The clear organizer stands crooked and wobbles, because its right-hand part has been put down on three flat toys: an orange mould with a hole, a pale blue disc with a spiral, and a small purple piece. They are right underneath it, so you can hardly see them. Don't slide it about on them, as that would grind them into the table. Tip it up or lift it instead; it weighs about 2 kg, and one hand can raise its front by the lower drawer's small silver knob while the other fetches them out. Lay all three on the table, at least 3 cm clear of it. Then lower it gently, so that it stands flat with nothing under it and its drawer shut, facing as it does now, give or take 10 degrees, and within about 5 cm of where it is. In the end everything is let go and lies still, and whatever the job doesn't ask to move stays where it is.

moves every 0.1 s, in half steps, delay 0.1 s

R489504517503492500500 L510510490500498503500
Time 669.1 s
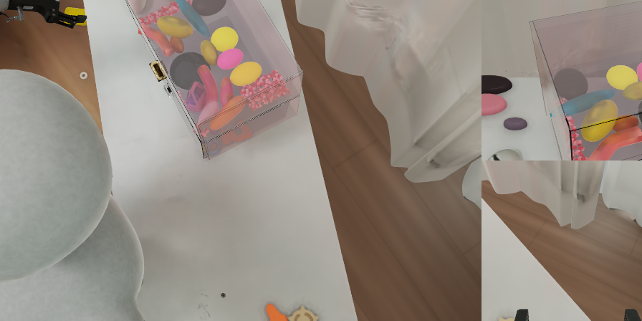C576 R552779226538560570587501451070e448749178 L419772398578557524527504404069e337736309

R477508535503486500500 L519520479
R457518568507472501500e501474476 L540540455499498507500
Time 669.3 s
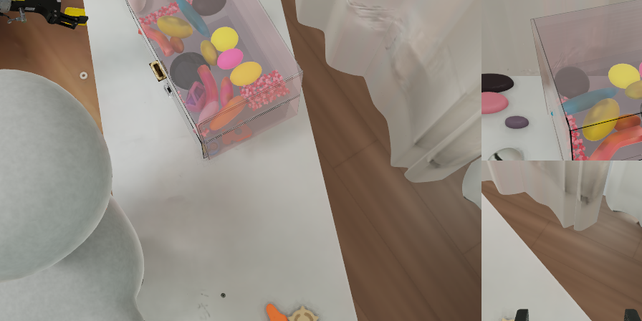C576 R551779228536560572589501454070e448749177 L420773397577558525528504404069e338737309

R440522592508460499500e510468465 L553556443500494513500
R424532603507454501500 L568564427499494514493
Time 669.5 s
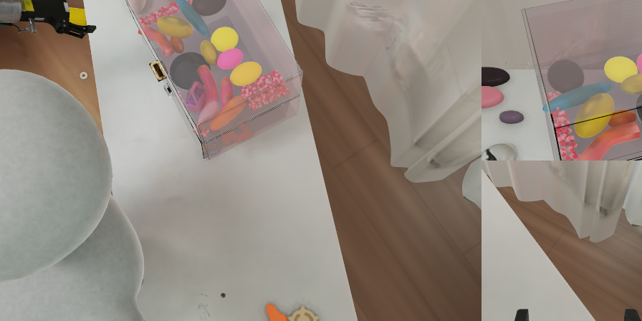C576 R546780236528557577594501465070e449748176 L424778393574561527530506405069e338737306

R422532612510452500500 L573568420499494514493
R421530616513454500500e549490477 L579570417497496513492
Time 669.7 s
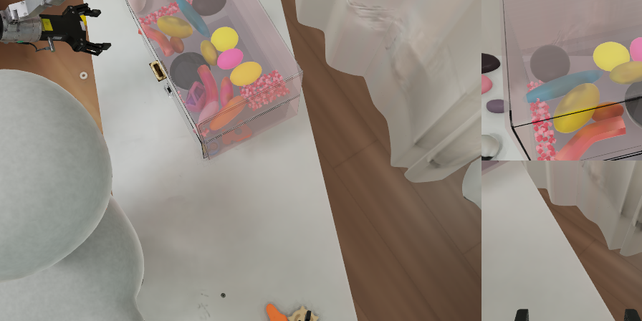C576 R538784247515554582598502480070e451746173 L430785387570565530532508406066e340739302

R421528616513456500500e563488476 L581570416497496513500
R413532610509458502500 L578572421500494503493
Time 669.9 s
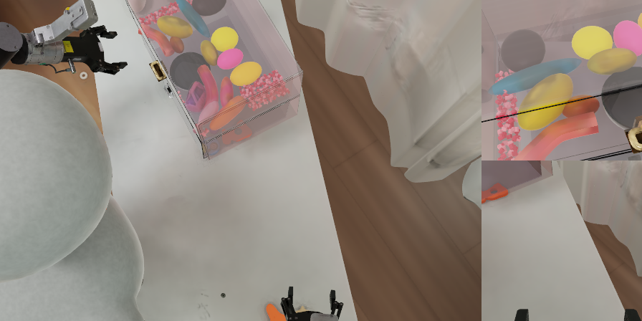C576 R530786259502550587600502496070e456746172 L437793379565570531534510407061e342741300

R416530610508460499500 L579572422503492492495
R418526611508464499500e558522513 L557572438504492475500
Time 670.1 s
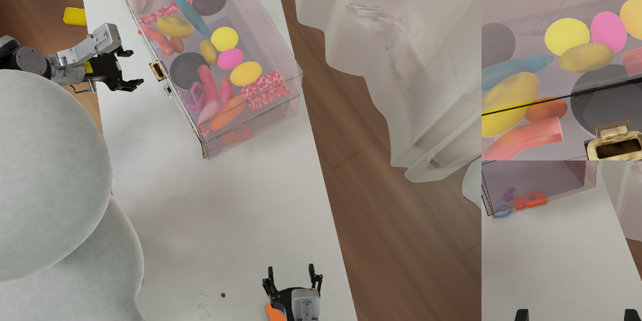C576 R521790270489548587599502511070e462746171 L445800372564569534536512408057e345743297

R416524610510470500500e558526520 L542560457508494458500
R411526606507474501500 L509554479509492456500
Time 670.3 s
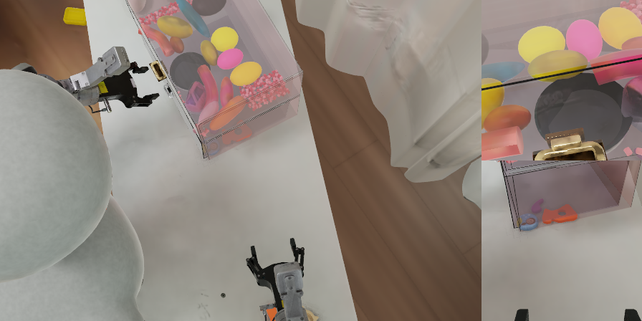C576 R513792281479545587597502522070e467749173 L451805367571559538539511409056e349745291

R411526606507476501500 L499544489508494458500e506506499
R410524607509480502500 L494536498508494461500e503514522
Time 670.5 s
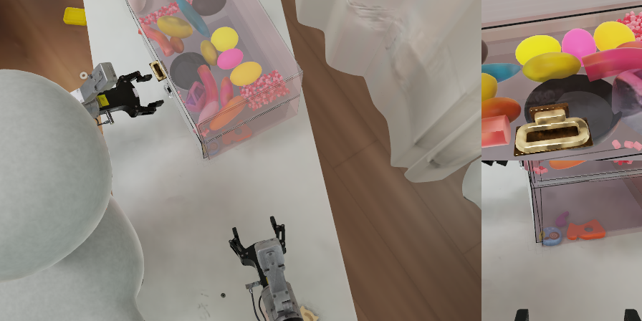C576 R504796291471543585595501531070e470752176 L452809365579545542543507410056e350745288

R408524606509482502500 L497532498509496463500
R411522600508484503500 L500524497507498472500
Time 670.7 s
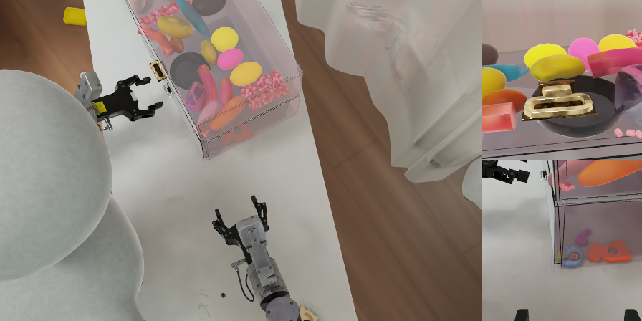C576 R494799301465541584593501538070e472757182 L451812365584532545546504411056e351746290

R417518595506486502500 L501518498504498482500
R440512573506490502500 L502508501502500491500e498508522
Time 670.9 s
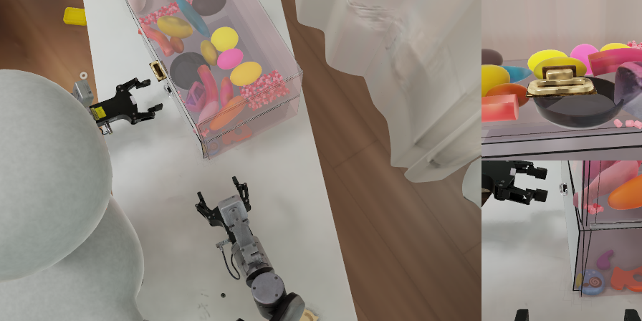C576 R486801311461539583590501543070e472761188 L451814365586523546547502412056e353749291

R459508552503492502500 Le490500523
R482506526
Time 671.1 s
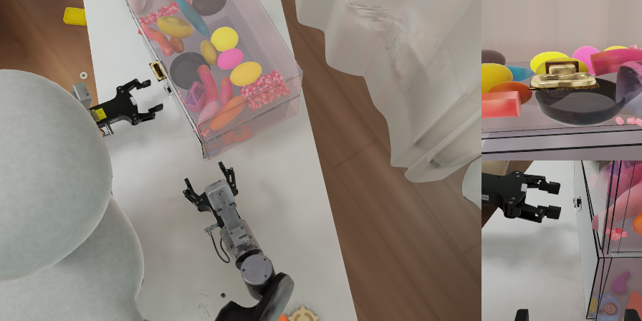C576 R480803317457538582589501546070e472764193 L451815365586521546547501412056e353750292

R494500511
hold
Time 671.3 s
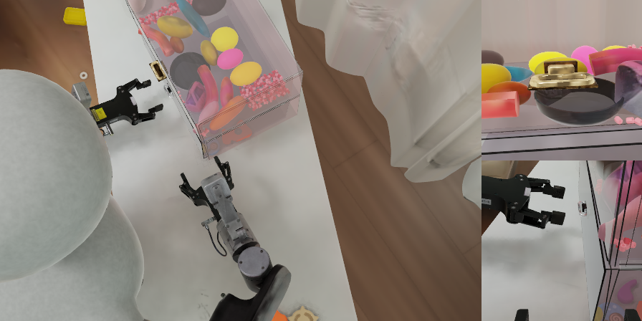C576 R478803319456537582588501547070e472765195 L451815365586521546547501412056e352749294

hold
L510504503
L521510506
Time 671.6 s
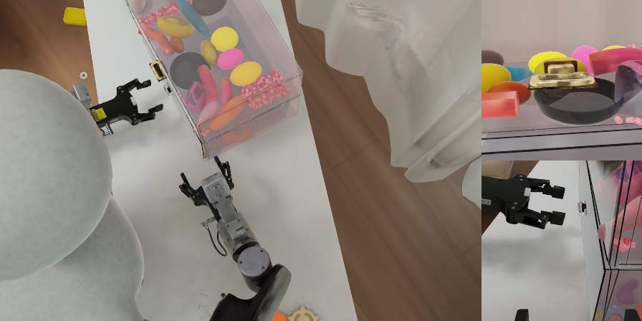C576 R478803319456537582588501547070e472765195 L451815365586521546547501412056e353750294

L527512508
L527510508
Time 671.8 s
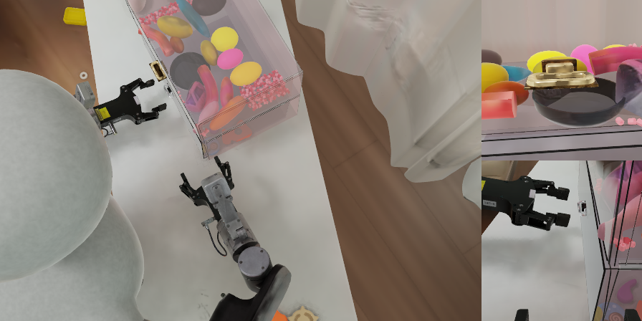C576 R478803319456538582588501547070e472765195 L454816366586521546547501412056e354751295

L523506510
L521502509e502508520
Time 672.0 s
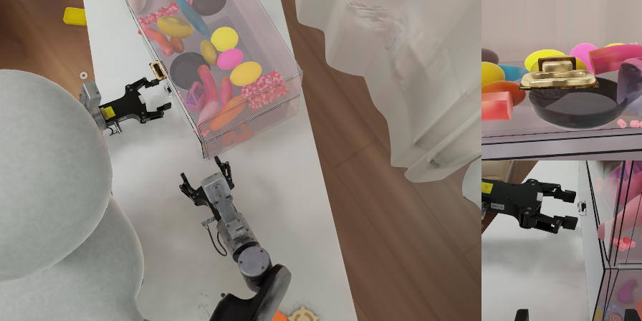C576 R478803319456538582588501547070e472765195 L456817367587521546547501412056e355753296

L512500504500500500460e498504516
L504500501500500500460
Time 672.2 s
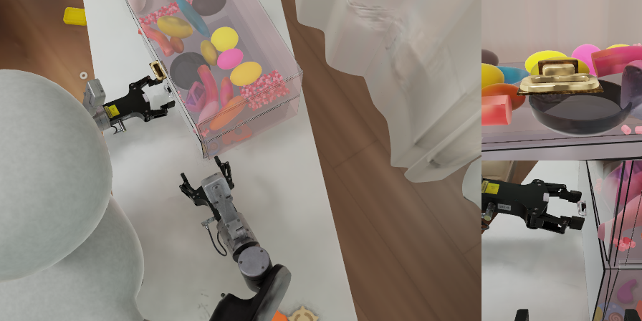C576 R478803319456538582588501547070e472765195 L458817368586520546547501412050e356754297

L500502500499500502460
L500502500499500502461
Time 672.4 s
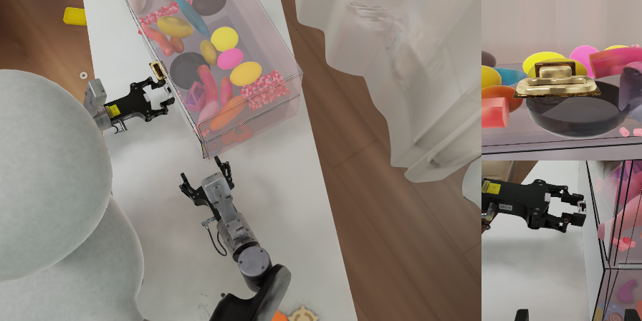C576 R478803319456538582588501547070e472765195 L458817368587520546547501412039e356754298

L500502500500500500461
L499502502500500500461
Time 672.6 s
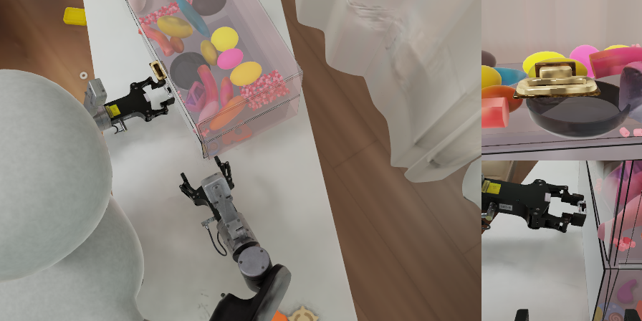C576 R478803319456538582588501547070e472765195 L458817368587521546547501412039e355754298

hold
hold
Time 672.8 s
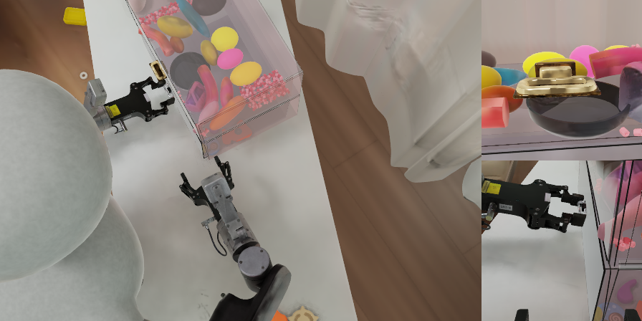C576 R478803319456537582588501547070e472765195 L458817368587520546547501411039e355754298

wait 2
R502510504498506499500 L500498500499500502490
R505520507498512499500 L502494501498498503490
R501530506494516501495 L503484502497498508490
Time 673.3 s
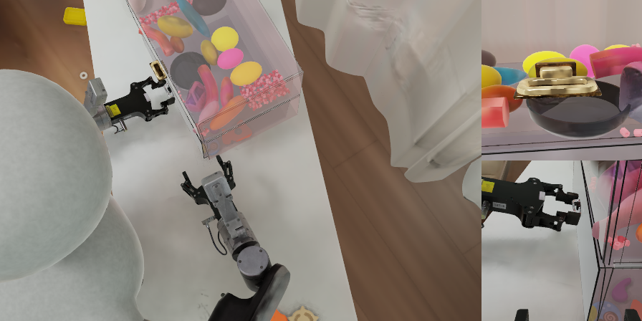C576 R479804320459538583590500544070e471765195 L458817368586522546547501412039e355753298

R501536508492520501495 L508474503495500509490
R500536510493520499494 L512458507496500512490
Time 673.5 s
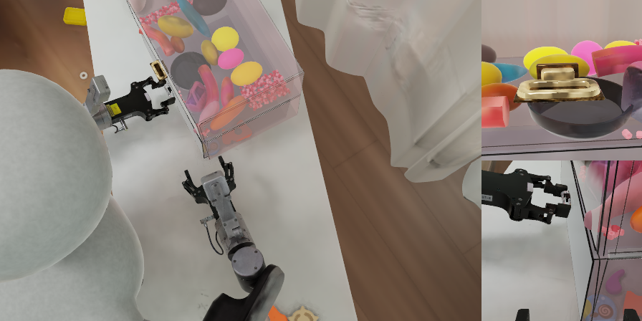C576 R480807321465540585592500538068e469765195 L458816368585526545547500412039e354752297

R501536508494520501500 L517442511494500513490
R501536508493520502495 L524426514493500515490
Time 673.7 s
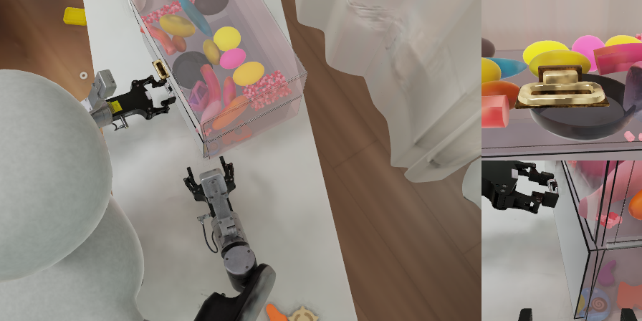C576 R481811323472542586595500531064e465765196 L459815368583534544547500412039e352751297

R499538507492520501500 L531418519492500517490
R499536507493520499495 L537414521495500516490
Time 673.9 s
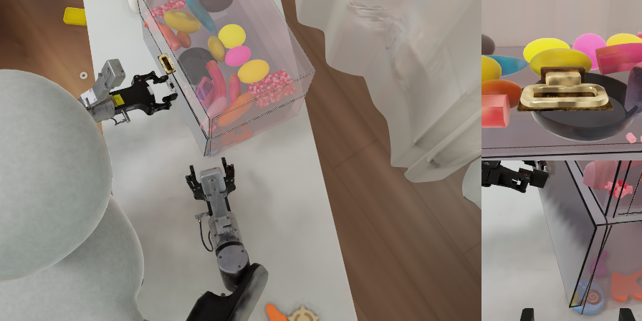C576 R482814324478544587597501524062e462766197 L461810368580543542547500412039e351750297

R499538507493520499500 L540416524495500516490
R501538508493518502495 L543418526495500516490
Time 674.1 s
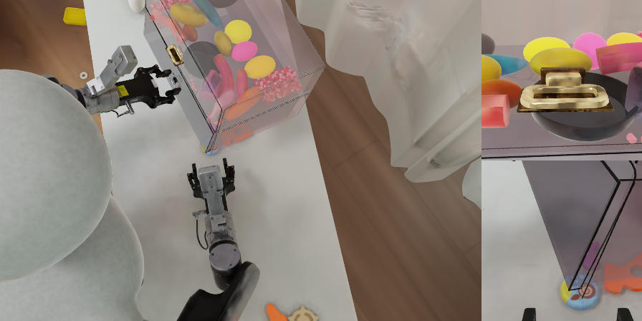C576 R483818325485546587599500517059e459766198 L463805370575552540547500412039e351751300

R501536508493518502500 L547418527495502516490
R502532507493518499500 L546426526496502512490
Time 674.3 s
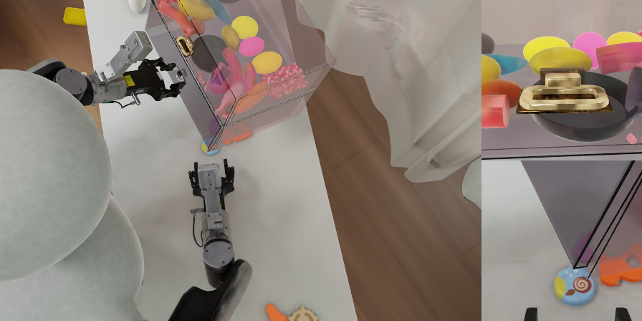C576 R483821326491548587600500510056e456766200 L466800371570561537547500412039e354754304

R498528506494516501500 L544432525498502509490
R495518503496508502500 L535448520499500504490
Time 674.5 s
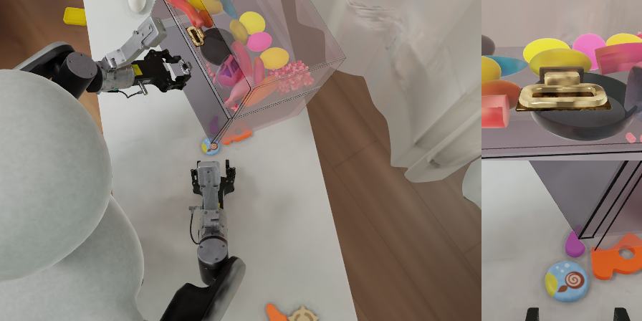C576 R484824327497550586600500504055e454766201 L469795373566566535547500411039e359758309

R496508499e512500494 L530458516502500501490
Re517500491 L518472509
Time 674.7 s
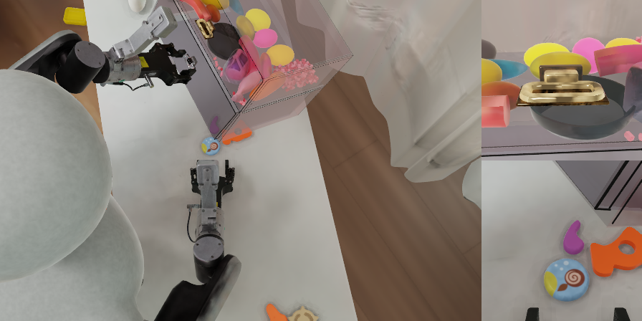C576 R484826327499551586600501501055e453766202 L472791375564569534546501411039e363761312

L511480506
L506486502
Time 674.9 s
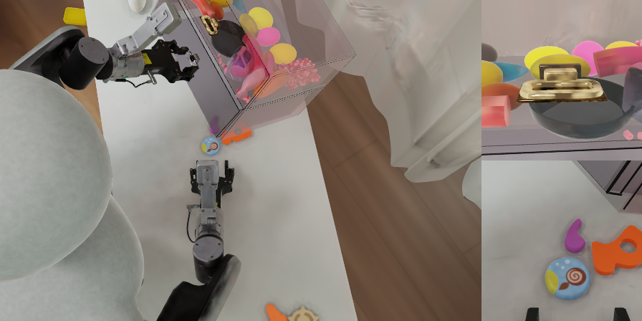C576 R484826327498551586600501501055e454766201 L473790375564569534546501411039e365762314

L506488502
L506488502
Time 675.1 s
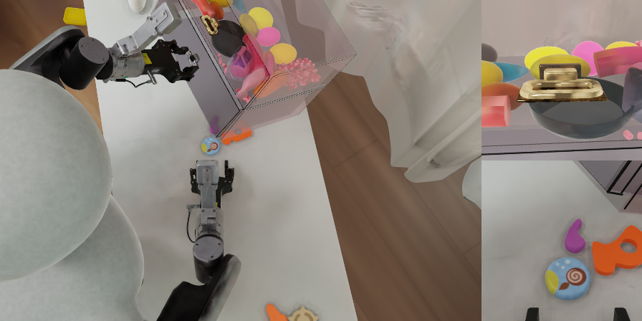C576 R483826327498551586600501501055e454766201 L473790375564569534546501411039e365762314

L506488502
L506488502
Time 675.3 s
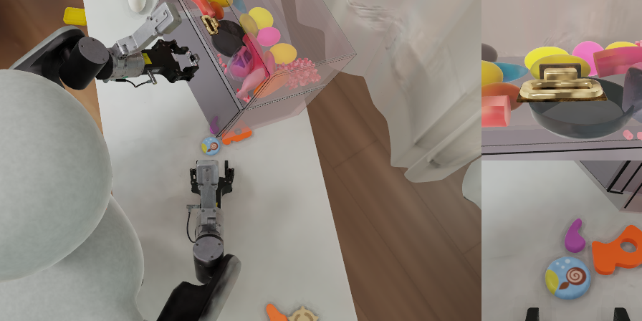C576 R484826327498552586600501501055e454766201 L473790375564569534546501411039e365762314

L504492501
L502496501
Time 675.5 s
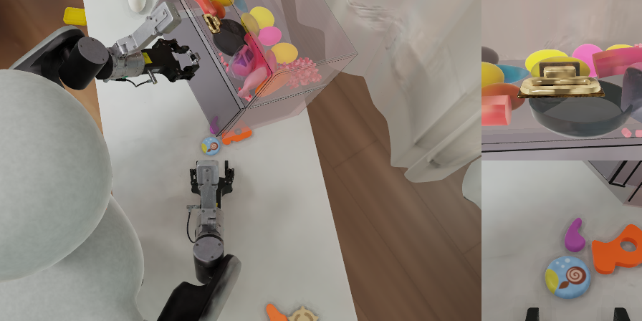C576 R484826327498552586600501501055e454766201 L473789376565568535547501411039e365762314

hold
hold
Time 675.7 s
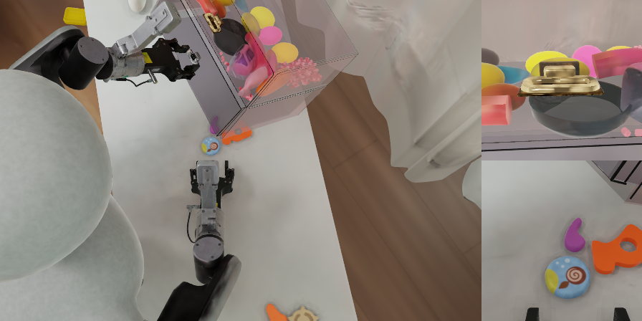C576 R484826327498552586600501501055e454766201 L473789376565568535547501411039e365762314

hold
R497502513500504500500
R496506528500508500500
R492512549500514500500
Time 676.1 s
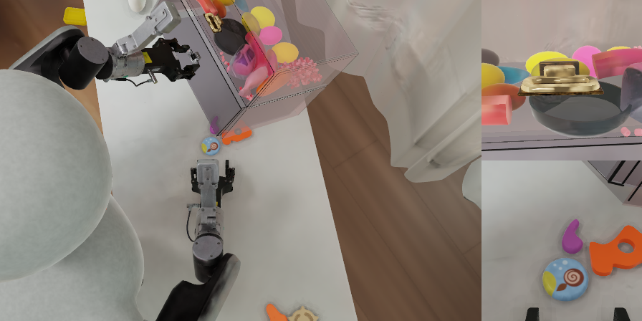C576 R484826328500552586600500499055e454766202 L473789376565567535546501411039e365762314

R492514562497518500500
R488510557499514502500e507512543
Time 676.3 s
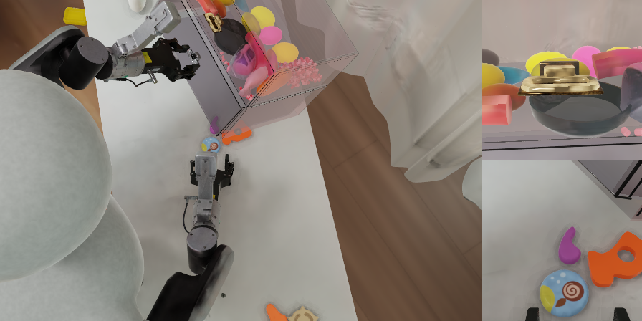C576 R484828333505552585600500494055e452767206 L473789376565567535546501411039e365762314

R491504547502510501500e520512529
R497508520
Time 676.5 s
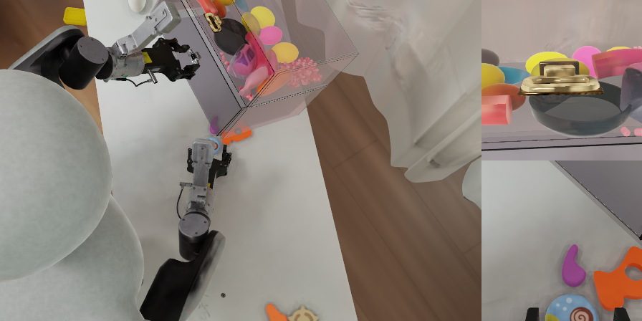C576 R483828339510552585599501488055e452768211 L473789376565567535546501411039e365762314

R497504508
hold
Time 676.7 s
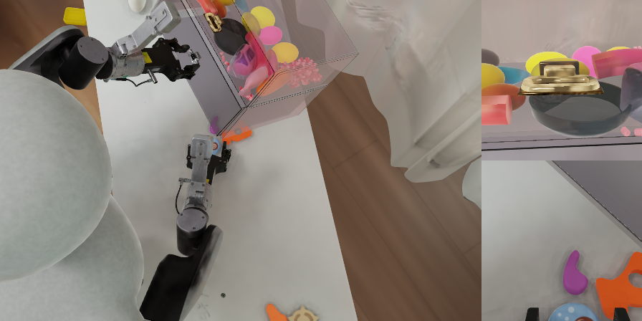C576 R482829340510552585599500488055e453769212 L473789376565567535546501411039e365762314

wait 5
R499506502
R500512503
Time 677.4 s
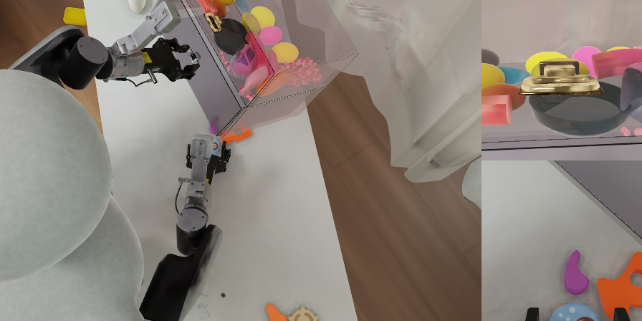C576 R482829340510552585599500488055e453769212 L473789376565567535546501411039e365762314

R500516503
R500516503e531506499
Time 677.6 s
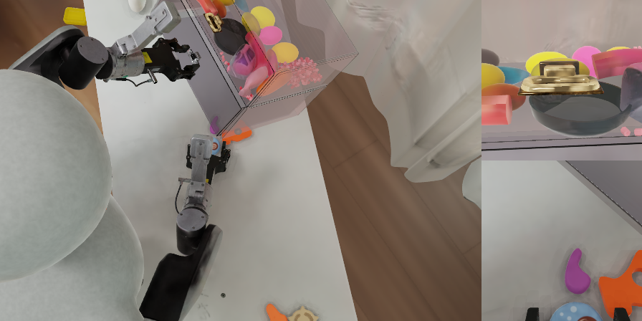C576 R482831341510552585599501488055e454769212 L473789376565567535546501411039e365762314

R502510501499500502460e529504495
R504506498497498498460
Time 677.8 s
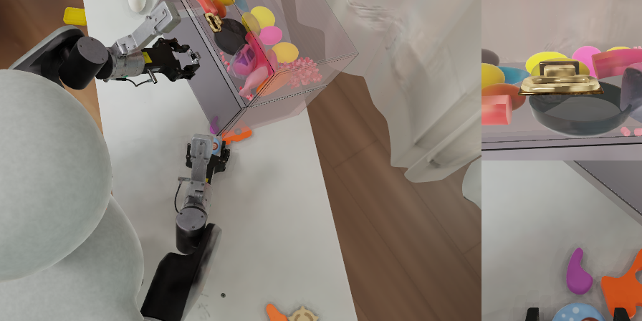C576 R482832341510552585599501487050e456770213 L473789376565567535546501411039e365762314

R501502498498500499460
R500502497500500500462
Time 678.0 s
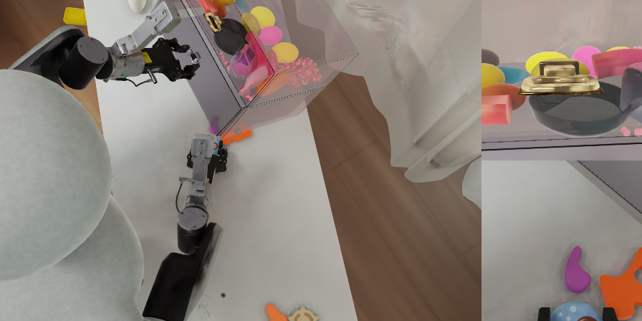C576 R482832341510553584599501487039e457770213 L473789376565567535546501411039e365762314

R500502497500500500462
R500502497500500500462
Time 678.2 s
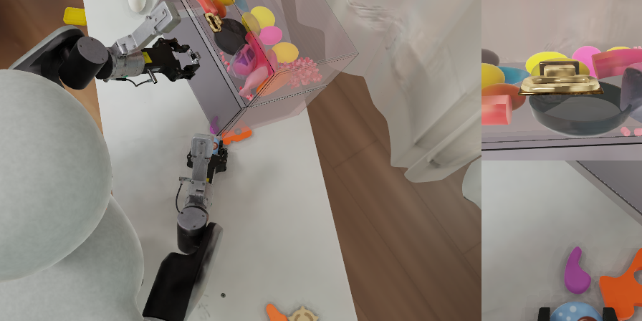C576 R482832341510552585599501487039e457770213 L473789376565567535546501411039e365762314

R498494493
R497484490
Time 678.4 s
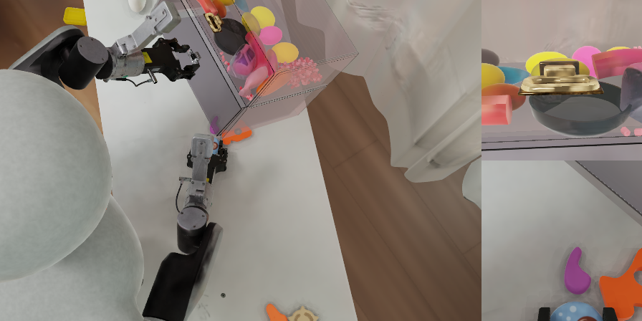C576 R482832341510553584599501487039e457770212 L473789376565567535546501411039e365762314

R499478489
R499476489e517498478
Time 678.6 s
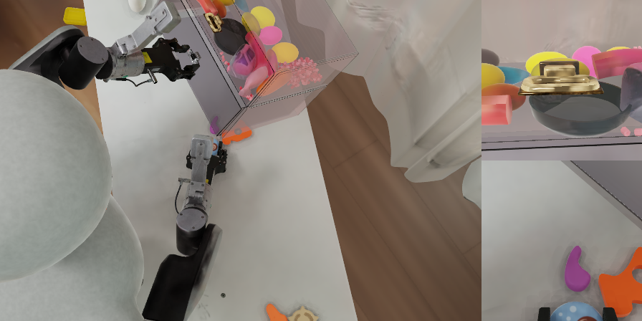C576 R482830340510553584599501487039e457769211 L473789376565567535546501411039e365762314

R499486492e518500484
R501494498
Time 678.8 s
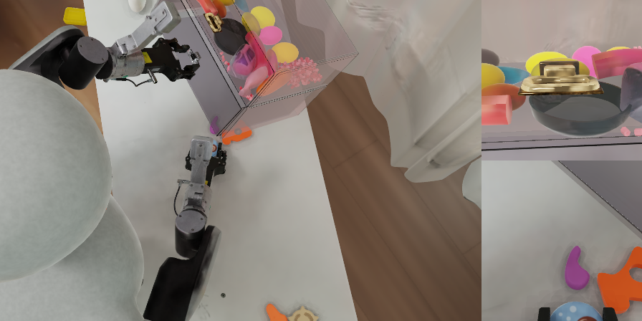C576 R482829339510553584599501487039e458769209 L473789376565567535546501411039e365762314

R502496504
R500496503
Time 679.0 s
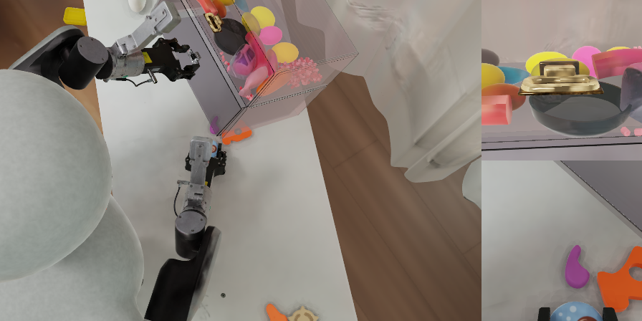C576 R482828339510553584599501487039e459769208 L473789376565567535546501411039e365762314

R500496503
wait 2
R517496498
R532494495
R565494485498498499490
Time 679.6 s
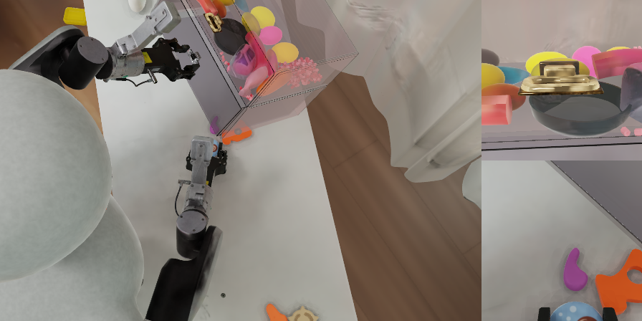C576 R483828339510553584599501487039e460769208 L473789376565567535546501411039e365762314

R587492480498496499490
R615494477500496497490
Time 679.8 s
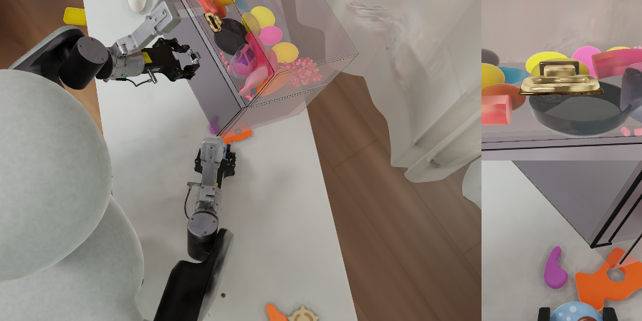C576 R489827337509553584599502489039e463769208 L473789376565567535546501411039e365762314

R622498474501496498490
R615506474
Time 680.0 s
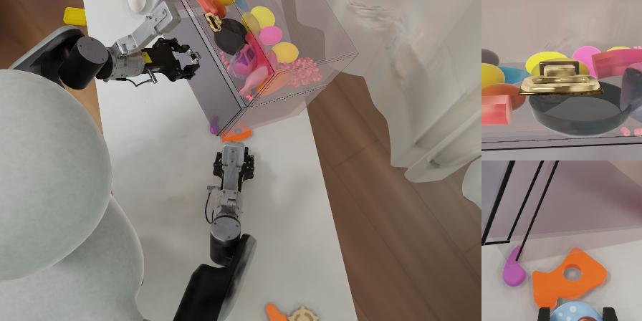C576 R500827335507553585600502491039e469769207 L473789376565567535546501411039e365762314

R597510477500498497490
R565514485
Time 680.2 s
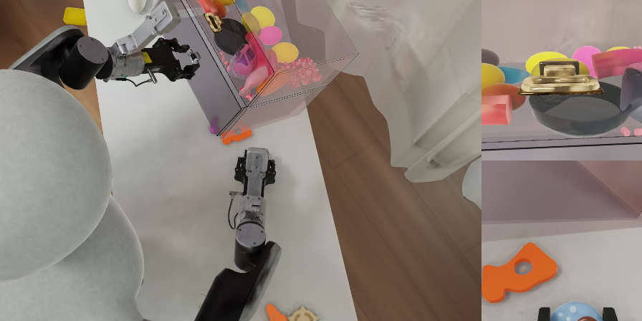C576 R510827333506552585600501492039e475769207 L473789376565567535546501411039e365762314

R544516489
R519520495
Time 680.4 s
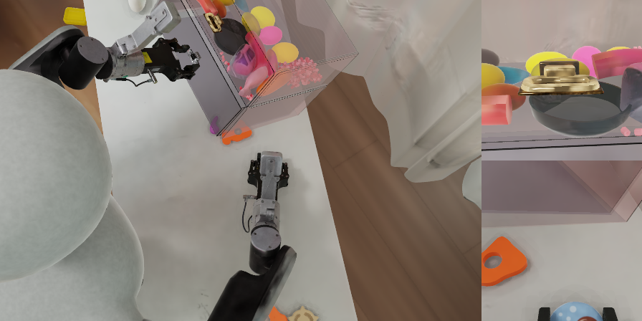C576 R516828332506552585600501492039e478769207 L473789376565567535546501411039e365762314

R510524497
R501516498499500502517
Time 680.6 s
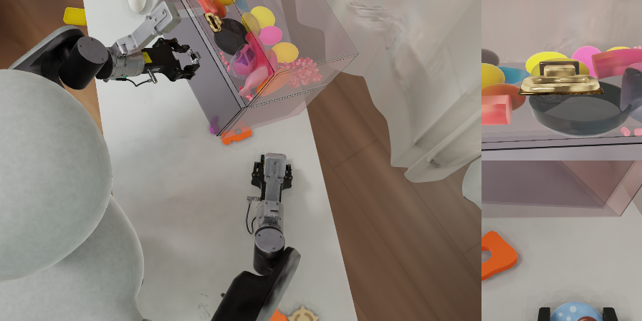C576 R518830331507552585600500492039e479769208 L473789376565567535546501411039e365762314

R497508500499498502517
R499502502500498500515
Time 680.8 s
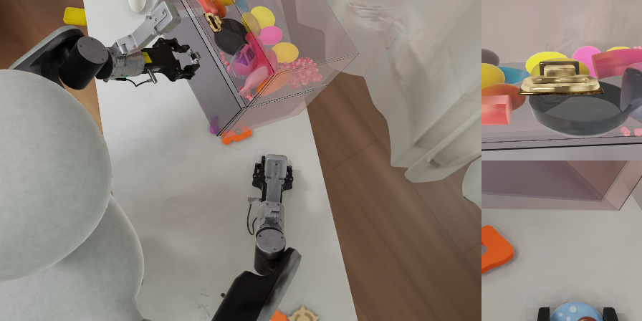C576 R518832331506553585600501492045e479769208 L473789376565567535546501411039e365762314

hold
hold
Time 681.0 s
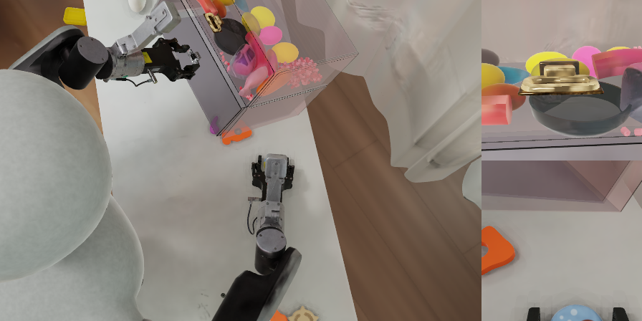C576 R518832331506552585600501493054e479769209 L473789376565567535546501411039e365762314

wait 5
R497482500
R497464500500504500500
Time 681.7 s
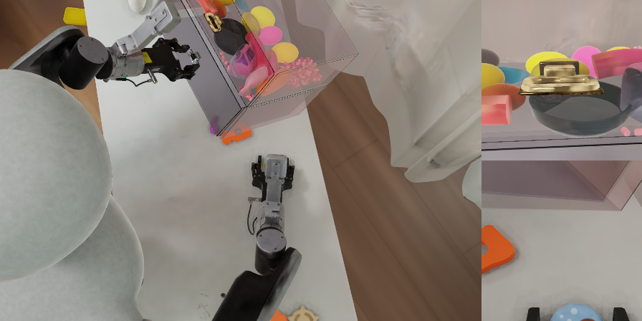C576 R518831331506553585600501493054e479769208 L473789376565567535546501411039e365762314

R479466507500518500500
R464482510502532501500
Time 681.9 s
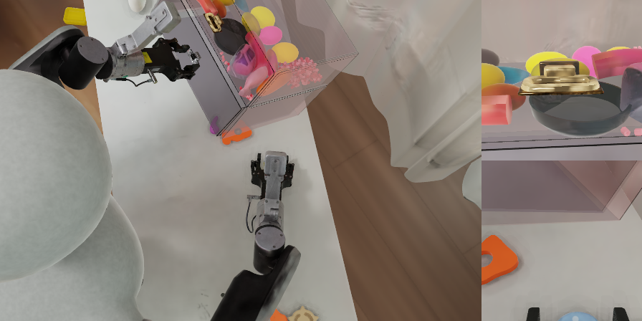C576 R518828332509553584599500490054e477769208 L473789376565567535546501411039e365762314

R442492515503536502500
R438498517503540502500
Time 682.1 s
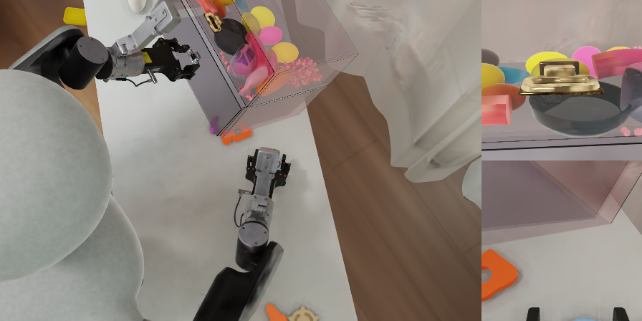C576 R515826333520552583597499477054e470770208 L473789376565567535546501411039e365762314

R438500520503542502494
R439500523502542504494
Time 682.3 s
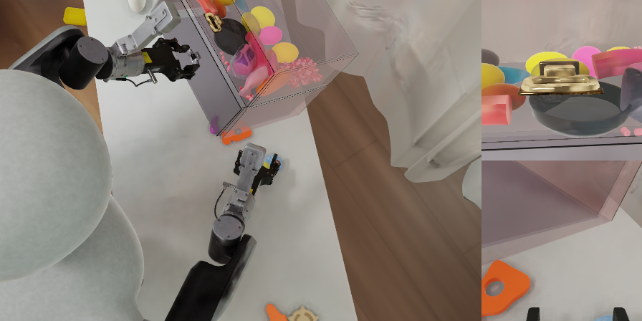C576 R510826334533551579593498463053e460770211 L473789376565567535546501411039e365762314

R446506523502538504495e442494541
R465504516502520504500e491500518 Le502500501
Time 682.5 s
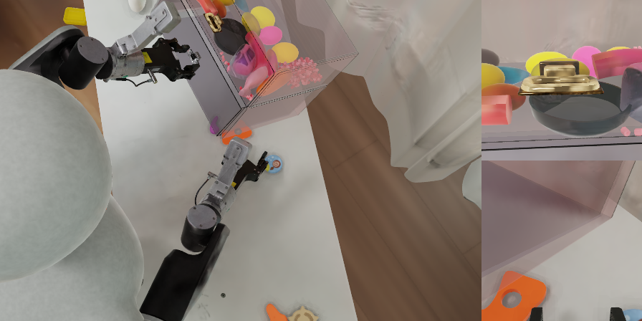C576 R505826337544551574586499449049e452769215 L473789376565567535546501411039e365762314

R485504506e518504499 Le502500501
R504498501e526506493 Le502500501
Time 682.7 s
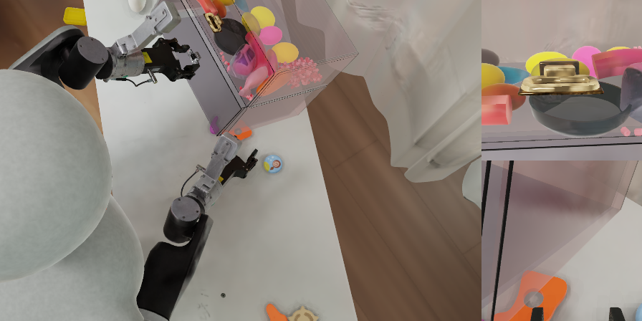C576 R502827338547551572583501445048e451769216 L473789376565567535546501411039e365762314

Re526506493 Le502502501
Re526504493 Le502502501
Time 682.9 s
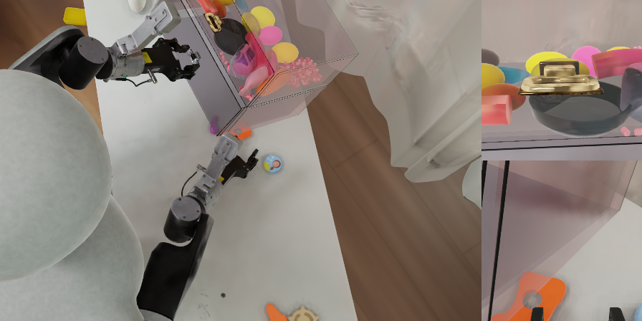C576 R502826338547551572583501445048e453770216 L473789376565567535546501411039e365762314

Re526504493 Le502500501
Re531504494 Le502500501
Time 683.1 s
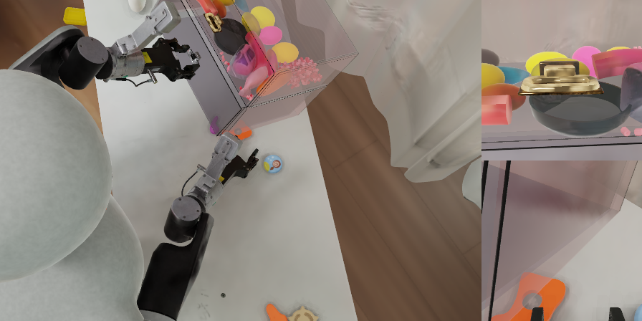C576 R502826338547551572584501445048e456770215 L473789376565567535546501411039e365762314

R490502510500516500500
R490502510500516500500e504504521 Le502500501
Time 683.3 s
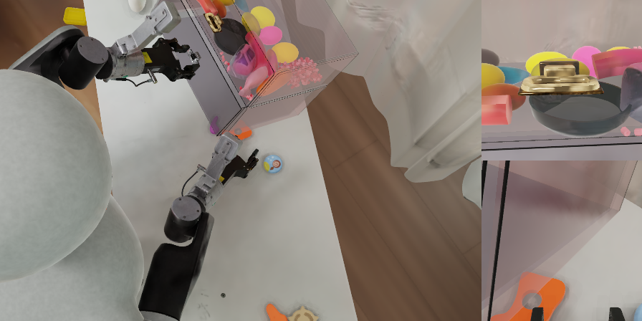C576 R503826338549551571582500443048e457770216 L473789376565567535546501411039e365762314

R481502511500506503500e522504507 Le502500501
Re538506494 Le502500501
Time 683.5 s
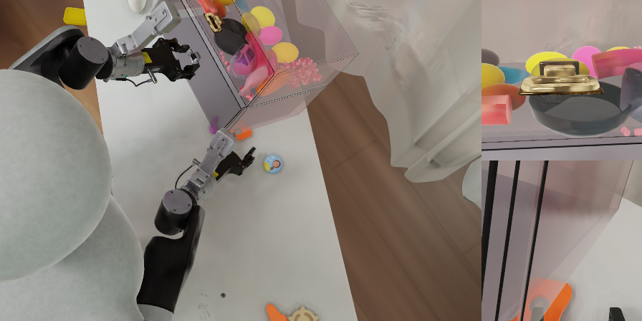C576 R501826340552551569579501439048e456770218 L473789376565567535546501411039e365762314

R500504497e536504493 Le502502501
R501504496e536504493 Le502502501
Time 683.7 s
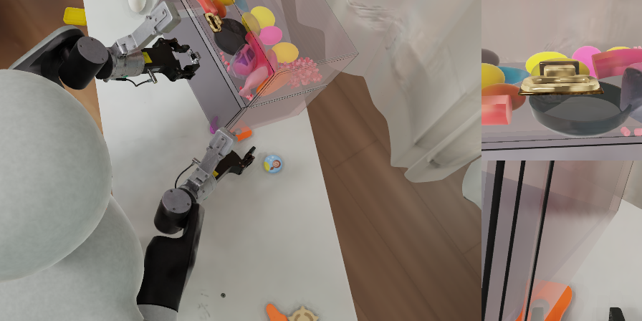C576 R501826340552551569579501439048e459771218 L473789376565567535546501411039e365762314

R495508509500512500500
R494506511500512500500e510504526 Le502500501
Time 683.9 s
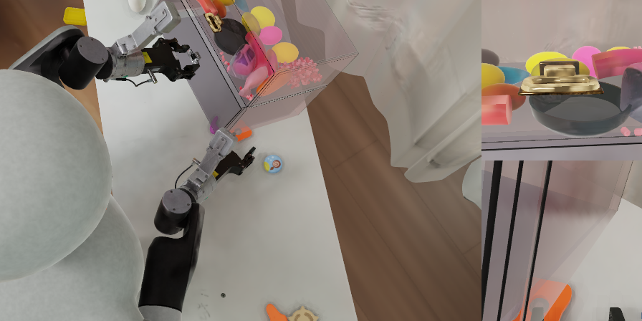C576 R501826340554551568578500438048e461771218 L473789376565567535546501411039e365762314

R487504510e524504514 Le502500501
Re537504501 Le502500501
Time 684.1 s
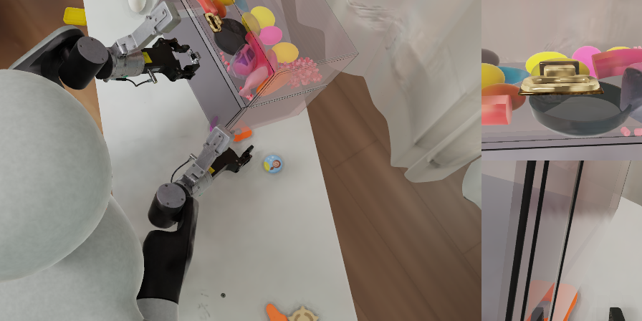C576 R500827341556551566576501435048e461771220 L473789376565567535546501411039e365762314

R502504497e536502500 Le502500501
R501504496e536502500 Le502500501
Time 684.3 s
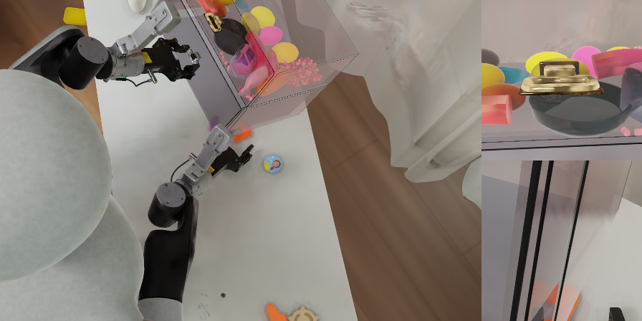C576 R500827342556551566576501435048e464772221 L473789376565567535546501411039e365762314

R495508509498514499500
R494506511500514500500e508502535 Le502500501
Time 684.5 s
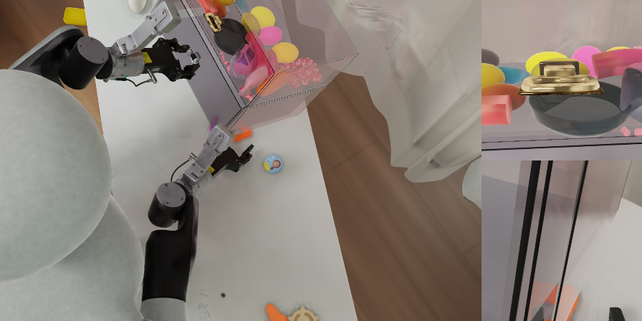C576 R501827341557550565575500434048e465772222 L473789376565567535546501411039e365762314

R487500513502506501500e522502520 Le502500501
R500504513501512498500
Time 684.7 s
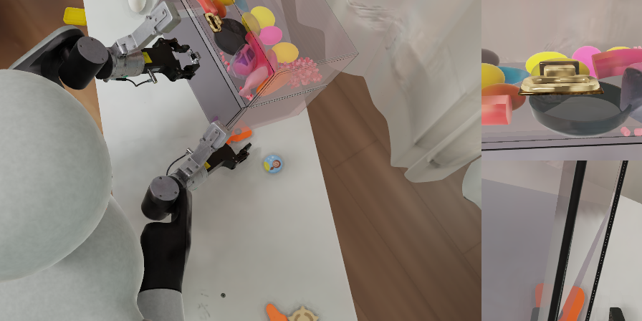C576 R499827343560550563572501431048e465772225 L473789376565567535546501411039e365762314

R500508510498512499500e512500533 Le502500501
R494504508e525500520 Le502502501
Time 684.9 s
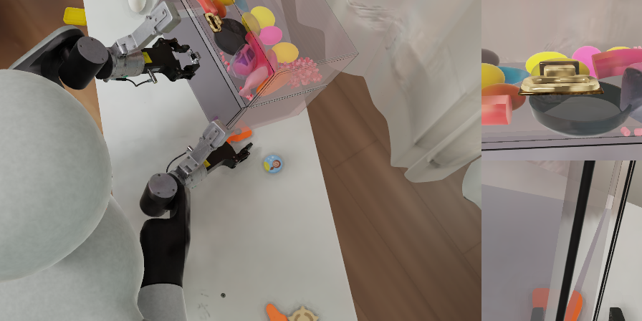C576 R499828344563550560569501428048e466772227 L473789376565567535546501411039e365762314

R499506514500512500500
R501508508500512500500e513498536 Le502500501
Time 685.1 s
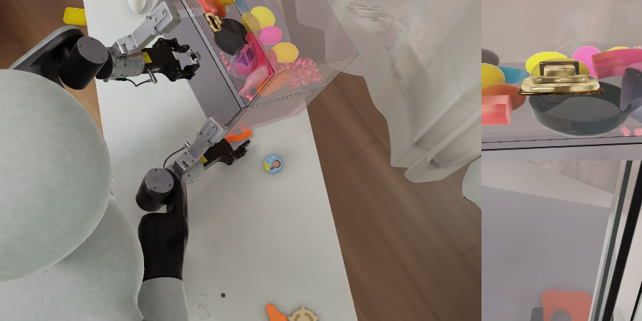C576 R499828345564550559567501426048e467772230 L473789376565567535546501411039e365762314

R494504513499510502500
R501506508498510499500
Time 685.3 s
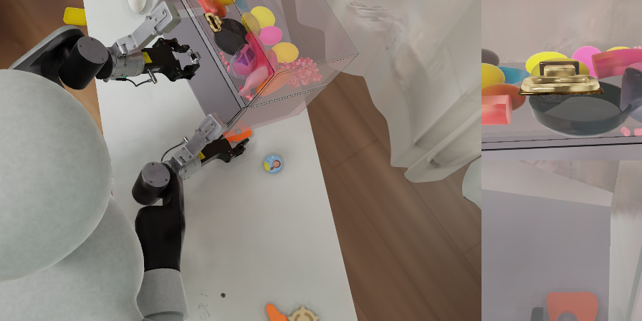C576 R498828347566550556564501423048e466772234 L473789376565567535546501411039e365762314

R499506504500508500500
hold
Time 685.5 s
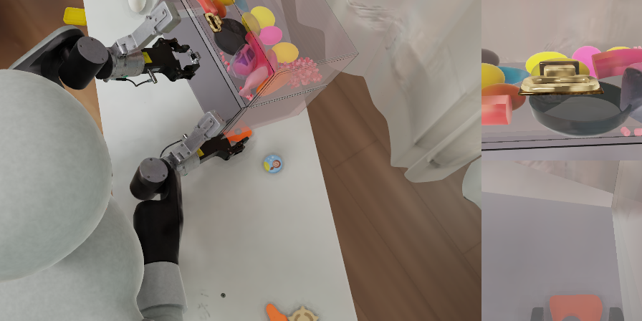C576 R498829348568549555562501422048e466771237 L473789376565567535546501411039e365762314

R505504494
R505502494
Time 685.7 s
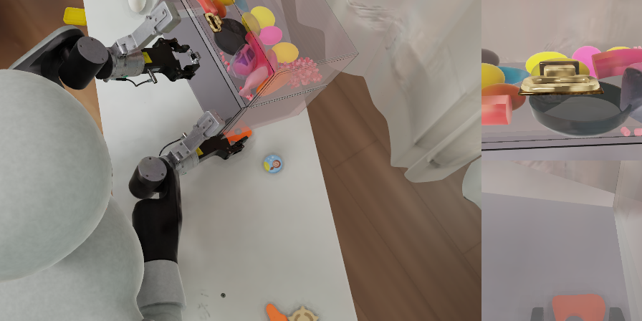C576 R498829348568549554562501421048e465771237 L473789376565567535546501411039e365762314

R505502494
R502502497
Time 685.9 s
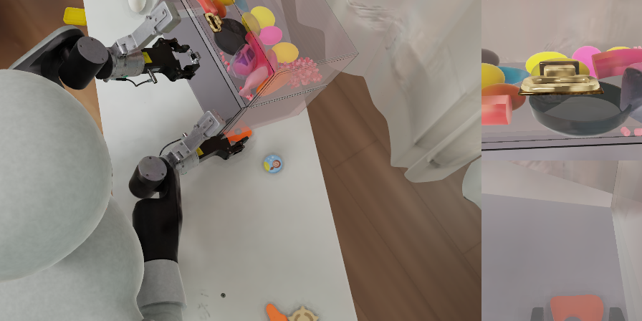C576 R498829348568549554561501421048e466771237 L473789376565567535546501411039e365762314

hold
hold
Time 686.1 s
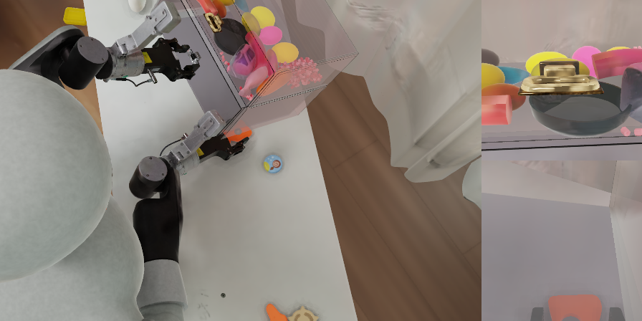C576 R498829348569549554561501421048e466771237 L473789376565567535546501411039e365762314

hold
hold
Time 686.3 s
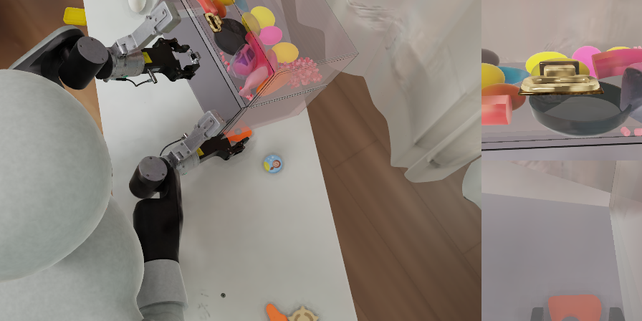C576 R498829348569549553561501421048e466771238 L473789376565567535546501411039e365762314

hold
R500508500
R503514500
R502516501
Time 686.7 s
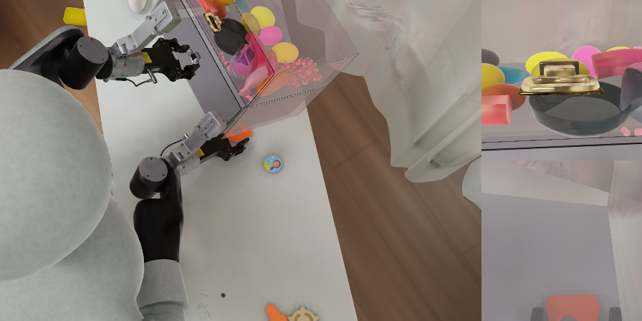C576 R499830347569549553561501421048e467771238 L473789376565567535546501411039e365762314

R500514503
R499512502499500502460e517498508
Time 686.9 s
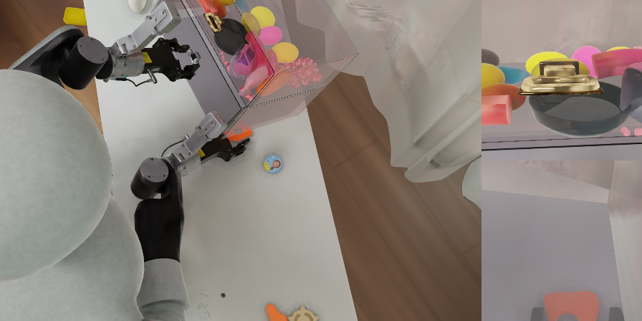C576 R499831348569549554561501421048e467771238 L473789376565567535546501411039e365762314

R498510499497498500460e516500505
R504508495496498499463
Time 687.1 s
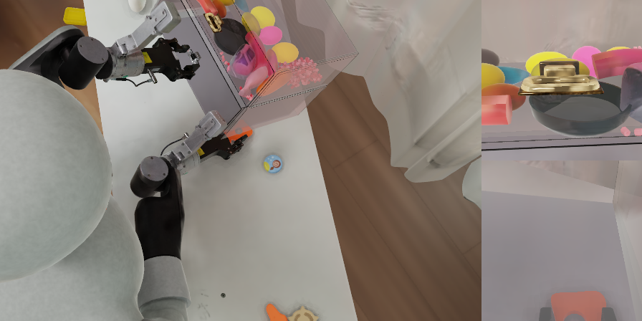C576 R499831349569549554561502421027e468771239 L473789376565567535546501411039e365762314

R499508494497500500482
R497506498
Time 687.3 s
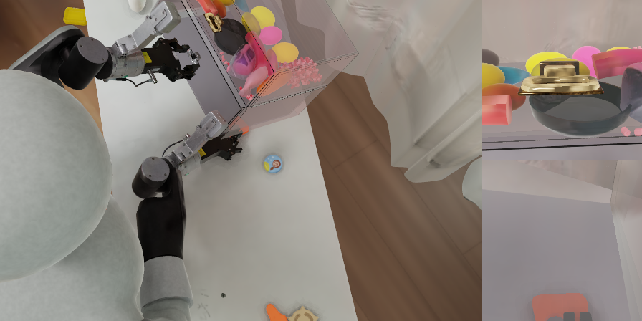C576 R499831348569549554561501421002e469771239 L473789376565567535546501411039e365762314

R497506498
R497504498
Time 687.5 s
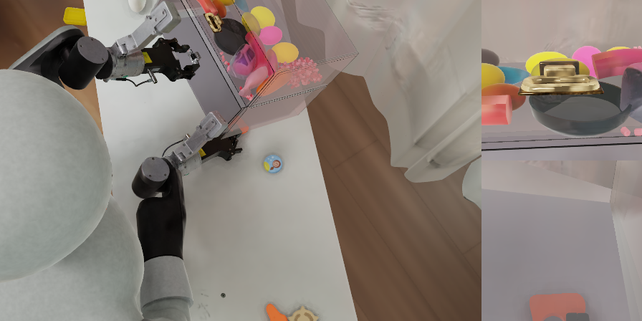C576 R499831348569549553561501421000e469771239 L473789376565567535546501411039e365762314

R497504498
R499496494500498500500
R500488490500496500500
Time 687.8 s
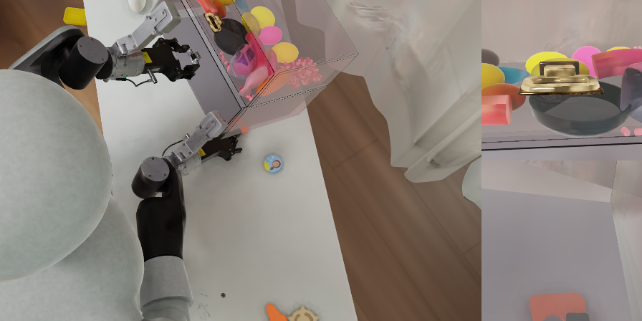C576 R499831348569549554561501421000e469771239 L473789376565567535546501411039e365762314

R504480488500494500500
R505474494
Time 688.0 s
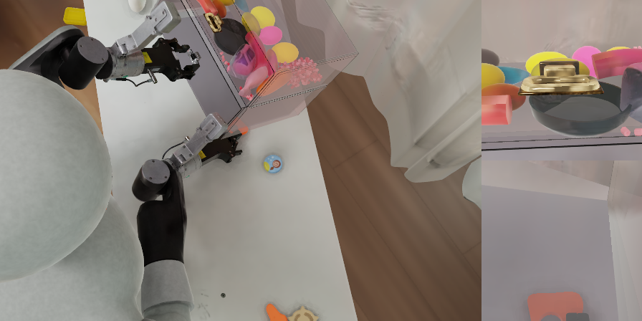C576 R499831347568550554562500422000e470771237 L473789376565567535546501411039e365762314

R504482498
R502490501e515500497
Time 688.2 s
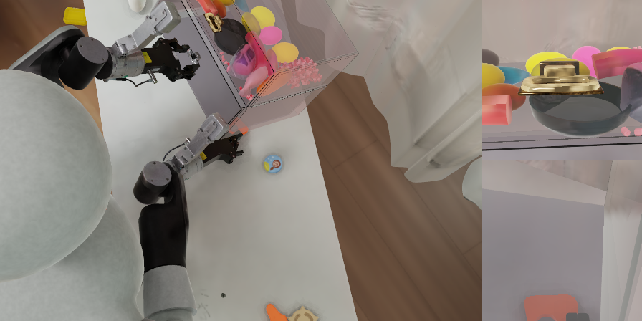C576 R500829346567550555563500423000e471772235 L473789376565567535546501411039e365762314

R500494503e514500498
R505488507
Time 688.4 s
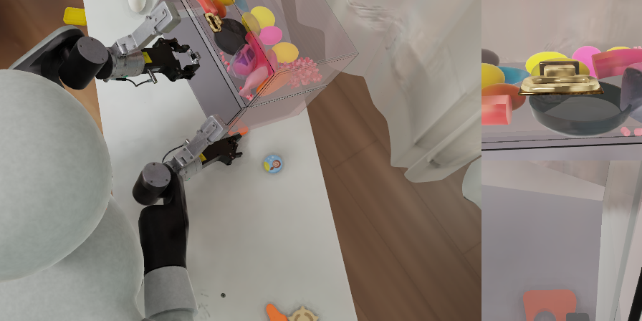C576 R499829345567551555563500423000e471772235 L473789376565567535546501411039e365762314

R503490505
R503490505
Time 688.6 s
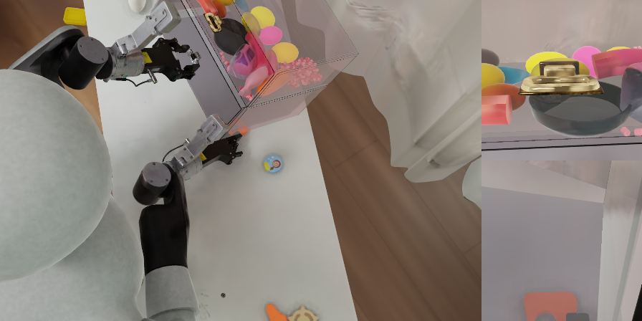C576 R499829346567550555564500423000e472772235 L473789376565567535546501411039e365762314

R502492504
R503494502
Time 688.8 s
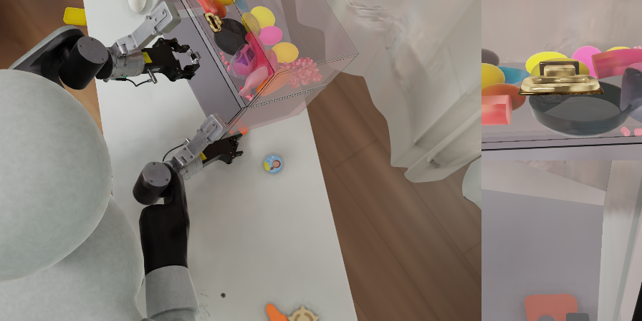C576 R499828346567550555563500423000e472772235 L473789376565567535546501411039e365762314

hold
hold
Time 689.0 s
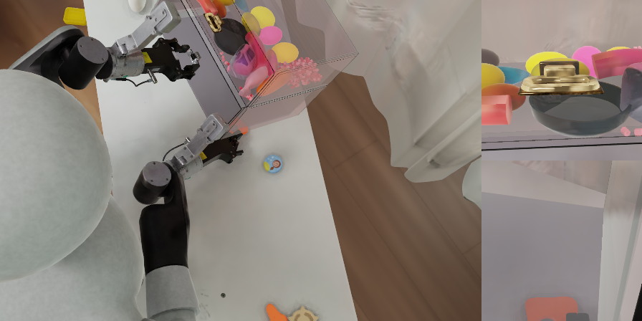C576 R500828346567550555563501423000e472772235 L473789376565567535546501411039e365762314

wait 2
R494502508499500502540
R486502514499502502540
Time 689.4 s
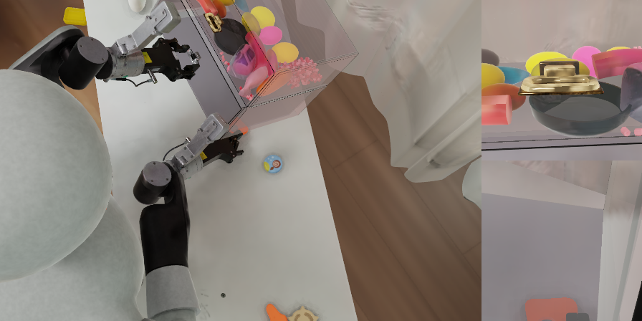C576 R500828346567550555563500423004e472771235 L473789376565567535546501411039e365762314

R481504521499504502540
R481504521498506503526
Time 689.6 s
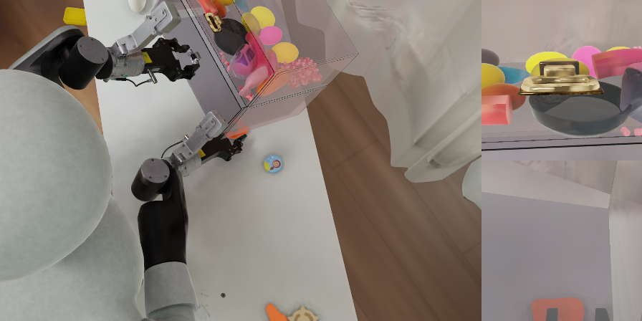C576 R498828348567550554563500422034e471771237 L473789376565567535546501411039e365762314

R489502514499504502513
R495500506502500501506
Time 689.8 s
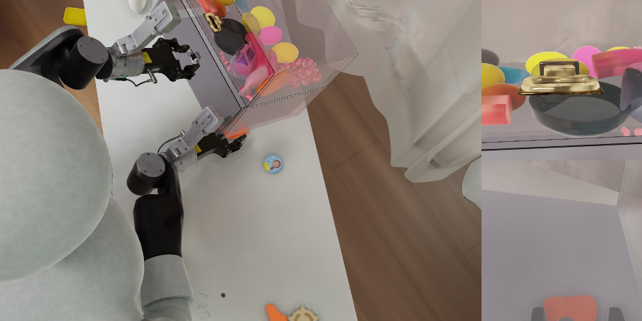C576 R497828350568551553561500421050e469771240 L473789376565567535546501411039e365762314

R500508500
R501512498
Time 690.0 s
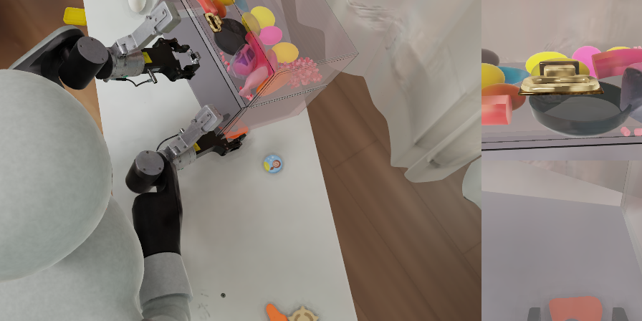C576 R497828350568551553561501421053e469771240 L473789376565567535546501411039e365762314

R498516499
R497514500
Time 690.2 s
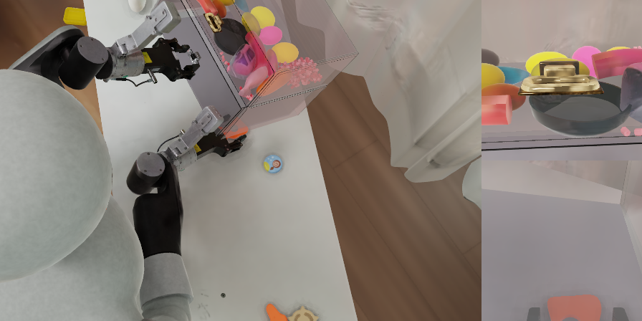C576 R497829350568551553561501421053e469771240 L473789376565567535546501411039e365762314

R499514502e511498511
R499514502e513498513
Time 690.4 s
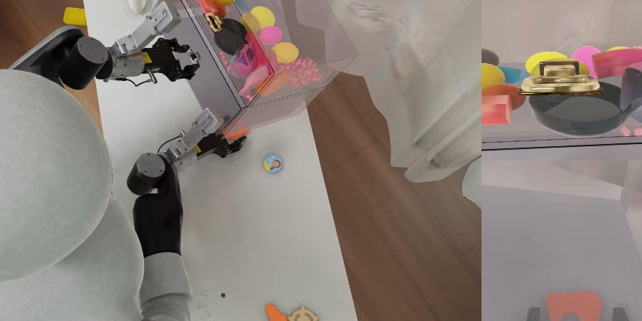C576 R496831350568551553561501421053e469771241 L473789376565567535546501411039e365762314

R502508501
R501506498
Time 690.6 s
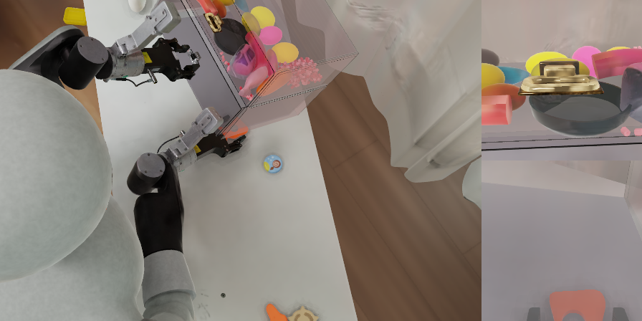C576 R496832350568551554561501421053e470770242 L473789376565567535546501411039e365762314

hold
hold
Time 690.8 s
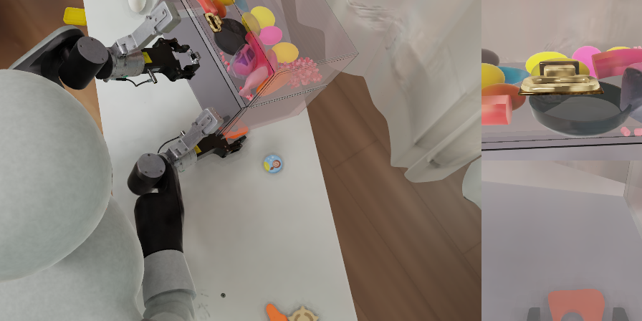C576 R497832350568550554561501421053e471770242 L473789376565567535546501411039e365762314

R498502499497500500460
R498502499497500500460
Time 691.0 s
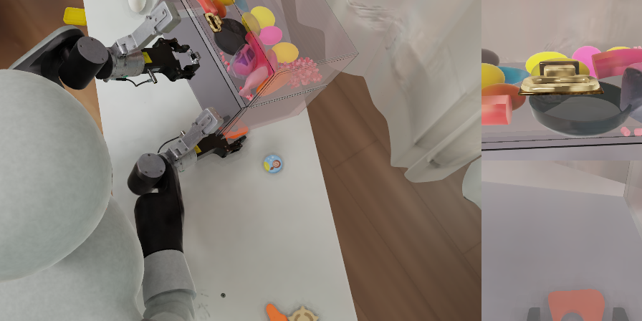C576 R497832350568551553561501421048e471770242 L473789376565567535546501411039e365762314

R500502500500500500460
R499500502500500500461
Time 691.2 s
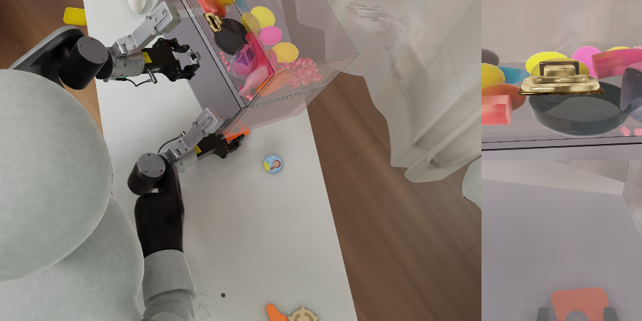C576 R497832350568551553561500421040e471770242 L473789376565567535546501411039e365762314

R499500502500500500461
R500500500500500500461
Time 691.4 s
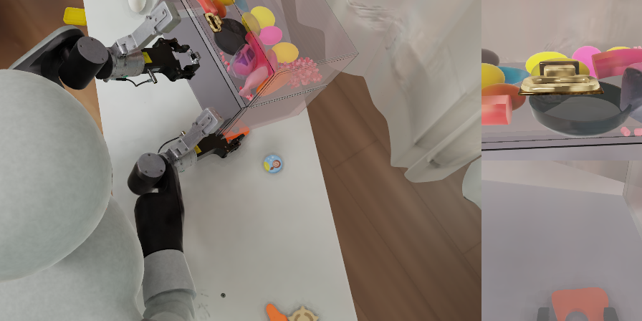C576 R497832350568551553561501421040e471770242 L473789376565567535546501411039e365762314

R500500500
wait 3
R502488494500498500490
R504474488500496500490
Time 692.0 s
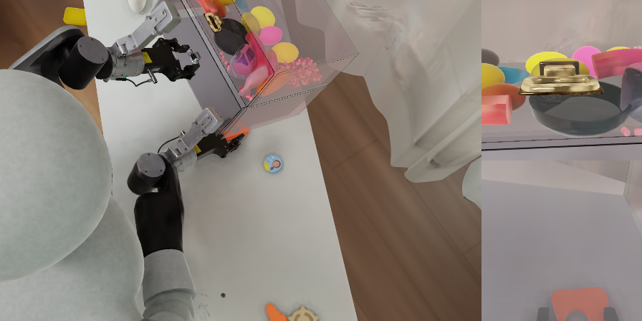C576 R497832350568551553562501421040e471770242 L473789376565567535546501411039e365762314

R510476465500486500490
R512484446499476502490
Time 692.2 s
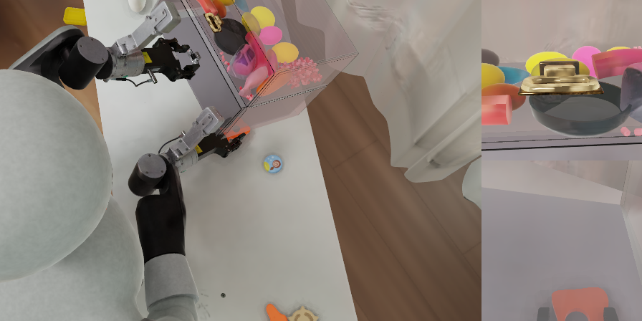C576 R497828349566550555564501423040e473771238 L473789376565567535546501411039e365762314

R520496414497466500490
R524498399500458500490
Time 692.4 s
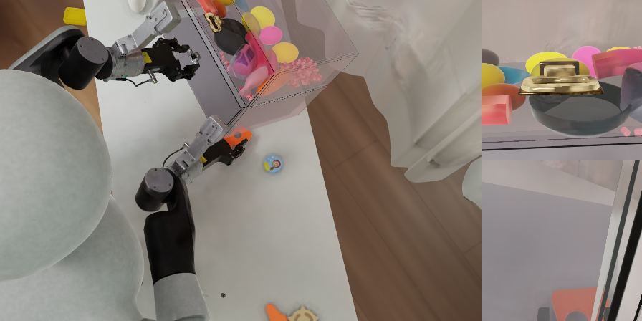C576 R498827343560551562571501430040e479771228 L473789376565567535546501411039e365762314

R526508393498456499490
R527510399497460498490
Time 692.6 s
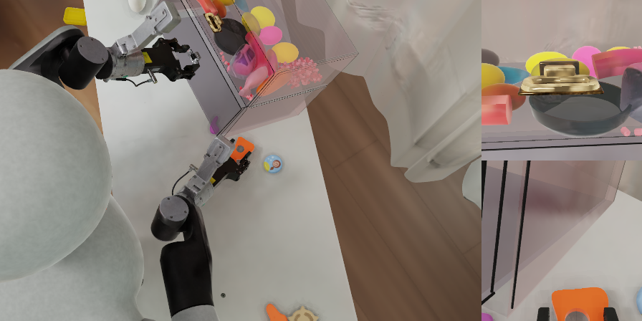C576 R500827334549551571582502442040e488768214 L473789376565567535546501411039e365762314

R521512425498472499490e541458415
R517516447498482499490e519470444
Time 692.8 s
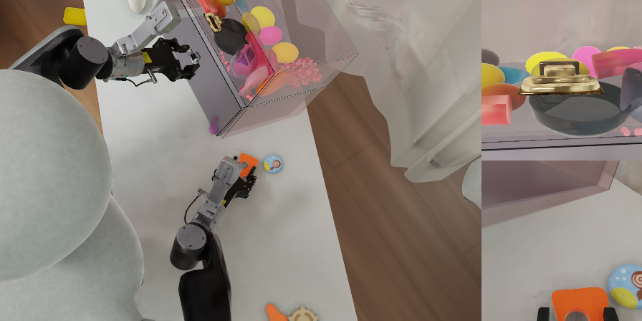C576 R502828326540551577588501453040e495763204 L473789376565567535546501411039e365762314

R507520472499492502490
R504524488
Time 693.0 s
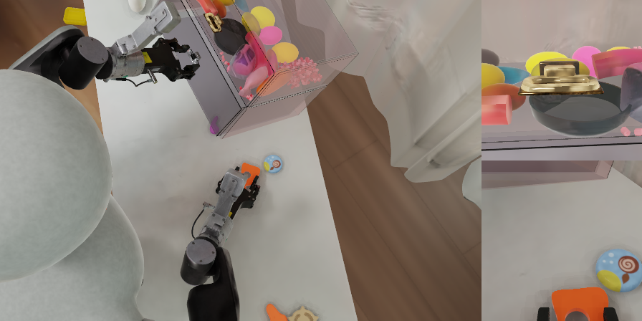C576 R503829321536551578591501458040e497761199 L473789376565567535546501411039e365762314

R501516496498500499514
R498506499500500500513
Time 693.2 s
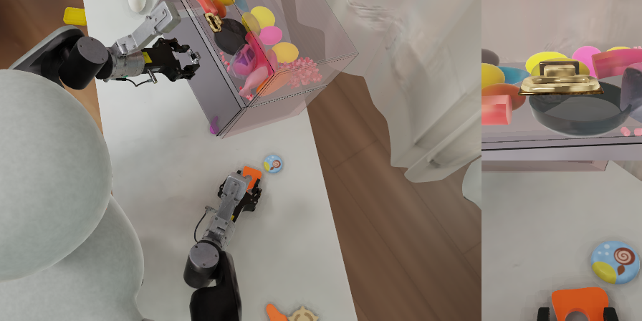C576 R504831320535551578591501459040e497761199 L473789376565567535546501411039e365762314

R496502499500498500511
R497502498
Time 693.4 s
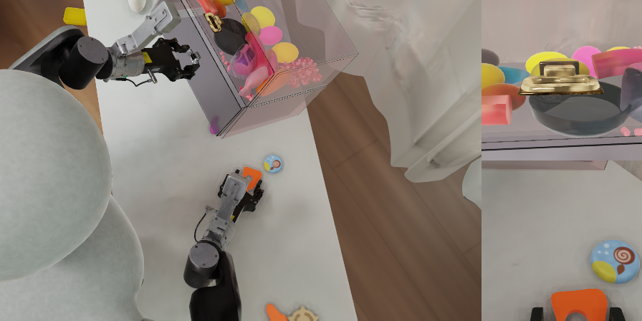C576 R504831320535551578591501459050e497761199 L473789376565567535546501411039e365762314

hold
hold
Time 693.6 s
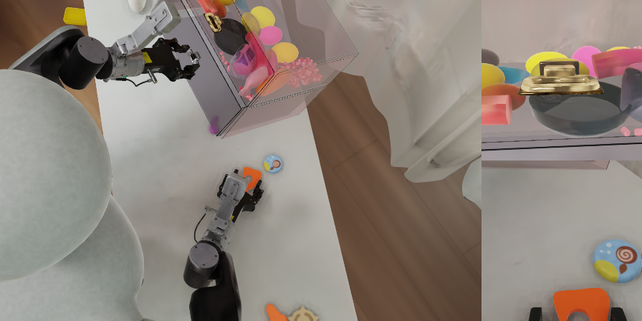C576 R504832320535551579591501459051e497761199 L473789376565567535546501411039e365762314

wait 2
R499484502
R498468503
R476470534499488502500
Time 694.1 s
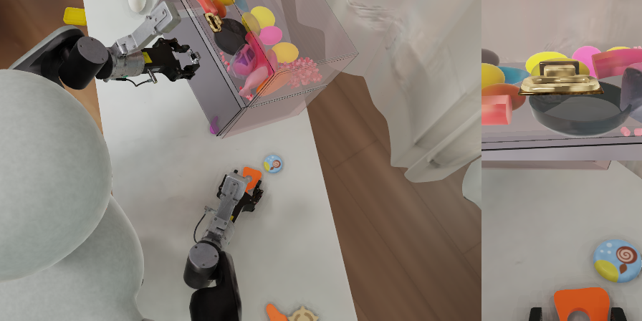C576 R503830320534551579592500460051e497761199 L473789376565567535546501411039e365762314

R454482565497476500500
R437486596499468502490
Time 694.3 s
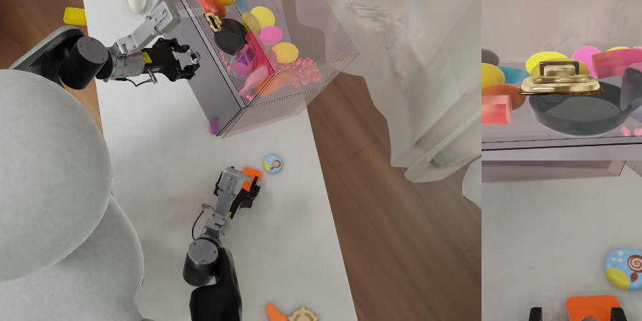C576 R500828324530553579594500465051e498761200 L473789376565567535546501411039e365762314

R431494606497464500490e495526575
R441496604497466500489e491524579
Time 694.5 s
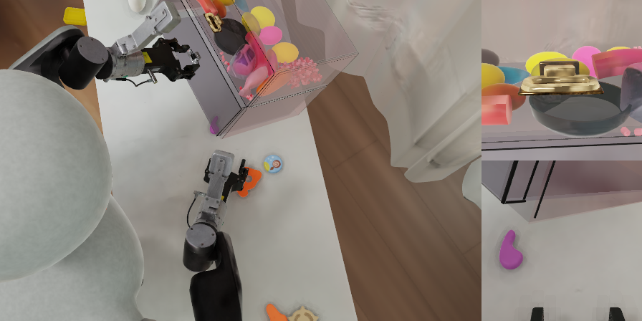C576 R492828333519554582597500477046e499763207 L473789376565567535546501411039e365762314

R450498598499470502494
R479502578500480500500
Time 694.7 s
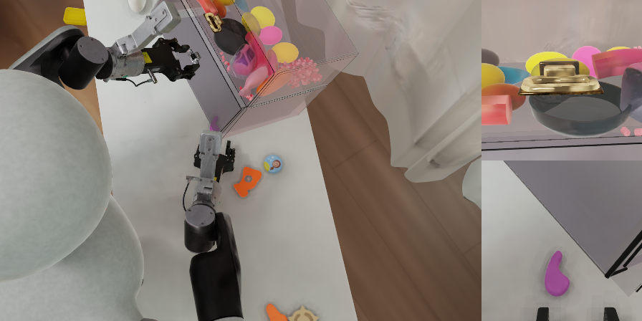C576 R486829342508556583599501490039e498765214 L473789376565567535546501411039e365762314

R495504558501488498500
R503504528
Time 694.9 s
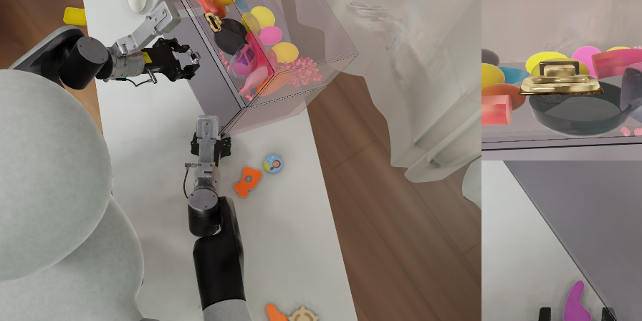C576 R484829349503556583600501496037e499766220 L473789376565567535546501411039e365762314

R503498512
R500498503
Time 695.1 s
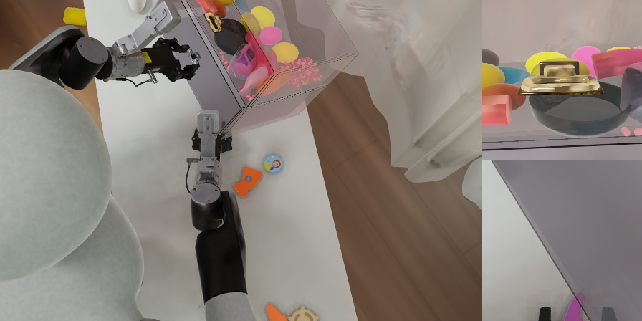C576 R484829351502556583600501497037e499766223 L473789376565567535546501411039e365762314

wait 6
R500506503
R500512503
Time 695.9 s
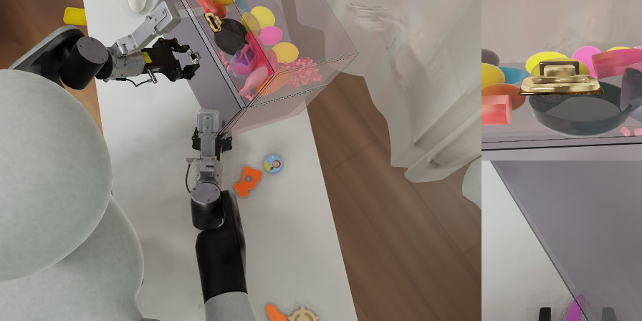C576 R484829352502556583600500497037e499766223 L473789376565567535546501411039e365762314

R500516503
R500516503
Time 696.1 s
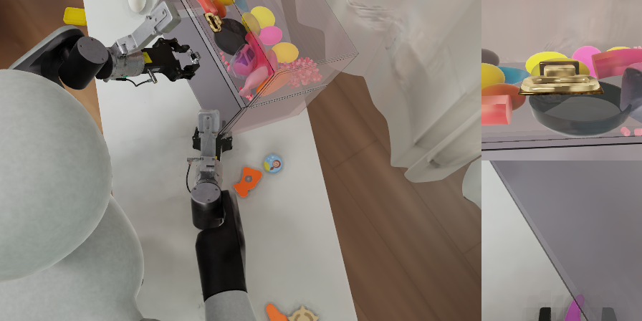C576 R484831352502555583600500497037e499766224 L473789376565567535546501411039e365762314

R499510502500498500462
R497504500500498500462
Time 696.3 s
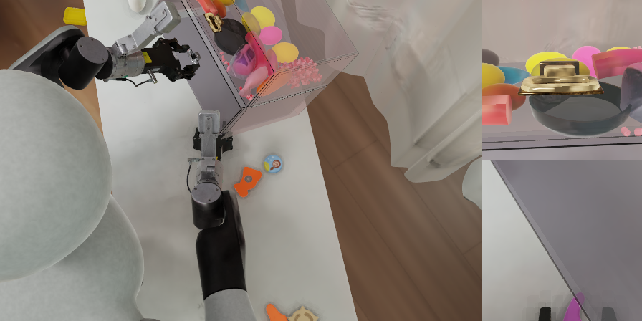C576 R484832352502555583600500497031e498766224 L473789376565567535546501411039e365762314

R500500500500500500475
R501500498500500500482
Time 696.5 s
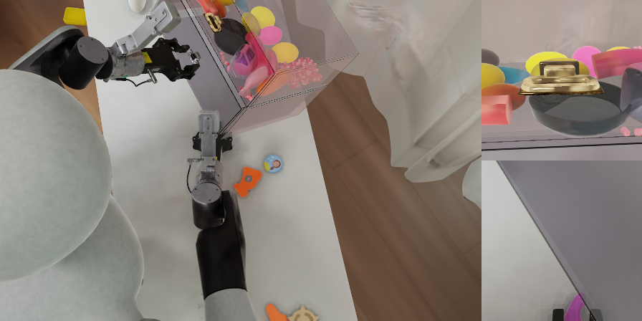C576 R484832352501555583600500498019e498766225 L473789376565567535546501411039e365762314

R501500498500500500482
R500500500500500500482
R501492496
R500482490
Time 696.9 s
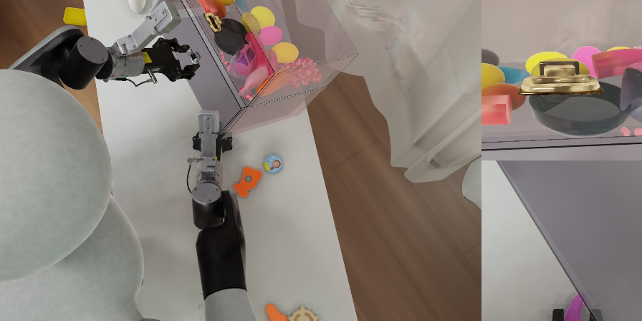C576 R484832352501555583600500498019e499766224 L473789376565567535546501411039e365762314

R501478488
R500480487
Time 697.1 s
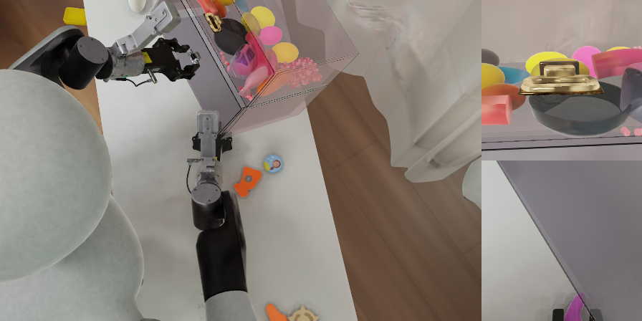C576 R484830352501555583600500498019e499765223 L473789376565567535546501411039e365762314

R501488493
R500496497
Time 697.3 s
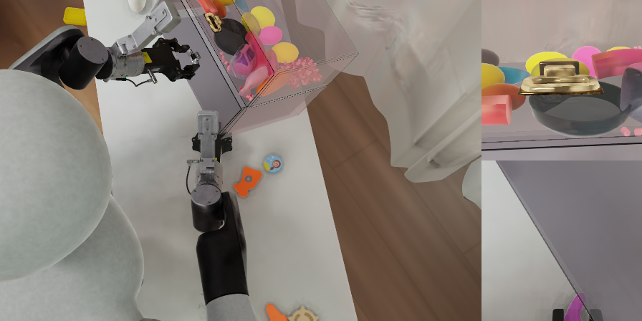C576 R484828351501555583600500498019e500765222 L473789376565567535546501411039e365762314

hold
hold
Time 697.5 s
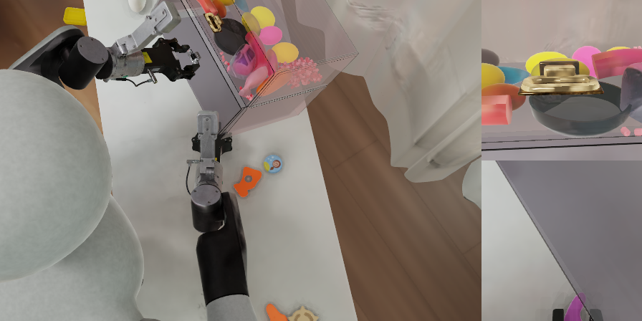C576 R484828351501555583600500498019e500765221 L473789376565567535546501411039e365762314

R501498483
R502496466499502502490
R502496433499504502490
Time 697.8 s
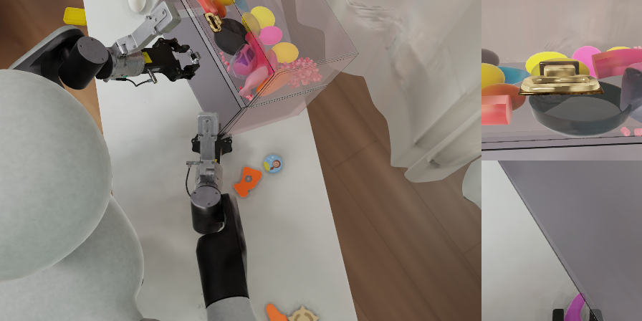C576 R484827349502555583600500498019e500765219 L473789376565567535546501411039e365762314

R499494410
R500502388500504500490
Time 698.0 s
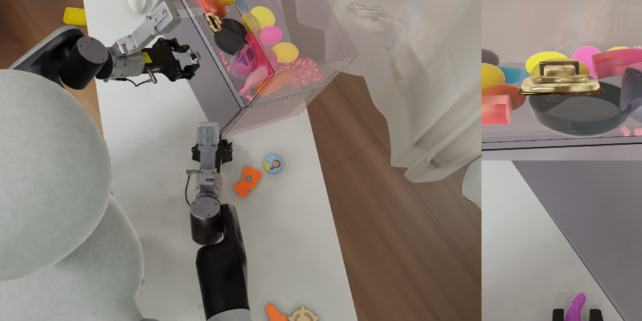C576 R484826342502555583600501497019e501763213 L473789376565567535546501411039e365762314

R500506378498506499490e493468395
R497514385e489466407
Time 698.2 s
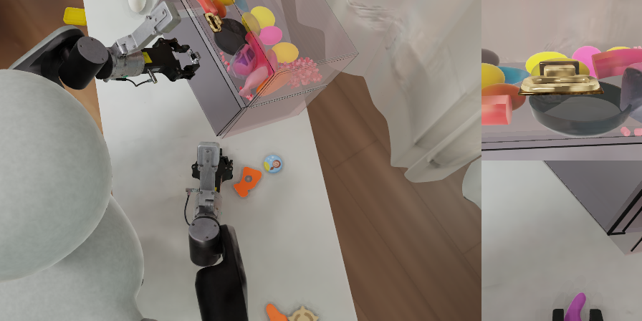C576 R485826331504554584600500495019e501760204 L473789376565567535546501411039e365762314

R496514402
R500516436499502502490
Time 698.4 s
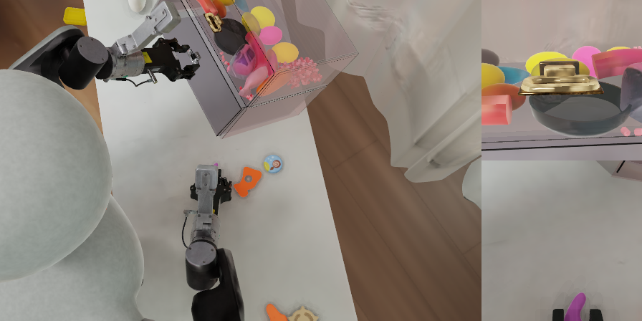C576 R484827321505555583600500494019e501757196 L473789376565567535546501411039e365762314

R499520459
R499522482
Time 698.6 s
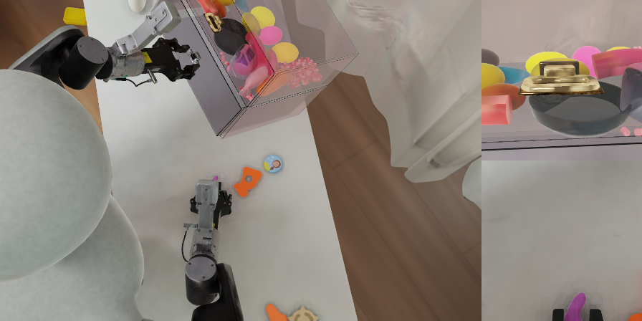C576 R484828315505555583600501493019e501755192 L473789376565567535546501411039e365762314

R499528489
R497520498498500499516
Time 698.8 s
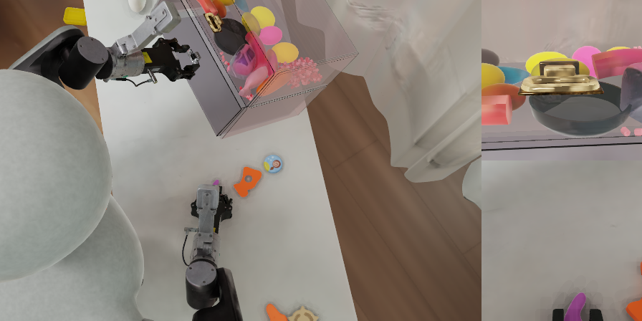C576 R485830314506555583600501492019e500755191 L473789376565567535546501411039e365762314

R496508499500500500516
R496502499500500500514
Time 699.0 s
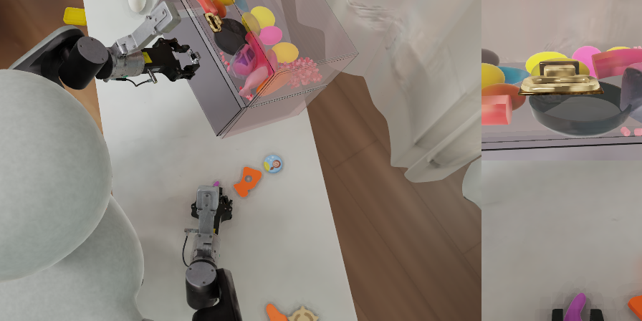C576 R485832314506555583600500492025e500755191 L473789376565567535546501411039e365762314

R497504498
R497504498
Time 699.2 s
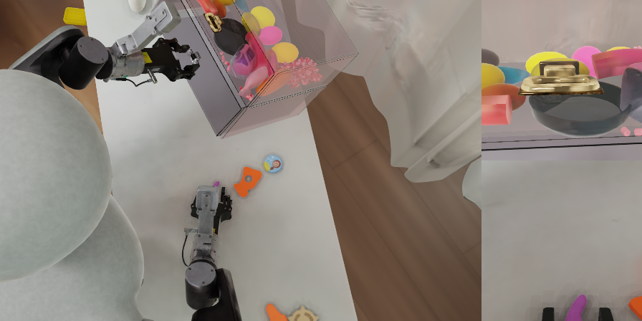C576 R485832314506555583600500492033e500755191 L473789376565567535546501411039e365762314

R498502499
hold
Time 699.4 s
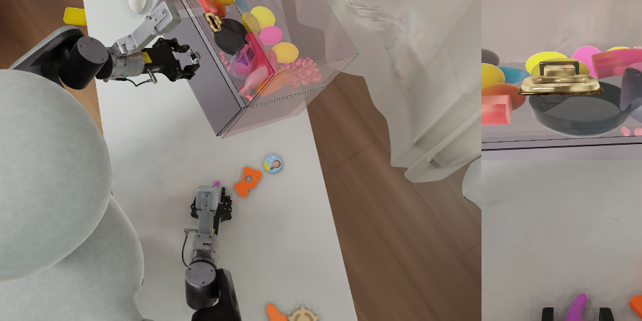C576 R485832313506555583600500492034e500755191 L473789376565567535546501411039e365762314

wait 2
R498486499 L497504498501500498490
R498472499 L491510495502500494490
R510450485 L482522491506500489490
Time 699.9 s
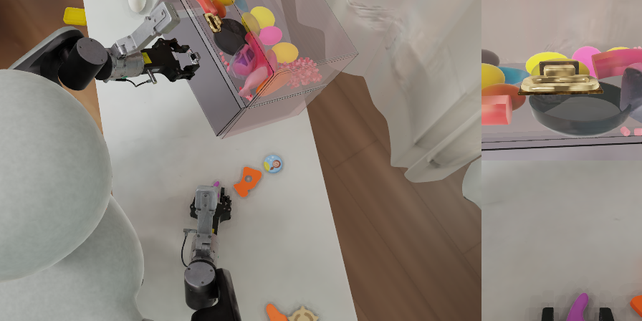C576 R484830313506556583600500493034e500755191 L473789375566566536546501411039e364761313

R520438468 L473532486507500485490
R531442448 L465548480509500482490
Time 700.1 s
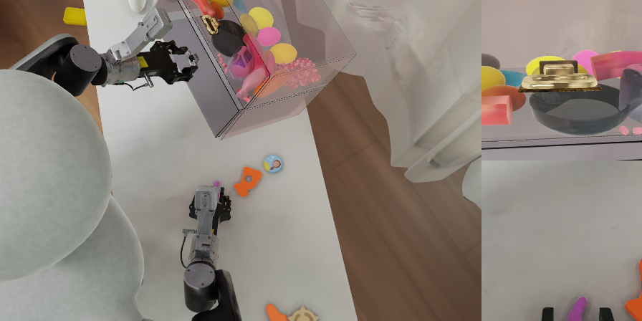C576 R485825311506556583600501493034e502752188 L472790375570561537546502411039e360759309

R536452439 L461556479509500479490
R531468448 L461562479509500479490
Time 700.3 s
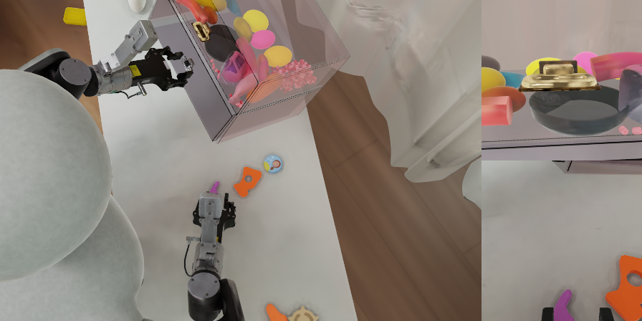C576 R488820306506555583600501492034e504746183 L469794373574554540546502411039e354754304

R520478462e505460468 L462562480509500479490
R509488482e496482482 L468564482509498479490
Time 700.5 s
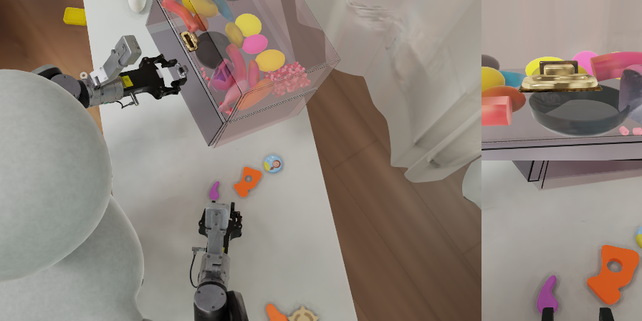C576 R491817302506556583600500492034e506741180 L465800371579546542546501411039e351751300

R503496492 L471564485510498477490
L477558487511498480490
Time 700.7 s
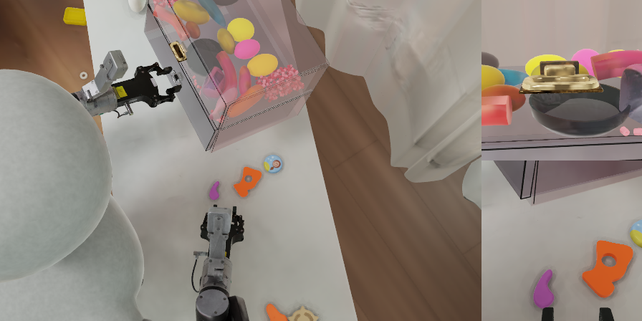C576 R491816300506556583600500492034e506740178 L462806370582537543546501411039e351750298

R502496501 L482552491509500482490
R502496501 L490534497508500483490
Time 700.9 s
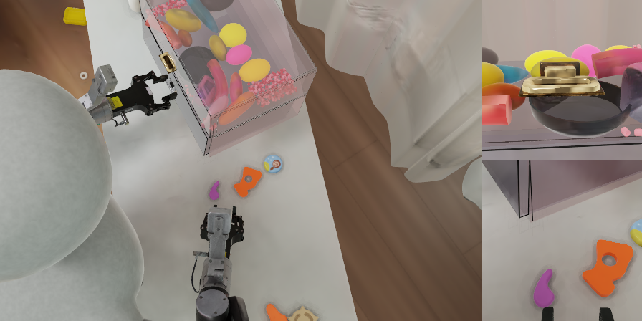C576 R491816300506556583600500492034e506740178 L459812368584531545547501412039e352750297

R502496501 L496524499506500487490
L502510501506498489490
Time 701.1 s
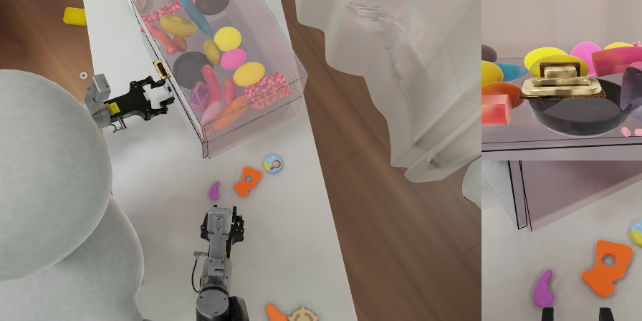C576 R491816300506556583600500492034e506739178 L458816367585526545546501411039e354752297

L503504502505498491490
L503504502503500492490
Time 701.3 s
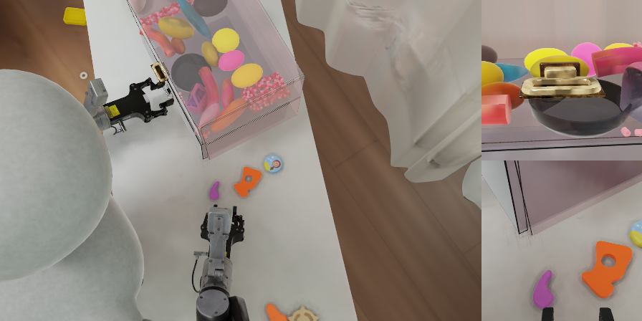C576 R491816300506556583600500492034e506739178 L458817367586522546547502412039e355753297

L502508501
L500506500
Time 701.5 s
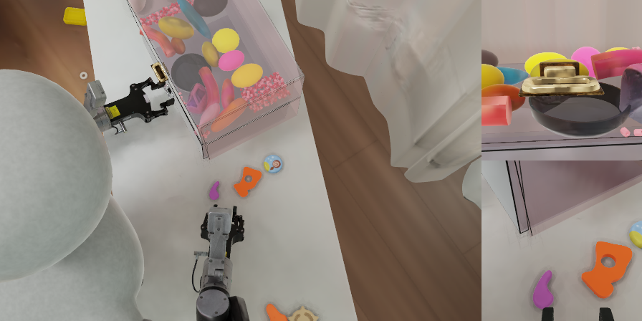C576 R491816300506556583600500492034e506739178 L458817367587519546547502411039e356754298

L497506500
L497506500
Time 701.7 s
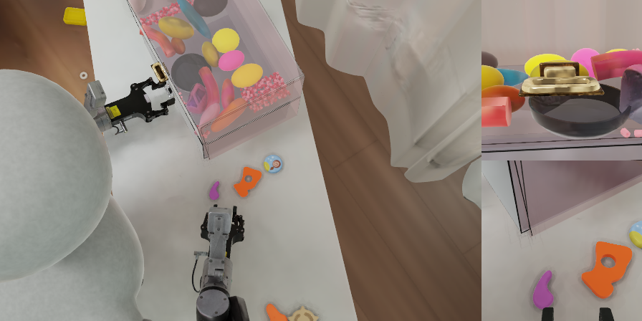C576 R491816300506556583600500492034e506739178 L458817368587519546546502411039e356754298

L497506500
L497506500
L497506500
L498506499
L498506499
L497504500
L498504499
L498504499
L498504499
L498504499
L498504499500498500517
L498504499500498500517
L498504499500500500515
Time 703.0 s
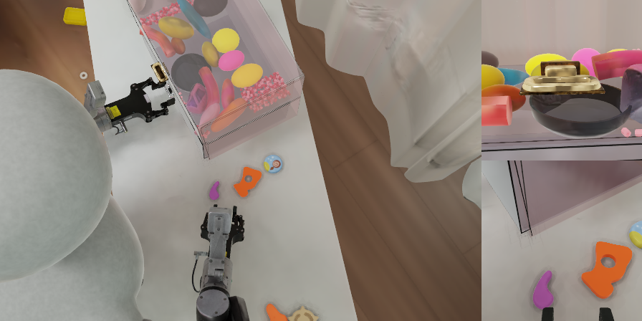C576 R491816300506556583600500492034e506739178 L458818368587519546547501412045e357754298

L504496498
L503496500
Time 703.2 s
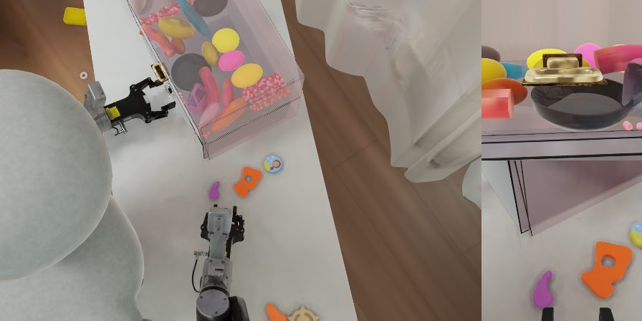C576 R491816300506556583600500492034e506739178 L458819368586519546547501412055e357754298

L503496500
hold
L486498492
L471498485
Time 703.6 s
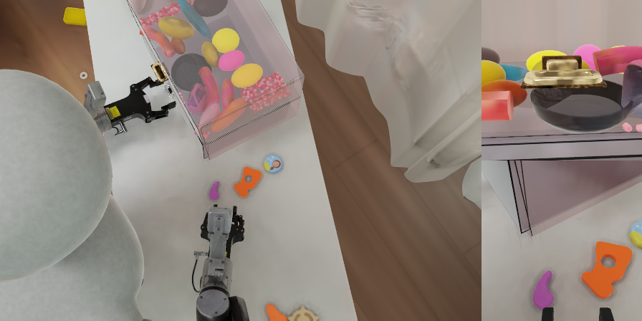C576 R491816300506556583600500492034e506739178 L458818367587519546547501412055e356754298

L449488475
L436470468
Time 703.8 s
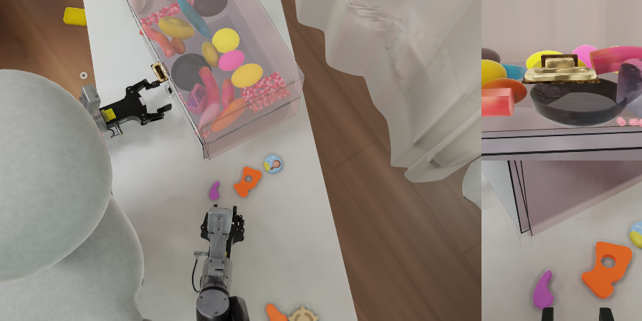C576 R491816300506556583600500492034e506739178 L454817366587518546547501412055e354752297

L444470471
L458476479
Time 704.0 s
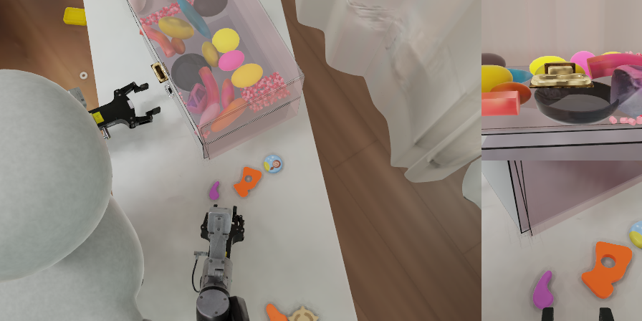C576 R491816300506556583600500492034e506739178 L449814362587518546547501412055e350748294

L479486491
L492496497
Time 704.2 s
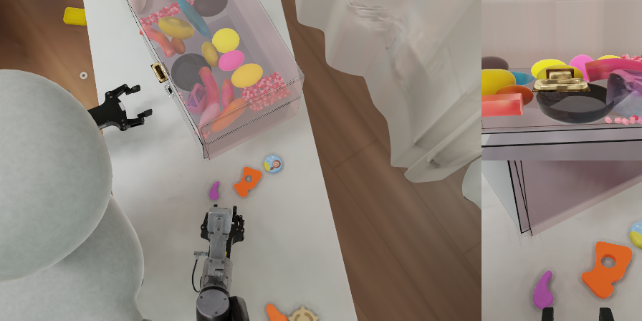C576 R491816300506556583600500492034e506739178 L445812361587519546547501412055e348745293

hold
hold
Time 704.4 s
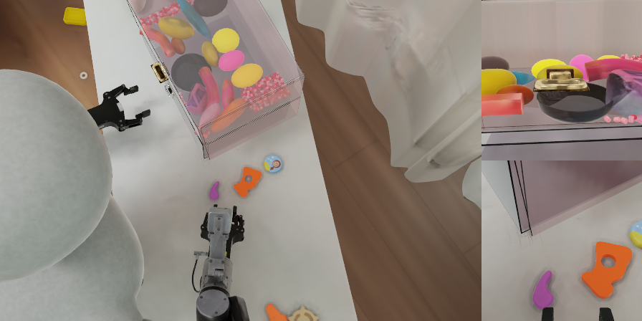C576 R491816300506556583600500492034e506739178 L445812361587519546547501412055e347744293

hold
hold
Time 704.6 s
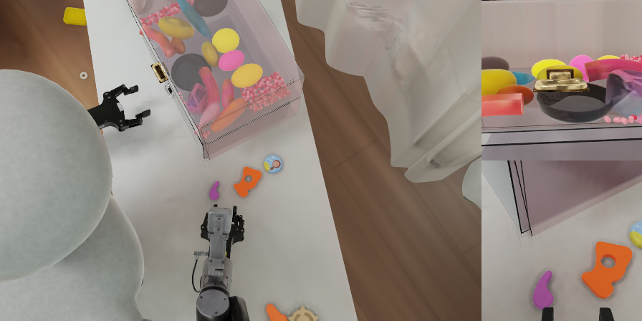C576 R491816300506556583600500492034e506739178 L445812361587519546547501412055e347744293

hold
hold
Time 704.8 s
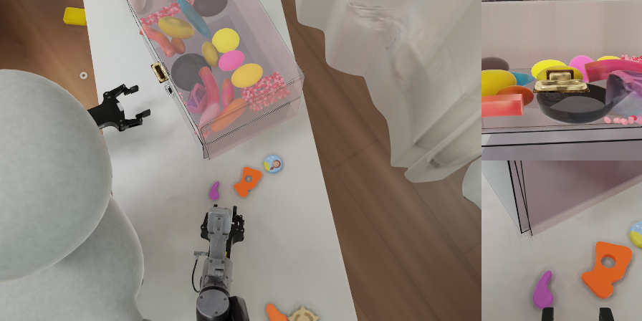C576 R491816300506556583600500492034e506739178 L445812361587518546547501412055e347744293

hold
hold
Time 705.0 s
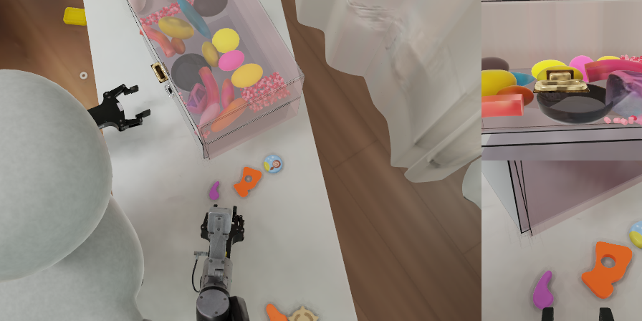C576 R491816300506556583600500492034e506739178 L445812361587518546547501412055e347744293

hold
hold
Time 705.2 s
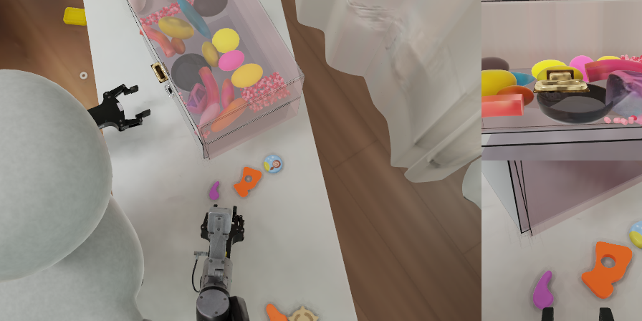C576 R491816300506556583600500492034e506739178 L445812361587519546547501412055e347744293

hold
hold
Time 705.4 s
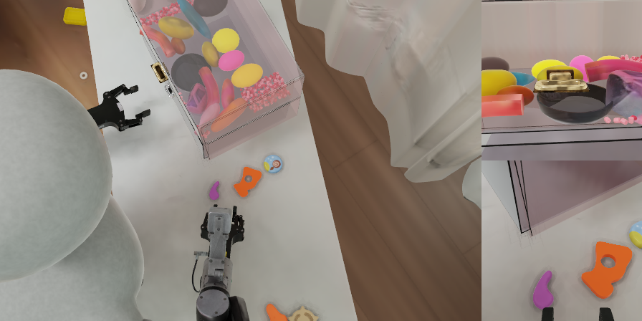C576 R491816300506556583600500492034e506739178 L445812361587519546547501412055e347744293

done
